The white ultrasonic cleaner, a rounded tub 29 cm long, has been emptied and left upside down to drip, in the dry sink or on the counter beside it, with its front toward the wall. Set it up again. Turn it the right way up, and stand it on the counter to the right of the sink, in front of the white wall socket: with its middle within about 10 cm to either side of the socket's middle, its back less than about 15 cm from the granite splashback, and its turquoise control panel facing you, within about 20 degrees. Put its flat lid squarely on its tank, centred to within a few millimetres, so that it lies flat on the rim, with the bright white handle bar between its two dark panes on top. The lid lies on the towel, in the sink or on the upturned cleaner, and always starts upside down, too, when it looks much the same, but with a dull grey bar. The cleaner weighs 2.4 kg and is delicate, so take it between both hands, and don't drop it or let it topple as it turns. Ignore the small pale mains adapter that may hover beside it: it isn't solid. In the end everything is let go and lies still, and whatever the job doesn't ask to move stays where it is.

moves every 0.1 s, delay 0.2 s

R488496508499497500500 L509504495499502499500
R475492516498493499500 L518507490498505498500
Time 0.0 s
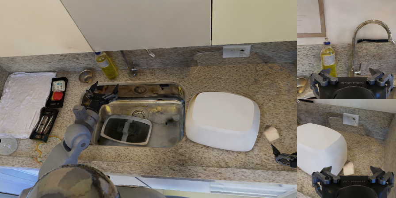C560 R573727320482557580597497525102e552692180 L405724398524525594597501475102e328736265

R467488520498491499500e524475516 L524510486497507497500e484482502
R480493512499494499500e515471508 L514506492498504498500e479476506
R483497513499493500500 L513506492499503500500
R480494521500490501500 L519506490498505499500
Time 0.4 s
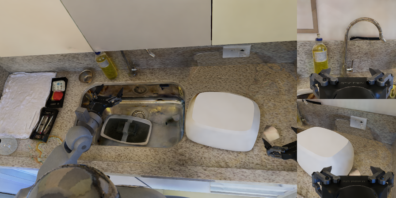C560 R564723327475559577594496533102e558688185 L412727394530527591595497469102e325733265

R475491526501488502500e530484531 L523508487497507498500e490486505
R477490527501488502500e529483534 L523509487498507497500e488483506
R479493526499487502500 L523509486498506498500
R479491527500487502500 L523510486497506498500
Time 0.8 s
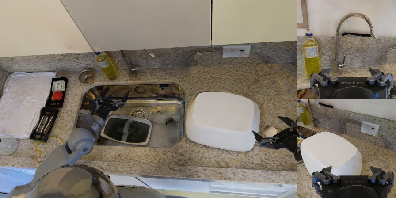C560 R555720336462558572588498547102e568682194 L420729390538528588592494462102e321728267

R480490527500488502500 L524507486497506498500e496494506
R479489528499488503500 L524508486497506498500e495493507
R480489528499488502500 L522507487498506498500
R481489527498489502500 L522508487498506498500
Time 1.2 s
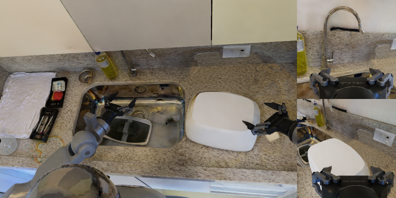C560 R546717347447557563578502563102e578680211 L429733384546531583589490455102e320726268

R480488527497489501500 L522507487498506498500
R480487527497489501500 L523507486497506497500
R479484527495489500500 L524507485497506497500e500499507
R480484526493490499500 L526508484497506498500e500499509
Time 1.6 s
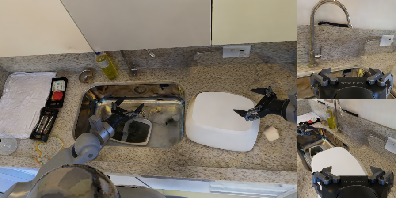C560 R537712357436558551566507575102e585678230 L437737378553532578584485448102e320726270

R482483523494492499500 L521507486498506499500
R489487508491498497500 L524507484497506498500
R495489496488503496500 L528507481497507497500
R496491495493502497500 L519504487498504498500
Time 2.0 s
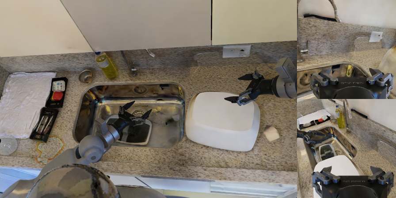C560 R530708364433564537559515580102e588674248 L446740371560534572579481442102e321727272

R500496496494502497500e497462499 L508502495
R510500484495507498500e496464477 L512502492499503499500e499497509
R517506473496512498500 L521504485497505499500e501498512
R517510467496513499500e492469448 L521505485497505499500
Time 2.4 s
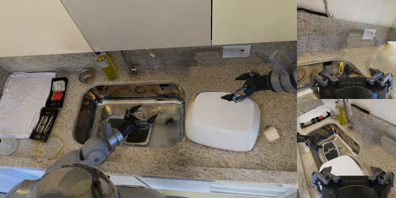C560 R529706363435568533560520577102e587665249 L452741367564535569577478439102e323730273

R519514462498514501500e489475438 L522503485497505498500
R523518459500516503500e480462430 L522503484497505498500
R525521456502518504500e471451428 L522503484497504499500
R522517465502515504500e473457445 L514502490499503499500e501499510
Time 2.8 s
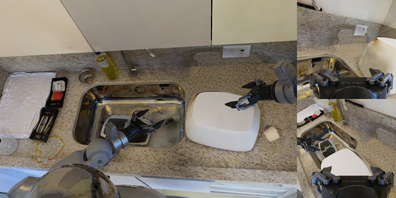C560 R533709354440570539569521569102e583653235 L461743360570536562571474435102e325731277

R523519466503515505500e472463451 L514500490499503499500e500497512
R520522469503512505500 L517503487498503500500
R515522471503510505500 L522503483497504499500
R516524474504510506500 L524501483497504499500
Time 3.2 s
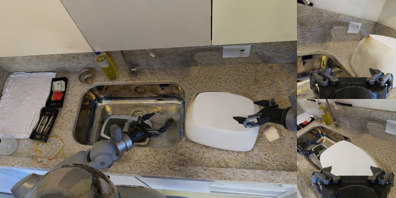C560 R541716342444563553579522557102e574641218 L467745355572538558568472433102e328733280

R515525475505510506500 L524501485497504499500e512506517
R513525477505510506500 L523500485497504499500e509503520
R511526480505509507500 L522501488497503500500
R510529482505509508500 L525501487497503500500
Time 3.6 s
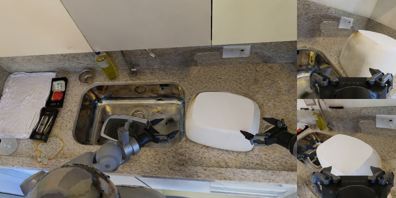C560 R546724333447556564584524548102e568637211 L475745349576539553565468431102e333737283

R509529484504508508500 L523501489497503499500
R505519489502505505500e504501505 L514501493e504496518
R501516495500504503500e505501508 L511502496499501500500e502492521
R499518497499503503500 L511502497499501501500
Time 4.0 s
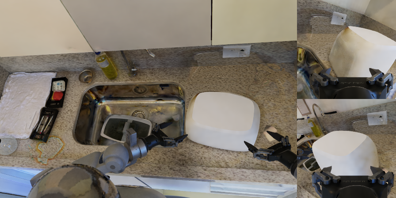C560 R550734326450545574587529541102e568638210 L484745344578540548561464430102e339740289

R496518497499502504500 L512502495
R498515498499502503500 L510501496499501500500
R499512499 L508501497e501493515
R499510499499502502500 L506500499499501500500e499490517
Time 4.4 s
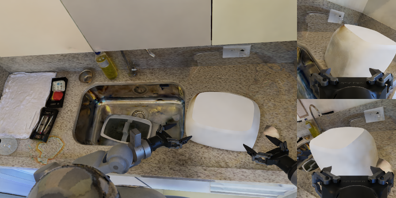C560 R549741326451543576587532537102e570640212 L488746342578542546561464429102e341739294

R500508499 L504501500
R500507499 L503502499
R500506499 L504501499
R499506499500501501500 L504500499e500494511
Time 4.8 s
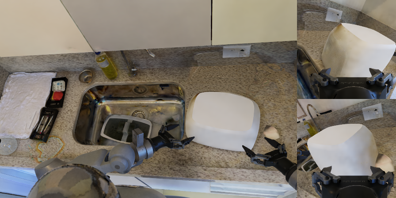C560 R549743325452543576587534536102e572641213 L490746341579542545560463429102e342738298

R499507499 L504500499499501500500e499492512
R499506499499501501500 L502501500
R500503499
hold
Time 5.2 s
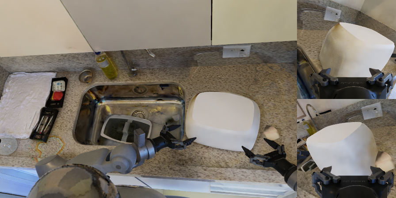C560 R548745325452543577587535535102e573642214 L492746341579542544560463429102e343737300

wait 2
R497504503 L503502501
R495507507500500501500 L506503504
R491507508 L508503505
R492505508 L508503505
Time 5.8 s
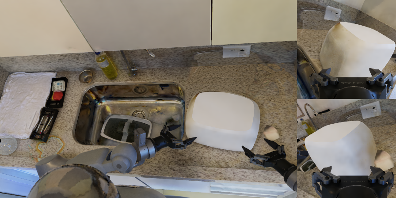C560 R548746326453543577587535534102e573643214 L492747341579543544560463429102e344737301

R492502505 L508502502e506498510
R490500503 L508500500e506497511
R489499501 L508498498
R488499501500499501500 L508499496
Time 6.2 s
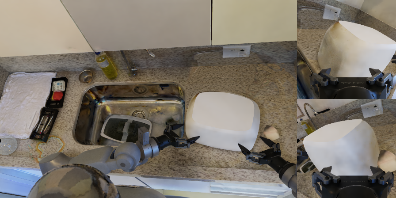C560 R545748329453543577587536534102e575645216 L496748342579543544560463429102e347737304

R491499500 L505499497
R493499500500498501500 L504499497500501499500
R491499500 L505498496e500496505
R490498500 L506498494e500496506
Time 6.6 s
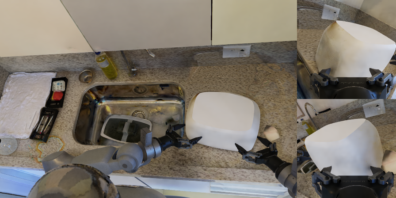C560 R543748329452542577587536534103e575645216 L497747342579543544560463429102e349737305

R488498499501498502500 L507498493499502498500
R487498499501497502500 L506497492499502498500
R485497499501497502500 L507497491499503498500
R483497499501496502500 L508497490499503498500
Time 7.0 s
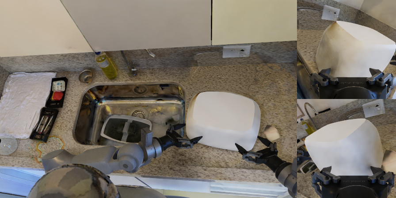C560 R544748329453542577587536534103e575645216 L498747342579542545560463429102e349736306

R483497499501496502500 L508497490499503498500
R483497499500496503500 L508497490499503499500
R483497499500497503500 L508497490499503499500
R483497499501497503500 L508497490499503498500
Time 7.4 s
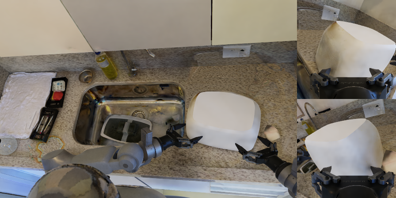C560 R544748329453543577587536534103e575645216 L498747342579542545560463429102e348736307

R483497498501497502500 L508497489499502498500
R483497498500496502500 L508497489499502498500
R483497498500496502500 L507497489498503498500
R483497498501496503500 L507496489498503498500
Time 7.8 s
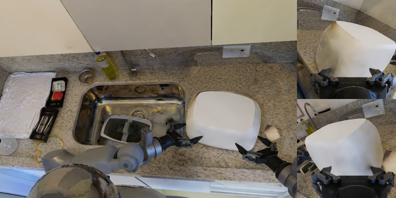C560 R544748329453543577587536534103e575645216 L498748342579542545560464429102e349736307

R483497498501496503500 L507496489499503498500
R483497498500496503500 L507497489499503498500
R483497498500497502500 L507497489499503498500
R483497498501497502500 L507497489499503498500
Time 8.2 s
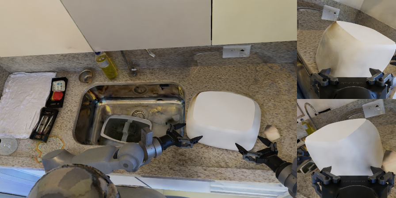C560 R544748329452542577587536534103e575645216 L498747342579542545560463429102e349736307

R482497498501496503500 L507497489499503498500
R483497498500496503500 L507497489499503498500
R483497498500496503500 L507497489498502498500
R483497498500497502500 L507497489498502498500
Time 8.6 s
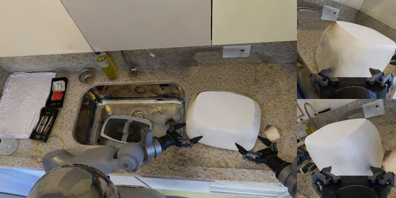C560 R544748329453542577587536534103e575645216 L498747342579542545560463429102e349736307

R483497498501497502500 L507497489499503498500
R482497498501496503500 L507497489499503499500
R483497498500496503500 L507497489499503499500
R483497498500496503500 L507497489499502498500
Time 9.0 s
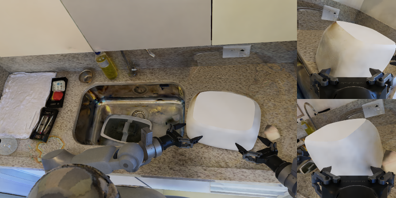C560 R544748329453542577587535534103e575645216 L498747342579542545560463429102e349736307

R483497498500496503500 L507497489498502498500
R483497498501497503500 L507497489498503498500
R483497498501497502500 L507497489499503499500
R482497498500496502500 L507497489499503499500
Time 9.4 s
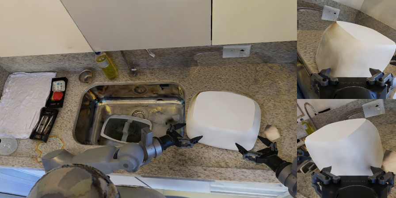C560 R544748329453542577587536534103e575645216 L498747342579542545560463429102e349736307

R482497498500496502500 L507497489499503498500
R483497497501496503500 L507497489499503498500
R483497497501496503500 L507497489499503498500
R483497497500496503500 L507497489499502498500
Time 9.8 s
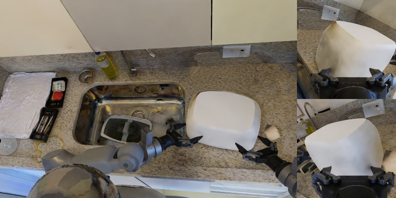C560 R544748329453543577587535534103e575645216 L498747342579542545560463429102e349736307

R483497498500497502500 L507497489499502498500
R483497498500497502500 L507497489498503498500
R482497497500496503500 L507497489498503499500
R483497497501496503500 L507497489499503499500
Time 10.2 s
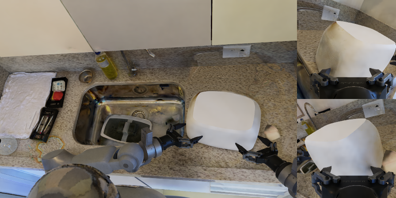C560 R544748329453543577587535534103e575645216 L498747342579542545560463429102e349736307

R483497497501496503500 L507497489499503498500
R483497498500496502500 L507497489499502498500
R483497498500496502500 L507497489499502498500
R483497498500497503500 L507497489499503498500
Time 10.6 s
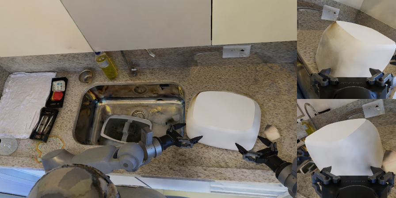C560 R544748329453542577587536534103e575645216 L498747342579542545560463429102e349736307

R483497498501497503500 L507497488499503498500
R483497497501496503500 L507497489498503498500
R483497497500496502500 L507497489498503498500
R483497498500496502500 L507497489499503499500
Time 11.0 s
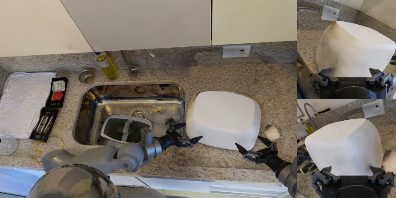C560 R544748329453542577587536534103e575645216 L498747342579542545560463429102e348736307

R483497498500497502500 L507497489499503499500
R483497498501497503500 L507497489499502498500
R483497498501496503500 L508497489499502498500
R483497498500496503500 L508497489499503498500
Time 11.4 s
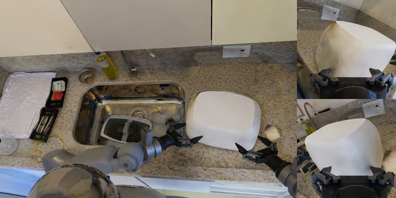C560 R544748329453543577587536534103e575645216 L498747342579542544560463429102e349736307

R483497498500496502500 L507497488498503498500
R483497498500497502500 L507497488498503498500
R483497498501497502500 L507497489499503498500
R483497497501496503500 L507497488499503499500
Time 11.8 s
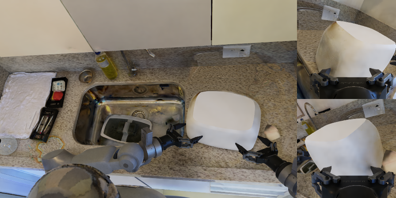C560 R544748329453543577587536534103e575645216 L498747342579542545560463429102e349736307

R483497497500496503500 L507497488499503499500
R483497498500496503500 L507497489498503498500
R483497498500497502500 L507496489498503498500
R483497498501497502500 L507496488499503498500
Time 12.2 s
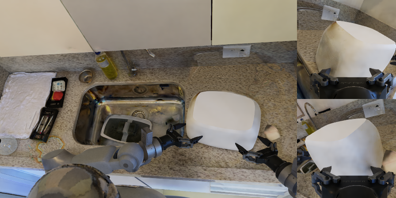C560 R544748329452542577587536534103e575645216 L498748342579542545560463429102e349736307

R483497498501496503500 L507497488499503498500
R483497498500496503500 L507497488499503498500
R483497498500496503500 L507497489499502498500
R483497498500497502500 L507497489499502498500
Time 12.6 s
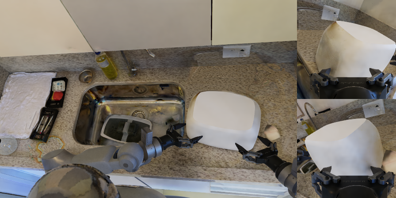C560 R544748329452542577587536534103e575645216 L498747342579542545560463429102e349736307

R483497498501497502500 L507497488498503498500
R483497498501497503500 L507497488498503499500
R483497497500496503500 L507497488499503499500
R483497498500496503500 L507497489499503498500
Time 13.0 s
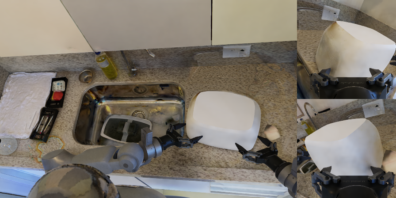C560 R544748329453542577587535534103e575645216 L498747342579542545560463429102e349736307

R483497498500496502500 L507497489499503498500
R483497498501496502500 L507497488499503498500
R483497498501496503500 L507497489499503498500
R483497498501497503500 L507497489499503498500
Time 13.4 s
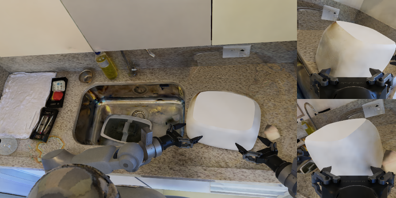C560 R544748329453543577587536534103e575645216 L498747342579542545560463429102e349736307

R483497498500497503500 L507497489498502498500
R483497498500497503500 L507497489498502498500
R483497498500496502500 L508497489499503498500
R483497498500496502500 L507497488499503499500
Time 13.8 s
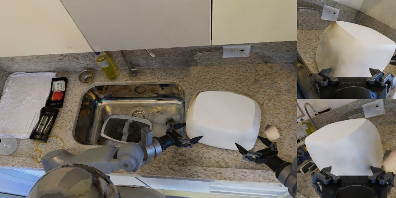C560 R544748329453542577587536534103e575645216 L498747342579542545560463429102e348736307

R483497498500497502500 L507497488499503499500
R483497497501497503500 L507496488498503498500
R483497497501496503500 L507496488498503498500
R483497498500496503500 L507496489499503498500
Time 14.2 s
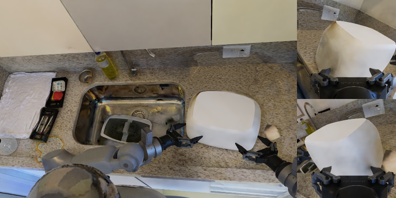C560 R544748329453542577587535534103e575645216 L498748342579542545560463429102e349736307

R483497498500496502500 L507497489499503498500
R483497498500497502500 L507497488499503498500
R483497498501497502500 L507497488499502498500
R483497498501496503500 L507497489499502498500
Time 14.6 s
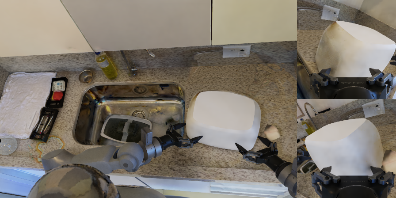C560 R544748329453543577587536534103e575645216 L498747342579542544560463429102e349736307

R483497498500496503500 L507497488498503499500
R483497498500496503500 L507497488498503499500
R483497498500497502500 L507496489499503498500
R483497498501497502500 L508496489499503498500
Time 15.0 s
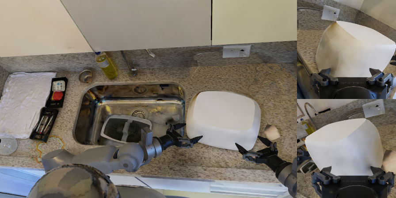C560 R544748329452542577587536534103e575645216 L498747342579542545560463429102e349736307

R483497497501496503500 L508497489499503498500
R483497497500496503500 L507497489499503498500
R483497498500496503500 L507497489499503498500
R483497498500497502500 L507496489499502498500
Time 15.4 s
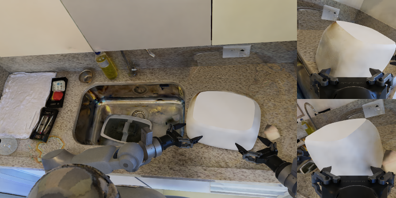C560 R544748329453542577587535534103e575645216 L498748342579542545560463429102e349736307

R483497498500497502500 L507497489499502498500
R483497498501496503500 L508497488499503498500
R483497498501496503500 L507497488499503498500
R483497498500496503500 L507496489498503498500
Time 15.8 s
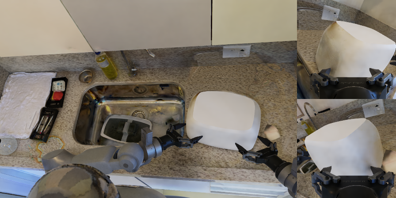C560 R544748329453543577587536534103e575645216 L498748342579542545560463429102e349736307

R483497498500497502500 L507496489498503498500
R483497498500497502500 L507497489499503498500
R483497498501497502500 L507497488499503499500
R483497497501496503500 L507497488499503499500
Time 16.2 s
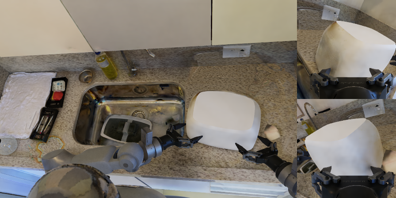C560 R544748329453543577587536534103e575645216 L498747342579542545560463429102e349736307

R483497497500496503500 L507497489499503498500
R492498497500498501500 L503498493499501499500
R500499497500500500500 L498500497500500500500
R502510496501497501500 L496509497500502498500
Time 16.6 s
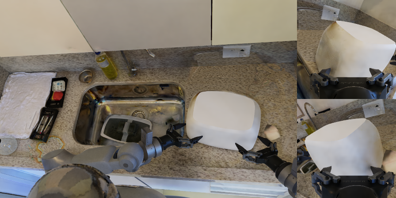C560 R544748329453542577587536534103e576646217 L498748342579542545560463429102e348736306

R504518496501495502500 L495517497500504497500
R504518497500497502500 L495519498499503499500
R501512498501498502500 L498513499499502499500
R497510498501497502500 L501509498500502498500
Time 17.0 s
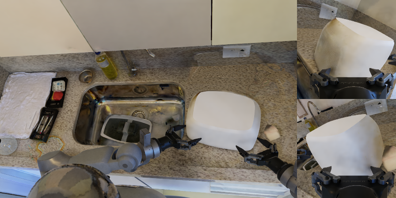C560 R544753328448540576585537538103e578649219 L497752341582540541556461426102e344735304

R493507499500497501500 L503507497500502499500
R490501499500497501500 L505503494499502499500
R487499499500497502500 L506500492
R485498499501497502500 L507499491
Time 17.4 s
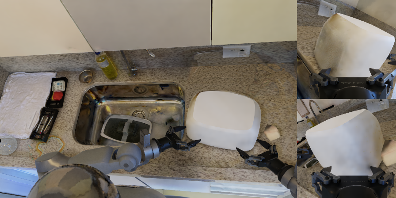C560 R544755328446539575583538540103e579652221 L497753341583538540554461425102e343734304

R486498498501497502500 L507499491
R484498498500497503500 L507498490498503498500
R481497498500496503500 L508498488498503498500
R480497498501496503500 L509497487498503498500
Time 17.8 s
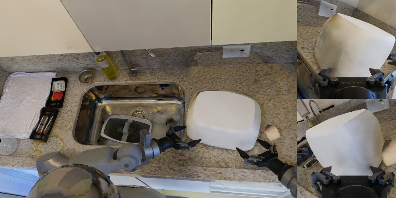C560 R544755328446539575583538540103e579652221 L497754341583538540554461425102e343734304

R478496497501495503500 L510497486498504498500
R476496497501495503500 L511497485498504498500
R476496497500495503500 L511497485498504498500
R477496497500495504500e502501507 L510497485498504498500
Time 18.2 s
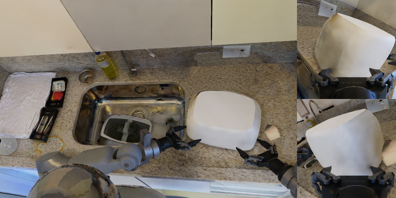C560 R544755328446539575584537540103e579652221 L497754341583538540554461425102e343734304

R476496497500495504500e502501507 L510497485498504498500
R476496496501495504500 L510497484498504498500
R476496496501495504500 L510497484498504497500
R476496496501495504500 L510497484498504497500
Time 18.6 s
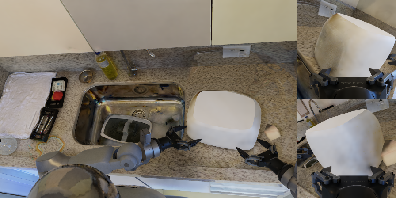C560 R544755328447539575584537540103e580651222 L497754342583538540554461425102e343734304

R476496496500495504500 L510497484498504498500
R476496496500495504500 L510497484498504498500
R476496496500495504500 L510497484498504498500
R474493497501495504500 L512494483498504498500
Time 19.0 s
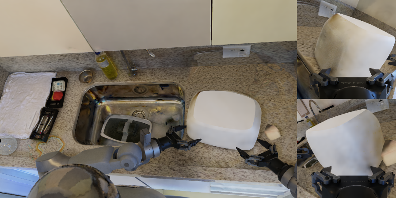C560 R544755328447539575584537540103e580651222 L497754342583538540554461425102e343734304

R473491498501494504500 L513492482498504497500
R472489498501494505500 L514490482498504496500
R471488498502494505500 L515488481498505496500
R470486499502494505500 L515486481498505496500
R470484499502494505500 L515485481498505496500
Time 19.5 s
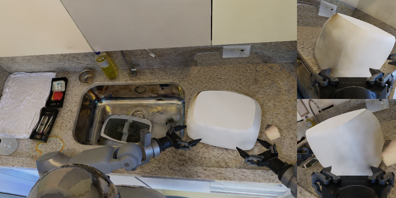C560 R544755328446540575584538540103e579651222 L497754342583539540554461425102e343734304

R470482499501494505500 L515482481498505496500
R469480499502494505500 L514480481497505496500
R468477499502493505500 L512477479497505495500
R468475499502493505500 L511476477498505495500
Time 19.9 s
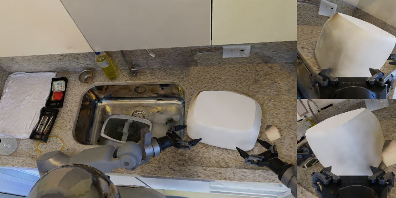C560 R544754327447541574584539539103e579649221 L497753342583540539554460426102e344734305

R466473497502493505500 L508474475497505496500
R464472495502493506500 L506474474497504496500
R462471493501493506500 L504472473497504496500
R462470491501493506500 L503472471496504496500
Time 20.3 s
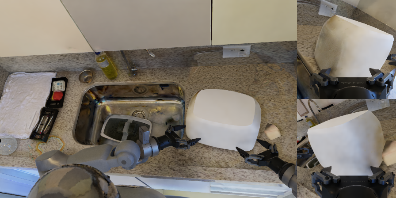C560 R543750326446543572583541538103e576646219 L496749340583541538555458427102e343733305

R461470490501493506500 L502472471497505496500
R461471490501493505500 L502472471497505496500
R461471490500492505500e491484497 L501472472497504496500
R462470492500492506500e491485498 L502469474497504495500
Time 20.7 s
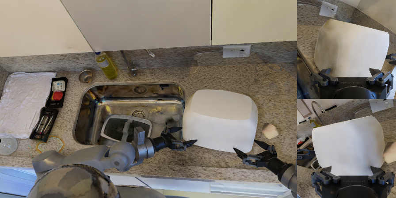C560 R539744323445545570582543538103e573640216 L492744336582544537555455430102e341732304

R463473493500493506500 L503471476497504496500
R464475493500493505500 L504472477498504496500
R466476495500493505500 L505472481498504496500
R467477498500493506500 L506473483497505496500e499490511
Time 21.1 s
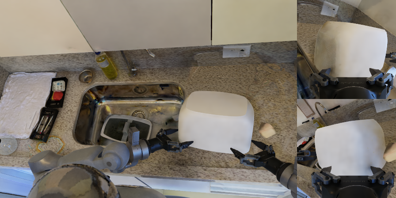C560 R536738322443546568581545537103e569635214 L489739334581546536557453432102e339730305

R470478501500494506500 L508475488498505495500e500489513
R471479503500494505500 L510477490498504495500
R473482502501494505500 L511481489498504496500
R473484502501494505500 L511483489499505496500
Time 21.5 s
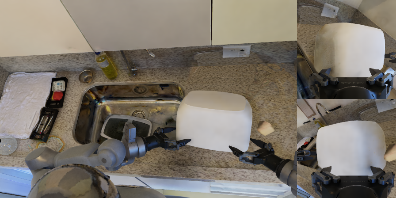C560 R535734323442548566580547536103e567633213 L487735335581547534556451434102e338726307

R474486501501494505500 L512484489499505496500
R475487500502494505500 L512485487499505496500e503494509
R475488500501494505500 L512486487499504496500e502494509
R475488500501494505500 L511487487498504496500
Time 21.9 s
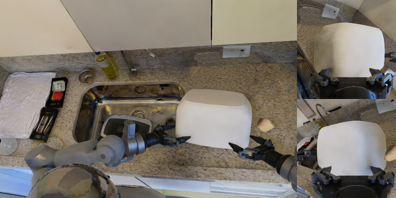C560 R535732325442548565580548536103e567633213 L487733337581547534556451434102e338725309

R475488500502494505500 L511488487498504496500
R475489498502495506500 L510489486499504496500
R475490497501495506500 L510489485499505496500
R474491497501495505500 L510490485499505496500
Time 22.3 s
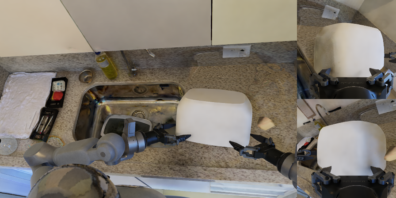C560 R535731326441548565580548536103e567633213 L488732337581547534556450434102e338723311

R475491497502494505500 L511490485499504496500
R475491497502494505500 L511490484499504497500
R475492497502495505500 L511490484499504497500
R475492496501495504500 L511490484499504496500
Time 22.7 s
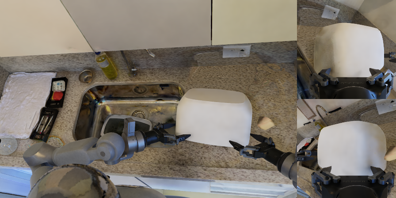C560 R535731326441548565580548536103e567633213 L488732338582547534556450434102e338723311

R475492496501495504500 L511490484499504496500
R475492496501495504500 L511490484499504496500
R475492496501495505500 L510490484499504496500
R475492496501495505500 L510490484499505496500
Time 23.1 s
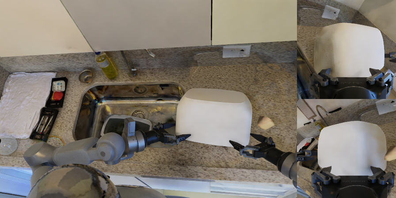C560 R535731326441548565580548537103e567633213 L488732338581547534556450434102e338723311

R475491497501495504500 L511489485499504496500
R475490499501494504500 L511488486499504497500
R476488502500494504500 L512485489498504497500
R477486505499495505500 L513482492497505496500
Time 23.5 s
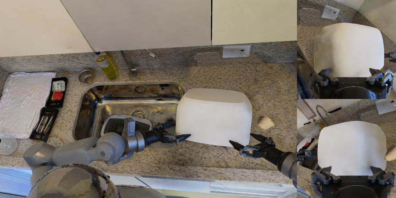C560 R535730326441548565580548536103e567633213 L488732338581548534556450434102e338722312

R478484508499495506500 L513480496497505496500e505491514
R478483510498494506500 L514480497496505496500e506488516
R479483513497494506500 L514481500495505496500
R478482514497494506500 L513482502495505497500
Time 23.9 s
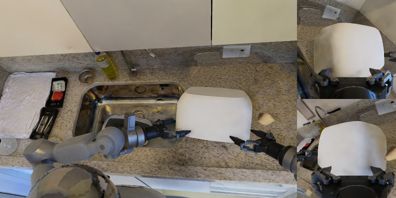C560 R536727330440550562579551535103e569634214 L489729342581549531556448436102e339720315

R479484515497494506500 L514483504494505497500
R480486516496495506500 L515484504494505497500
R481489517495495506500 L515487504493504497500e508485517
R481492516495495506500 L515489503493505497500e507482517
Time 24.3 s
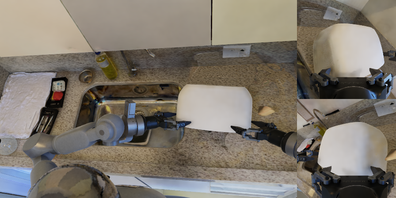C560 R537723338438552559577554533103e572637218 L490725349581551527556444439102e341715320

R481494515495495506500e511507524 L515492503493505498500
R500500500500500500500 L500500500500500500500
R500500500500500500500 L500500500500500500500
R494499500497499501500 L499500494
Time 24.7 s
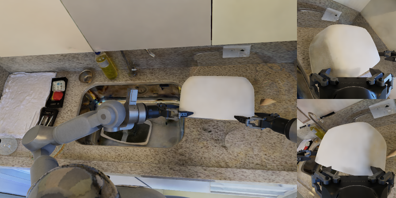C560 R542721342440555559579554530103e575639221 L493722353583551522553439441102e343711324

R502497501 L500497500
Re497493502 L500499498
Re498494503
hold
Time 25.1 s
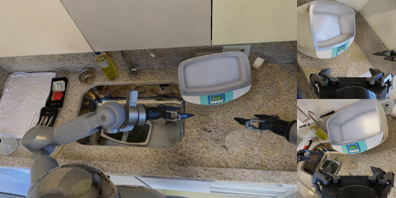C560 R541721342439555557578555529103e574639220 L493722351583551521553439441102e343711324

hold
hold
hold
hold
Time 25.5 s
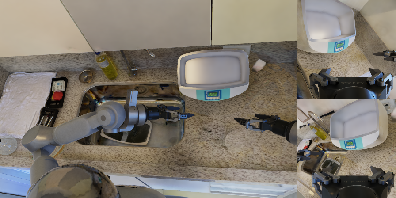C560 R541721342439556557578555529103e573637221 L493722351583551521553439441102e344710325

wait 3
R511494509500503495489 L497500512501495505491
R522488518500507489489 L494499523503490509491
R519488516501506490492e490480504 L498495519503493507493
R515491519500505490488e491478511 L497498519502492508489
R517496524498507487490 L495499526503489511490e521480522
R512494519500504491492 L499496518503493507493e515483517
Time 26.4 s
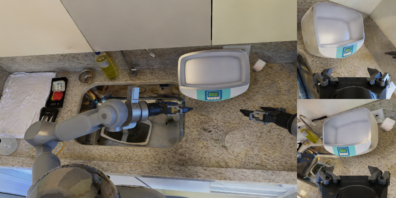C560 R548717348453563561587544522090e571633222 L490722360572560534567448447091e349706330

R506497522499504492489e493482520 L497497519503493507489
R508501531498506489490e492476530 L494500524503490510491
R505500526499504489493 L498497519502492508493
R501503526499505491490 L498498519502492507489
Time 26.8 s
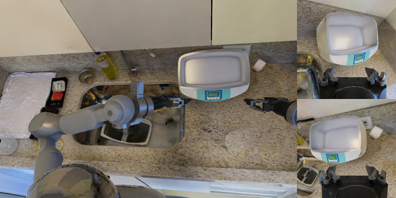C560 R553715359468570564594531513075e569627229 L488721369559566546580460455078e356700336

R499504532499507490491e492483534 L495499523503491509490e518470515
R495505530499506491494e488480536 L497498522503492508493e516464514
R495508529500506490490 L494496526503490510489
R496510532502508488491 L493499528503488512490
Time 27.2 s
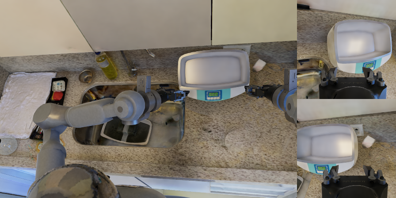C560 R554716371484574565598518504065e567621241 L487720377546570554588470463067e365691342

R494508521501505492493 L497497520503492508493e519468509
R494515517500502496495 L499507521502496504494e506473504
R501518520501502497500 L498513524502497503500
R501519519500502498500 L497517523501496503500
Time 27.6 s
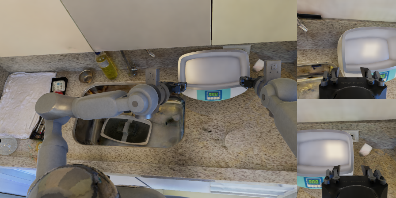C560 R553719381498574568600507496056e564617254 L486720385532572561594482472057e372681345

R502513514 L501511514e505483501
R502510511 L501510511e501478501
R503510510 L499507512
R503509509 L498509511
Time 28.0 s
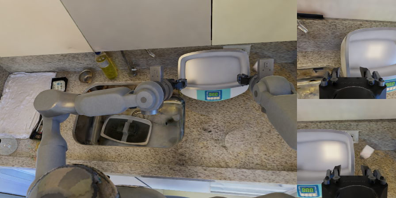C560 R553725387500574568600505495054e565619263 L486725392529573563595484475054e373677346

R503508507 L500507509
R502504505 L500505506e501486500
R502504504 L500505504e502482500
R502503505 L500502505
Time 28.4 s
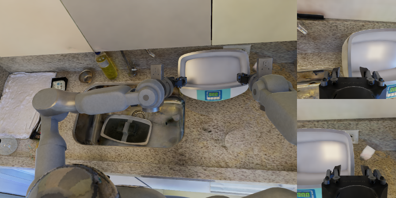C560 R553728390500574567600505494054e565620267 L486729395528573562596484476054e373674345

R502504505 L500504505
R502503505 L501504504
R502503504 L501504504e503491500
R502503503 L501504503e503489500
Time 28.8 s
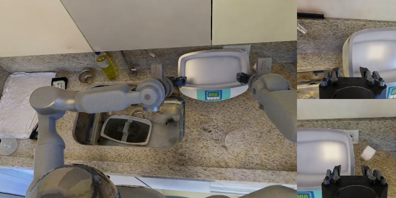C560 R553730391500574568600505495054e565621268 L486730397528573563596484476054e373671345

R502502502500500499460 L501500503500500501460
R502501502500500499460 L501500501500500501460
R502499501500500499460e503503499 L501499501501500500460
R502499501500501499476e504503498 L500500501501500500475
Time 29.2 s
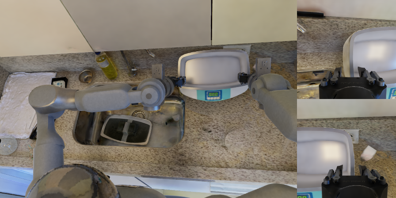C560 R553731392500574567600505495033e565621270 L486731397528573562596484476035e374669345

R500499501501500500486 L501499500500501500484
R500499501501500500486 L501499499500501500484
R500500501500500500486 L501499499500501500484
hold
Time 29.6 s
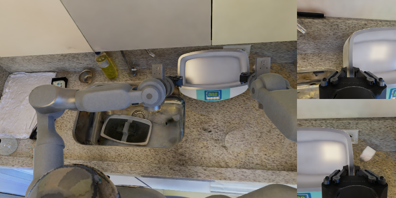C560 R554730392501574568600504494015e566622269 L486731398527573563596485476017e374669345

hold
hold
hold
R501496501 L501499501
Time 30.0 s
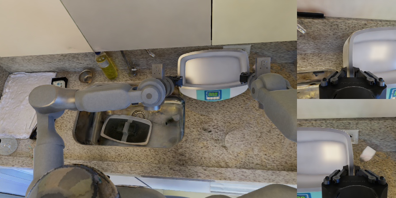C560 R554730392501574567600504494015e566622269 L486731398527573563596485476017e374669345

R501493502500501501490 L501498502
R501491504 L501495502499500500490
R501488506500501500490 L501493503
R502486507499500499490 L502489503498500499490
R502483508 L503486503e501489499
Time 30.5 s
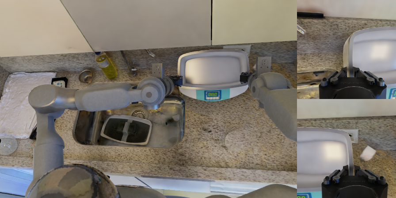C560 R554730391500576566600506493015e565621269 L486731398527574561596485476016e374668345

R506481503501501499490 L506483499499500499490e503488499
R509479498501502500490 L510480495499501499490
R513481489501502499490 L514483486499502498490
R514484482501502499490 L516485480499502498490
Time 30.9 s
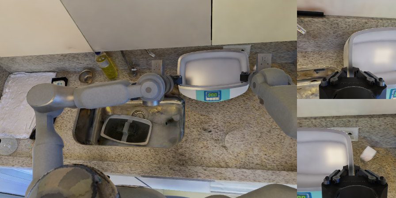C560 R555729389500579562600505493014e565620267 L486730395527578557596485476015e375666345

R515487476500502500490 L517488475499502499490
R515487477501503500490 L517488476499502499490
R511487487 L513489485
R508489491502501499490 L511490488500501498490
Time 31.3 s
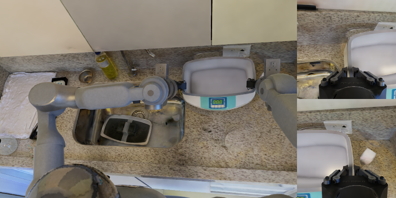C560 R559728377502581559599506490014e565619258 L491729385528580553595484474014e377665346

R508489492501501499490 L510490489500501498490
R508490491 L510491489
R507490495502501499490 L509491492500501499490
R506492498501501500490e494493495 L508493494
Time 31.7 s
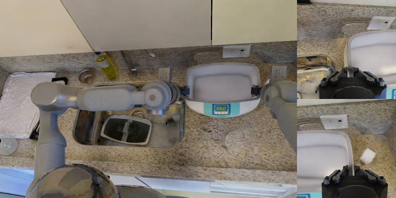C560 R561728370502582557599505488014e565618252 L493729380529581551595484473014e380664346

R505493501e492492500 L507494497500501499490
R505493503 L507494498
R504493505502500499490 L506494499
R503493506 L505495500500500498490
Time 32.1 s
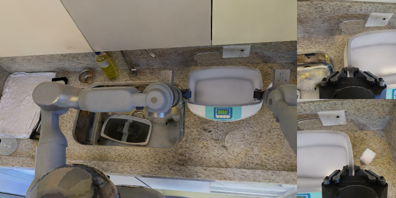C560 R562729367502583556599506487014e564616251 L494730377528582550595484472014e381664346

R503494506501500499490 L505496500
R503496506e493493507 L504498500499500498490
R503496506e492492507 L504499500
R503497505 L504500500
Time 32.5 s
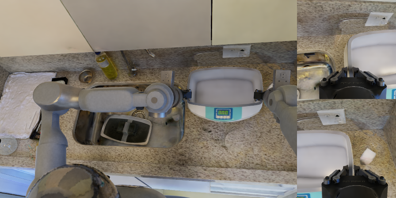C560 R562729367502583555599506487014e563616252 L494730377529582550595483473015e381665346

R502498504500500499490 L504501499
R502497504 L504500498
R502496503 L503501498
R501496503 L503501498
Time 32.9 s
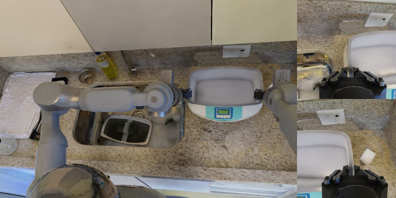C560 R563730368502584555599506487014e562614253 L494730378529582550595483473015e381665346

R501496503 L503501498
R501496503 L503501498
R501496503 L502501498
R501496503 L502501498
R501497503 L503501497
R501500502500501500504 L502500501498501501504
R502504502499502500500 L501499504497502501500
R503506504 L502499507497502501500
R503507506498501500500 L503499508
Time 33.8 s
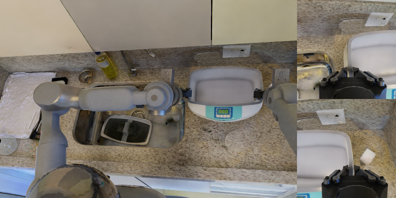C560 R563730368503584554599506486014e561614255 L494730378529583548594483472015e381665346

R503509508e495498518 L503500510
R503509508498500500500e494498520 L503500511499499500500
R502509507497500500500 L502502511e504510502
R502508506 L501502510499500500500e503511502
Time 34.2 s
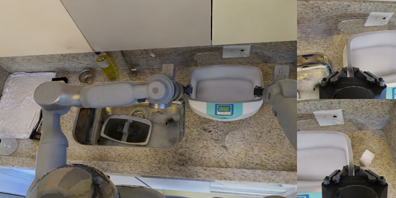C560 R564732372503585553599505486014e561614260 L496730382529584546594483471015e382666346

R501507503 L500502506
R500506502 L500502505
R500505502 L500502506499499501500
R500505502e494497510 L499503506
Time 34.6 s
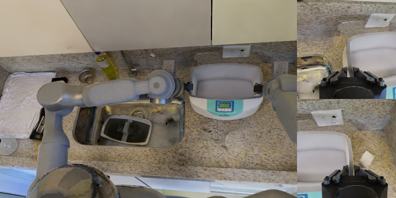C560 R564733374503585552599505485014e560614264 L496731384530584545594482471015e382668347

R500504500e492496509 L499502504
R500505500498500501500 L499502503
R500505500 L499502504
R500505501 L499503504e501507501
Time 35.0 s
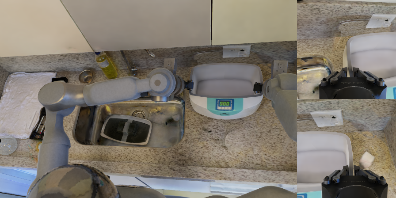C560 R565734376503586551599505485014e558613267 L497731386529585544594482472015e383669347

R500504500 L499503504e501508501
R499503499 L498503503
R498502499e496498503 L497502502
R498502499e496498503 L497502501
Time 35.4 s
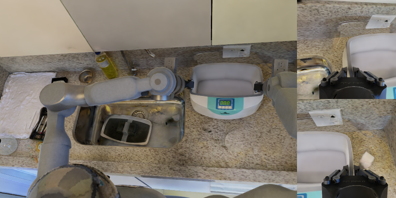C560 R565735376503586551599505485014e558613268 L497731387530585544594482471015e384670347

R498502499 L497502501
R499502499 L498502501
R499502499 L498502501
R499502499 L498502501
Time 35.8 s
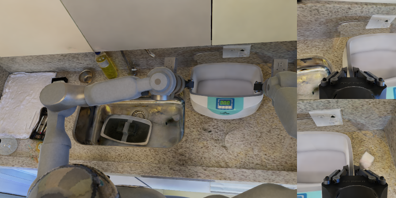C560 R565735376503586551599505485014e557613269 L497731387529585544594482472015e384670347

R499502499 L498502501
R499501499500500500514 L498501500500500500514
L499500499500500500509
R500502497499500500517 L499500499500500500529
R502503495499500499510 L501497499500500499523
R502500494500500499520 L500485491505500499525
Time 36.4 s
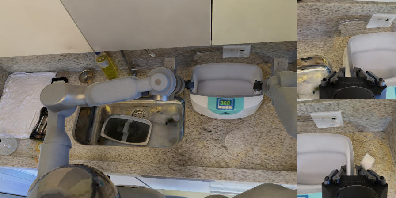C560 R565734377503586552599506486028e557613268 L497732386529585544594483472030e383670347

R501497494501500499516 L498472483510500499514
R501497496501500500510 L501475483508501499507
R499490491503500500509 L489490486505506500506
R499483486506500500507e499492471 L473499488504511502500
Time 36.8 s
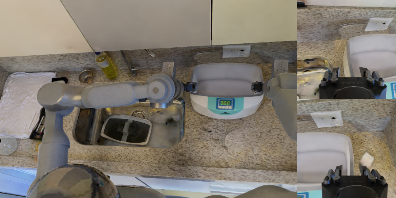C560 R565733376503585552599505486047e557612265 L496726382529581551594485470055e380668346

R498487489505500500505 L479500491502508502500
R498490486504499502500 L483506492501508502505
R498486482504498503500 L478513493500512503500e469498490
R498483481505499504500 L471517495499512504500e464500488
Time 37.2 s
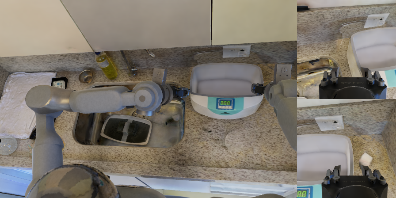C560 R564728372503582558599506486054e557610258 L488726379532580550591488460059e371667345

R497483481505498506500 L473516495499512504505
R496483479505497507500 L473517496499512503500
R498484480504498506500 L473519496499511503500
R496484480504498507500 L474519496499511503505
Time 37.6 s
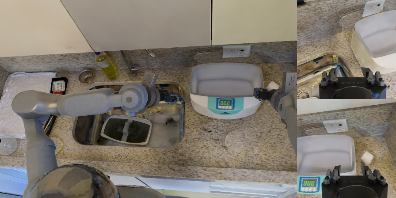C560 R563720364494576564599515491054e557610244 L475735377536583543582493443065e357668340

R495484479504497508500 L474521495499513504505e475493485
R496486481503497508500 L475520497499511504500e479487486
R494485482503497508500 L475518498499511504505
R492484483503497508500 L474520498499512504500
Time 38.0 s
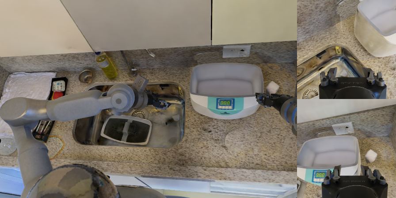C560 R560714358485572568597524496054e556611233 L466743376538585536572496431070e348668335

R492485484503498507500 L473519500499510504500e492463487
R490485485503498507500 L473518500499511504505e496466489
R486484485503497508500 L472520500500512504505
R487485487503497508500 L473519501500510504500
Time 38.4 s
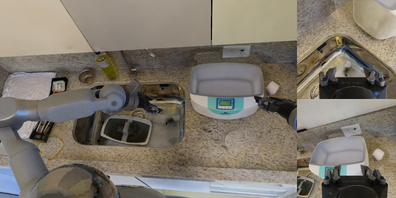C560 R556706351473565571593536502054e554613223 L455752375539588527557499418075e342658330

R486485488503498508500 L475520499499510504505e498488494
R483484488503498508500 L474519500499512504500e500486495
R483484489503498508500 L475519500499511504500
R482485490503498508500 L476519500499511504505
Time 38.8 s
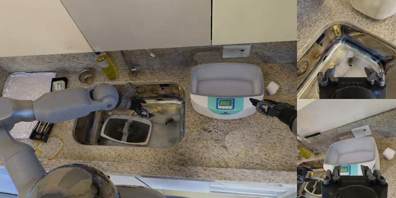C560 R550700347464559572589545508054e553614217 L445760375538590521545502411080e341653328

R480484489503498508500 L475520500499512504505e506488500
R481485490503498508500e491497491 L475519501499510503500e510483501
R481485491503499508500e490496492 L475518502500511504505
R479486490503499508500 L474520501500512504500
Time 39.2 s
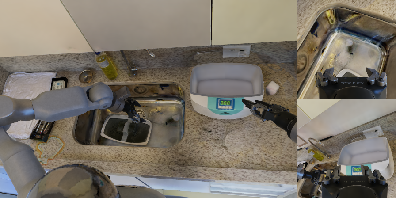C560 R541692343454549574582556514054e550615211 L434771374535593512527503404086e342650327

R479486490503498508500 L477519500499511504500
R479486491503498508500 L476521499499511504500e512494506
R478485491503498508500 L475521499499512504500e513495507
R478486491502499508500e491497494 L474519500499511504500
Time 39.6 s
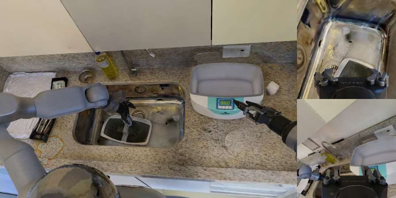C560 R533686340447539575574564519054e547615208 L424779374531595506510503401090e345648329

R478486491502499508500e490496494 L476520501499511504500
R478487491502498507500 L476521499499512504500
R480487492503498507500 L477519499499511504500
R488493495502499505500 L486510500500506502500
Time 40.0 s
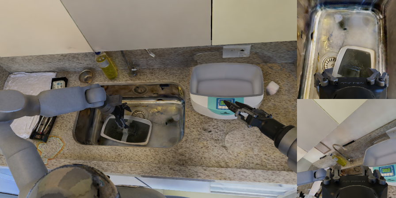C560 R524679337442530576566571523054e544615205 L413788373525597500492502400090e349648331

R490495496501500504500 L490508500500505502500
R489493496501500504500e494497498 L490508500499506502500
R489493495501499503500e494496499 L489509499499506502500
R492497496500499503500 L491507501500505501500e498506501
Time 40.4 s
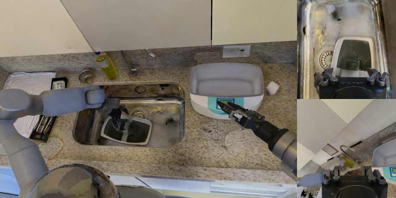C560 R519675335439524576561575526054e543616203 L407793373522598497483501401090e350650333

R493498497 L494506499500504501500e498505501
R494498497500500502500 L496504500
R495498498 L497502500500502500500
R496498498501500502500 L496502500499502500500
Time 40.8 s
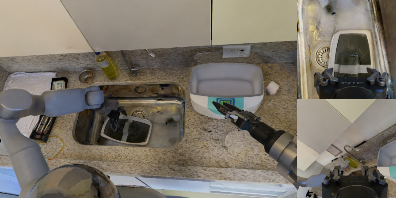C560 R516674334438521575559576527054e542615202 L404796373520598496478501402090e350652333

R496498498 L497502500499502501500
R496498498 L497502501500502501500
R496498499500499501500 L498502500500503500500
R497499499 L498501499
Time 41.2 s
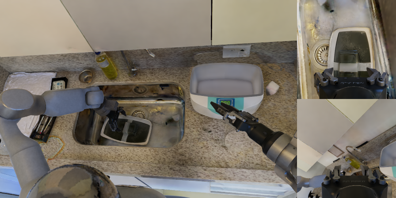C560 R515673334438519576558577528054e541616201 L403797373519598496476500403090e351652334

hold
hold
hold
hold
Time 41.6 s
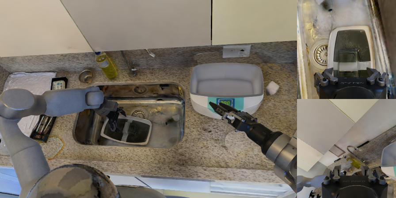C560 R514673333437519575557577528054e541616201 L402798373519598495474500404090e351653334

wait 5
L500510501
L500518502500500501500
L499521502
L501514503
L500511503
L501510502
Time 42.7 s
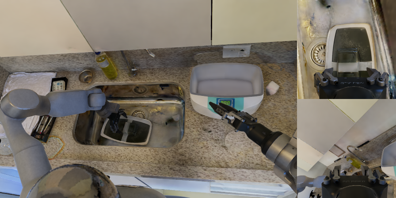C560 R514673333437519575557577528054e541616201 L402804373518598495474500403090e353656336

L501509502
L501508502
L501508502501500500500
L501509502
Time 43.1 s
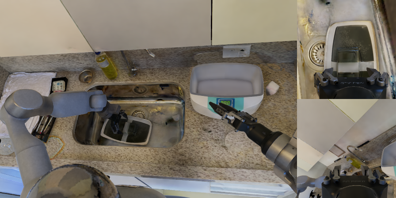C560 R514673333437519575557577528054e541616201 L401808373518598495474500403090e354659337

L501507501
L501504502
L502501502
L502501501
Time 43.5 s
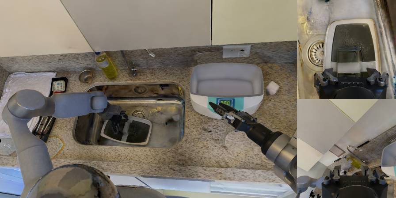C560 R514673333437519575557577528054e541616201 L401810374518598495474500403090e354661338

hold
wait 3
L500503500
L500506500
L500505500
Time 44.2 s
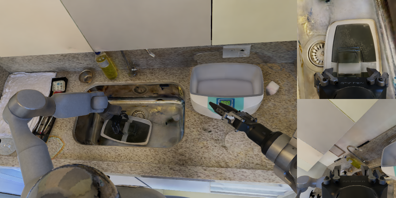C560 R514673333437519575557577528054e541616201 L402811374518598496474500403090e355661338

L501505501
L501506501
L500506500
L500500500
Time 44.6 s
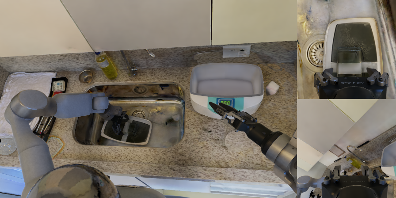C560 R514673333437519575557577528054e541616201 L402812374518598496474501403090e355662339

L500500500
L500499499
L499500499
hold
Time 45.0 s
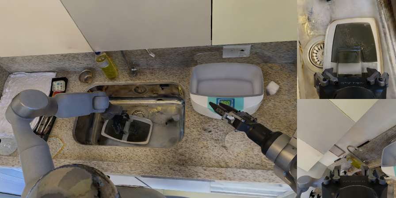C560 R514673333437519575557577528054e541616201 L403812375518598496474501404090e356663339

hold
L499498499
L499496499
L499497500500500500460
L499499500500500500460
L499500499500500500460
L499500499500500500460
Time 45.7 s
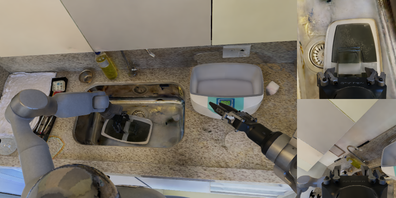C560 R514673333437519575557577528054e541616201 L403811375518598496473501404076e356662339

L499500499500500500460
L499500500500500500460
hold
hold
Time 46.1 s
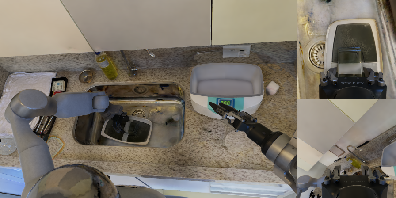C560 R514673333437519575557577528054e541616201 L403811375518598496473501404072e353661337

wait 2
L512481497500500492490
L525463493501501483490
L532452493501501480490
L536452490500502480490
L536452490500502480490e468498475
L534453491501502480490e468503475
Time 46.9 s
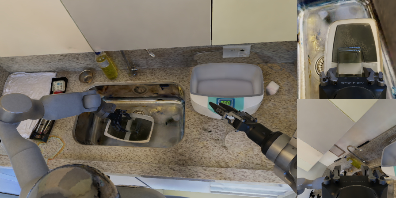C560 R514673333437519575557577528054e541616201 L413795371542591495473507404072e343658330

L534452491501502480490
L534451491501502480490
L534451492501502480490
L533452491500502480490
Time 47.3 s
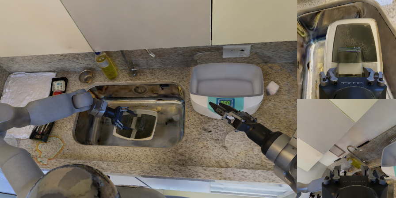C560 R514673333437519575557577528054e541616201 L425776367565575493474514405072e332658322

L533451491500502480490e484513485
L533451492501502480490e485516487
L533452491501502479490
L533451490500502479490
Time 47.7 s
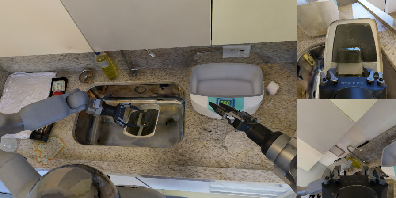C560 R514673333437519575557577528054e541616201 L436759363582557491476520405072e326661317

L532452490500502480490
L532452490500502480490
L532452491500501480490e496522498
L532453491501501480490e497526499
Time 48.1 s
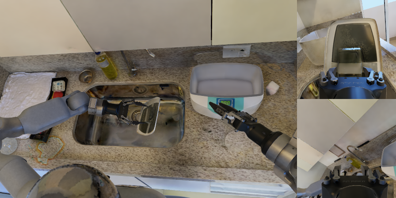C560 R514673333437519575557577528054e541616201 L449740359594531489480526405072e324666315

L532450491501502479490
L532451491500502480490
L533452490500502480490e508525510
L533453490500502480490e509533510
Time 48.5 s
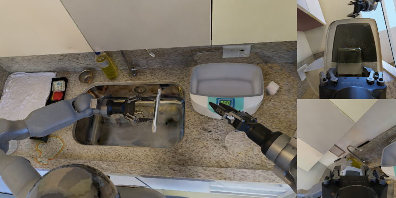C560 R514673333437519575557577528054e541616201 L462719355599500487487531406072e325675317

L534453491500502479490
L534453491501502479490
L535457493500503480490
L535459496500502480490
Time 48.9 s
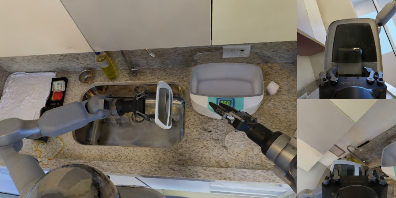C560 R514673333437519575557577528054e541616201 L476701350595473484494533406072e331688321

L537459497500502479490e539569508
L536460498500502479490e549571504
L536462500499501479490
L536463503499501479490
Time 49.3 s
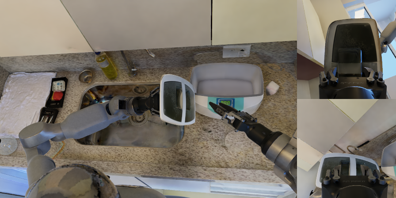C560 R514673333437519575557577528054e541616201 L491686347583448480499534406072e346712324

L521477503499501487490e545539496
L505492506499499496490
L497498507
L499497501
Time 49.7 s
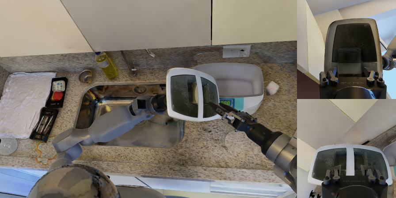C560 R514673333437519575557577528054e541616201 L500677347572434480503532405072e363729324

L499497500
L499497501
L499497501
L500498500
hold
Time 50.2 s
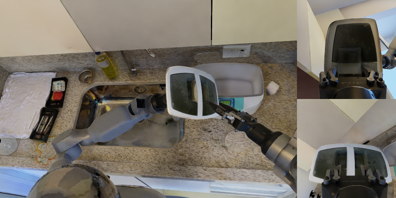C560 R514673333437519575557577528054e541616201 L500677347572434480504532405072e363729323

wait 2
R490504511501501501500
R480507520
R474509520
R484505512
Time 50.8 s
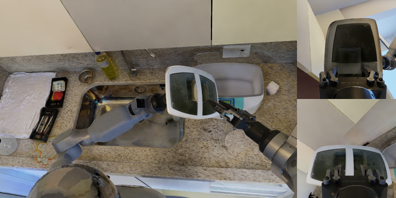C560 R511674338438518577557577528054e544616204 L500676347572433481504532405072e363729323

R488503510
R489503512
R487504511e516509508
R489503509e516511505
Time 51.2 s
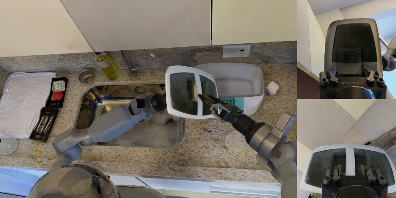C560 R506675343438518576557577528054e549617208 L500676347572433480504532405072e363729323

R492499507
R494499506
R495501505
R496501504e509509500
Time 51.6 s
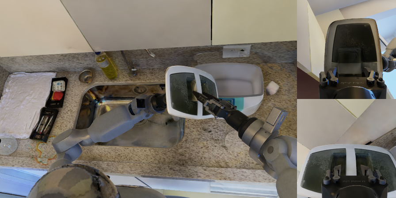C560 R503676346437518576556577528054e555620211 L500676347572433480504532405072e363729323

R496501504e511512499
R496499504
R497499502
R498500503500501500496
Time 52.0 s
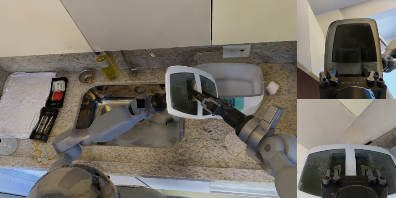C560 R501677348437518576556578528054e558622212 L500676347572433480504532405072e363729323

R497501504e508509500
R497501502500500500460e508510499
R498498500501499500460
R500499500500500500460
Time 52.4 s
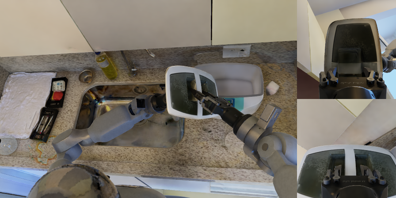C560 R500677349438518576557578528040e560624212 L500676347572433480504532405072e363729323

R500499500500500500473
R500499500500500500473
R500499500500500500472
hold
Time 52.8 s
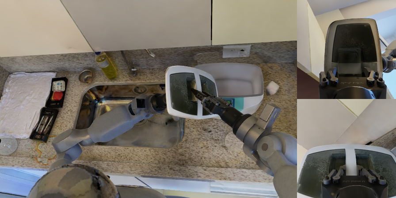C560 R500677349438518576557578528028e561625212 L500676347572433480504532405072e363729323

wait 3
L500500501500500500516
L500500501500500500516
L500500500500500500515
L500501500500500500506
hold
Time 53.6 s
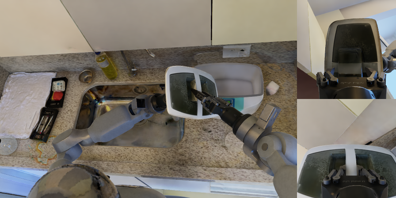C560 R500677349438518576557578528028e561625212 L500676347572433481504532405084e363729323

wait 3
L496503501
L493505501
L483513504500500501507e495516483
Re506509497 L475519506500500500507e493521476
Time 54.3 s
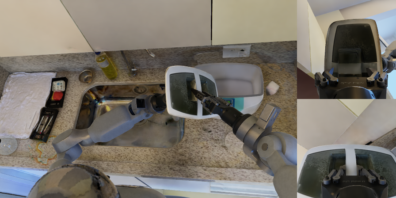C560 R500677349438518576557578528028e561625212 L499677347572433480504532405088e362730322

R505507506499502495490e506507500 L471524509499499500505
R509514512497503491490 L471523509
R511516514496504489490 L472521508e492514478
R512518514496504489490 L469514504e492516475
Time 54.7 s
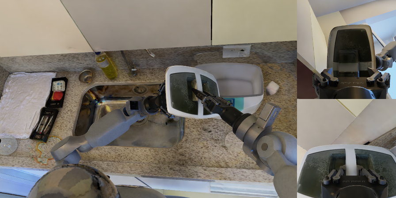C560 R502679351440522577561575526028e562626212 L490684349571433480503532405094e359735315

R513519514496504488490e504498511 L465507502
R512518513496504489490e506501510 L467502500
R510516513497504489490 L468503498e489508478
R511518513496504488490 L466504497e492513473
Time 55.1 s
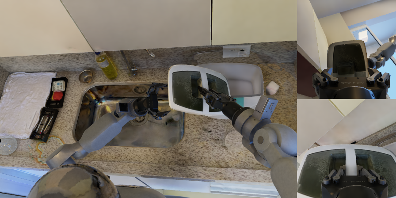C560 R507686356450536579573566517028e562624216 L477689351572433481504532405094e353739307

R512517512496504489490 L468503499
R515519515496504487490e505497518 L470501499
R518523517495505485490e506497524 L471502498e494507481
R518524519495505484490 L483502499e505513482
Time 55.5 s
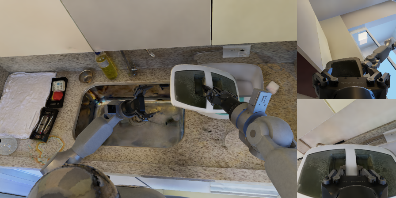C560 R513695361463550579585551507028e562620224 L462690351572433480504532405094e348742299

R519524519494504483490 L495500500
R520525519493504483490
R522524520494505483490e495489540 Le510509494
R521525520494505483490e495492542 Le513512492
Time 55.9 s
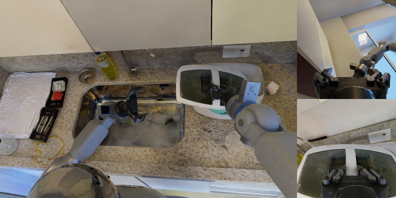C560 R519703368479562576594534499028e562616235 L458691351572433481504532405094e348744295

R519524520494504483490
R519524521494504484490
R518523521495504486490e490497545
R513516515497503491490e501505530 Le512510493
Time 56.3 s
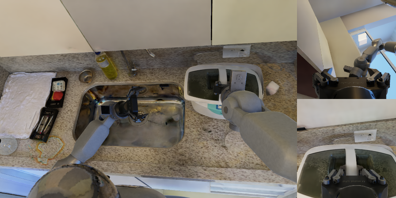C560 R527713375499571570599511490028e558611251 L458691351572433480504532405094e351746293

R505512514499501496490 Le514511492
R503510515
R504510515e509513516
R504507513e513515512
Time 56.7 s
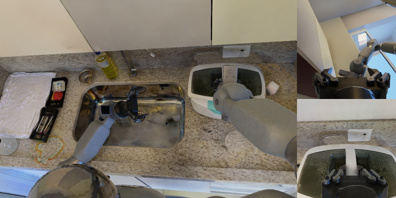C560 R531720382509574567599500487028e557612265 L458691351572433480504532405094e353748292

R503506510
R504504508 Le510507495
R504504506 Le510507495
R504503505e509510503
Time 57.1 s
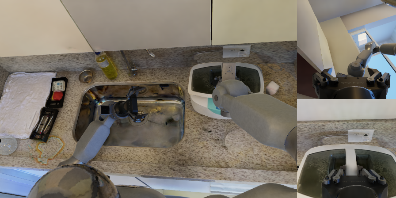C560 R531723385509574567599500487028e559615269 L458691351572433480504532405094e354748291

R503503505e511512503
R503503505
R503503504
R504502504
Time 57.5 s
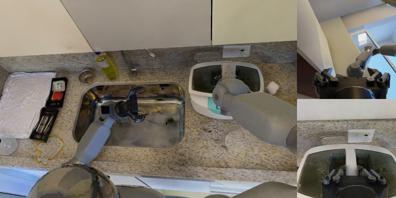C560 R531724387509574567599499488028e561618271 L458691351572433480504532405094e355750290

R504501503
R503499502e505505499
R503499501e505505498
R503499501
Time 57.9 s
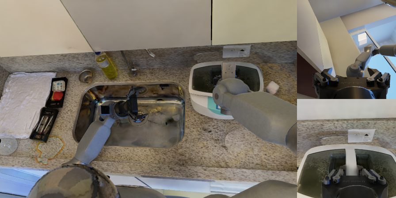C560 R532725388509574567599499487028e562619272 L458691351572433480504532405094e356750290

R504500500
R503500500
R502500500
hold
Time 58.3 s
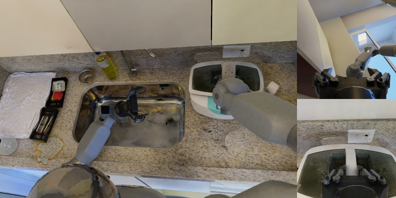C560 R532725388509573567599499487028e563619272 L458691351572433480504532405094e356750290

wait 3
R500502501
R499504502501500501490
R499503502
R499503500
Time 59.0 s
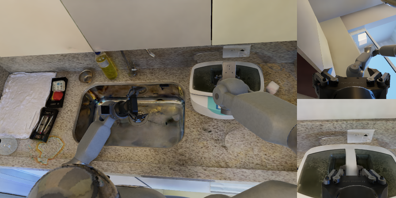C560 R532726389509573568599499487028e563620272 L458691351572433480504532405094e356750290

R499504500e506507501
R499504500e507508501
R499504499
hold
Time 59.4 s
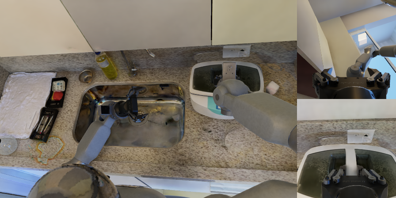C560 R532727389509573568599500487028e564622273 L458691351572433480504532405094e356750290

hold
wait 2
R499502499
R499503499
R499502499500500500519
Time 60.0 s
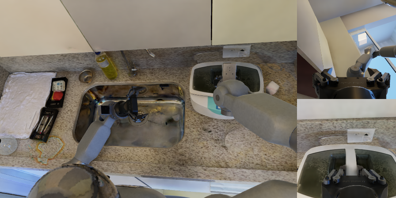C560 R532727389509573568599500487028e565623273 L458691351572433480504532405094e356750290

R499502499500500500519
R499502499499500500516
R500502498499500500505
R500502499
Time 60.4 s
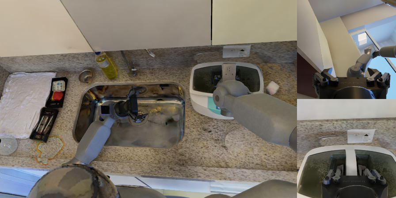C560 R532727389509572568599500487045e565623273 L458691351572433480504532405094e356750290

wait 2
R500495495
R499490490
R497478481
R497470473e515504461
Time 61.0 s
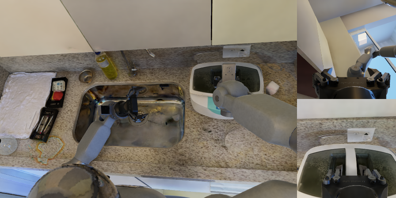C560 R532727388509573568599499487045e566623271 L458691351572433480504532405094e356750290

R496462467e518508451
R493458464
R495472479
R497489494
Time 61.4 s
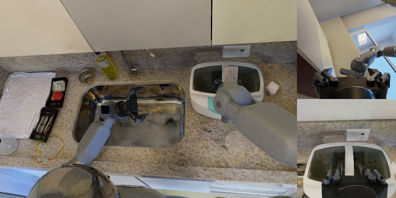C560 R531713374510574567599499486045e569623257 L458691351572433480504532405094e356750290

hold
hold
hold
hold
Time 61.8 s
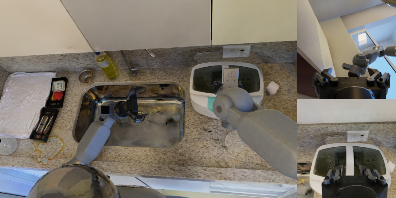C560 R530710373509573568599499487045e570624251 L458691351572433480504532405094e356750290

hold
hold
hold
hold
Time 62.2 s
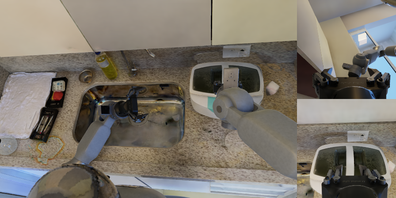C560 R530710373509573568599500487045e570624251 L458691351572433480504532405094e356750290

hold
hold
hold
hold
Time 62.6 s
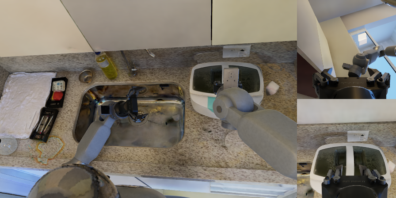C560 R530710373509573568599500487045e570624251 L458691351572433480504532405094e356750290

hold
hold
hold
hold
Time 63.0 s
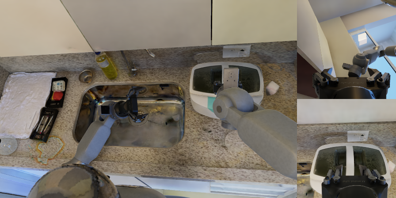C560 R530710373509573568599500487045e570624251 L458691351572433480504532405094e356750290

done
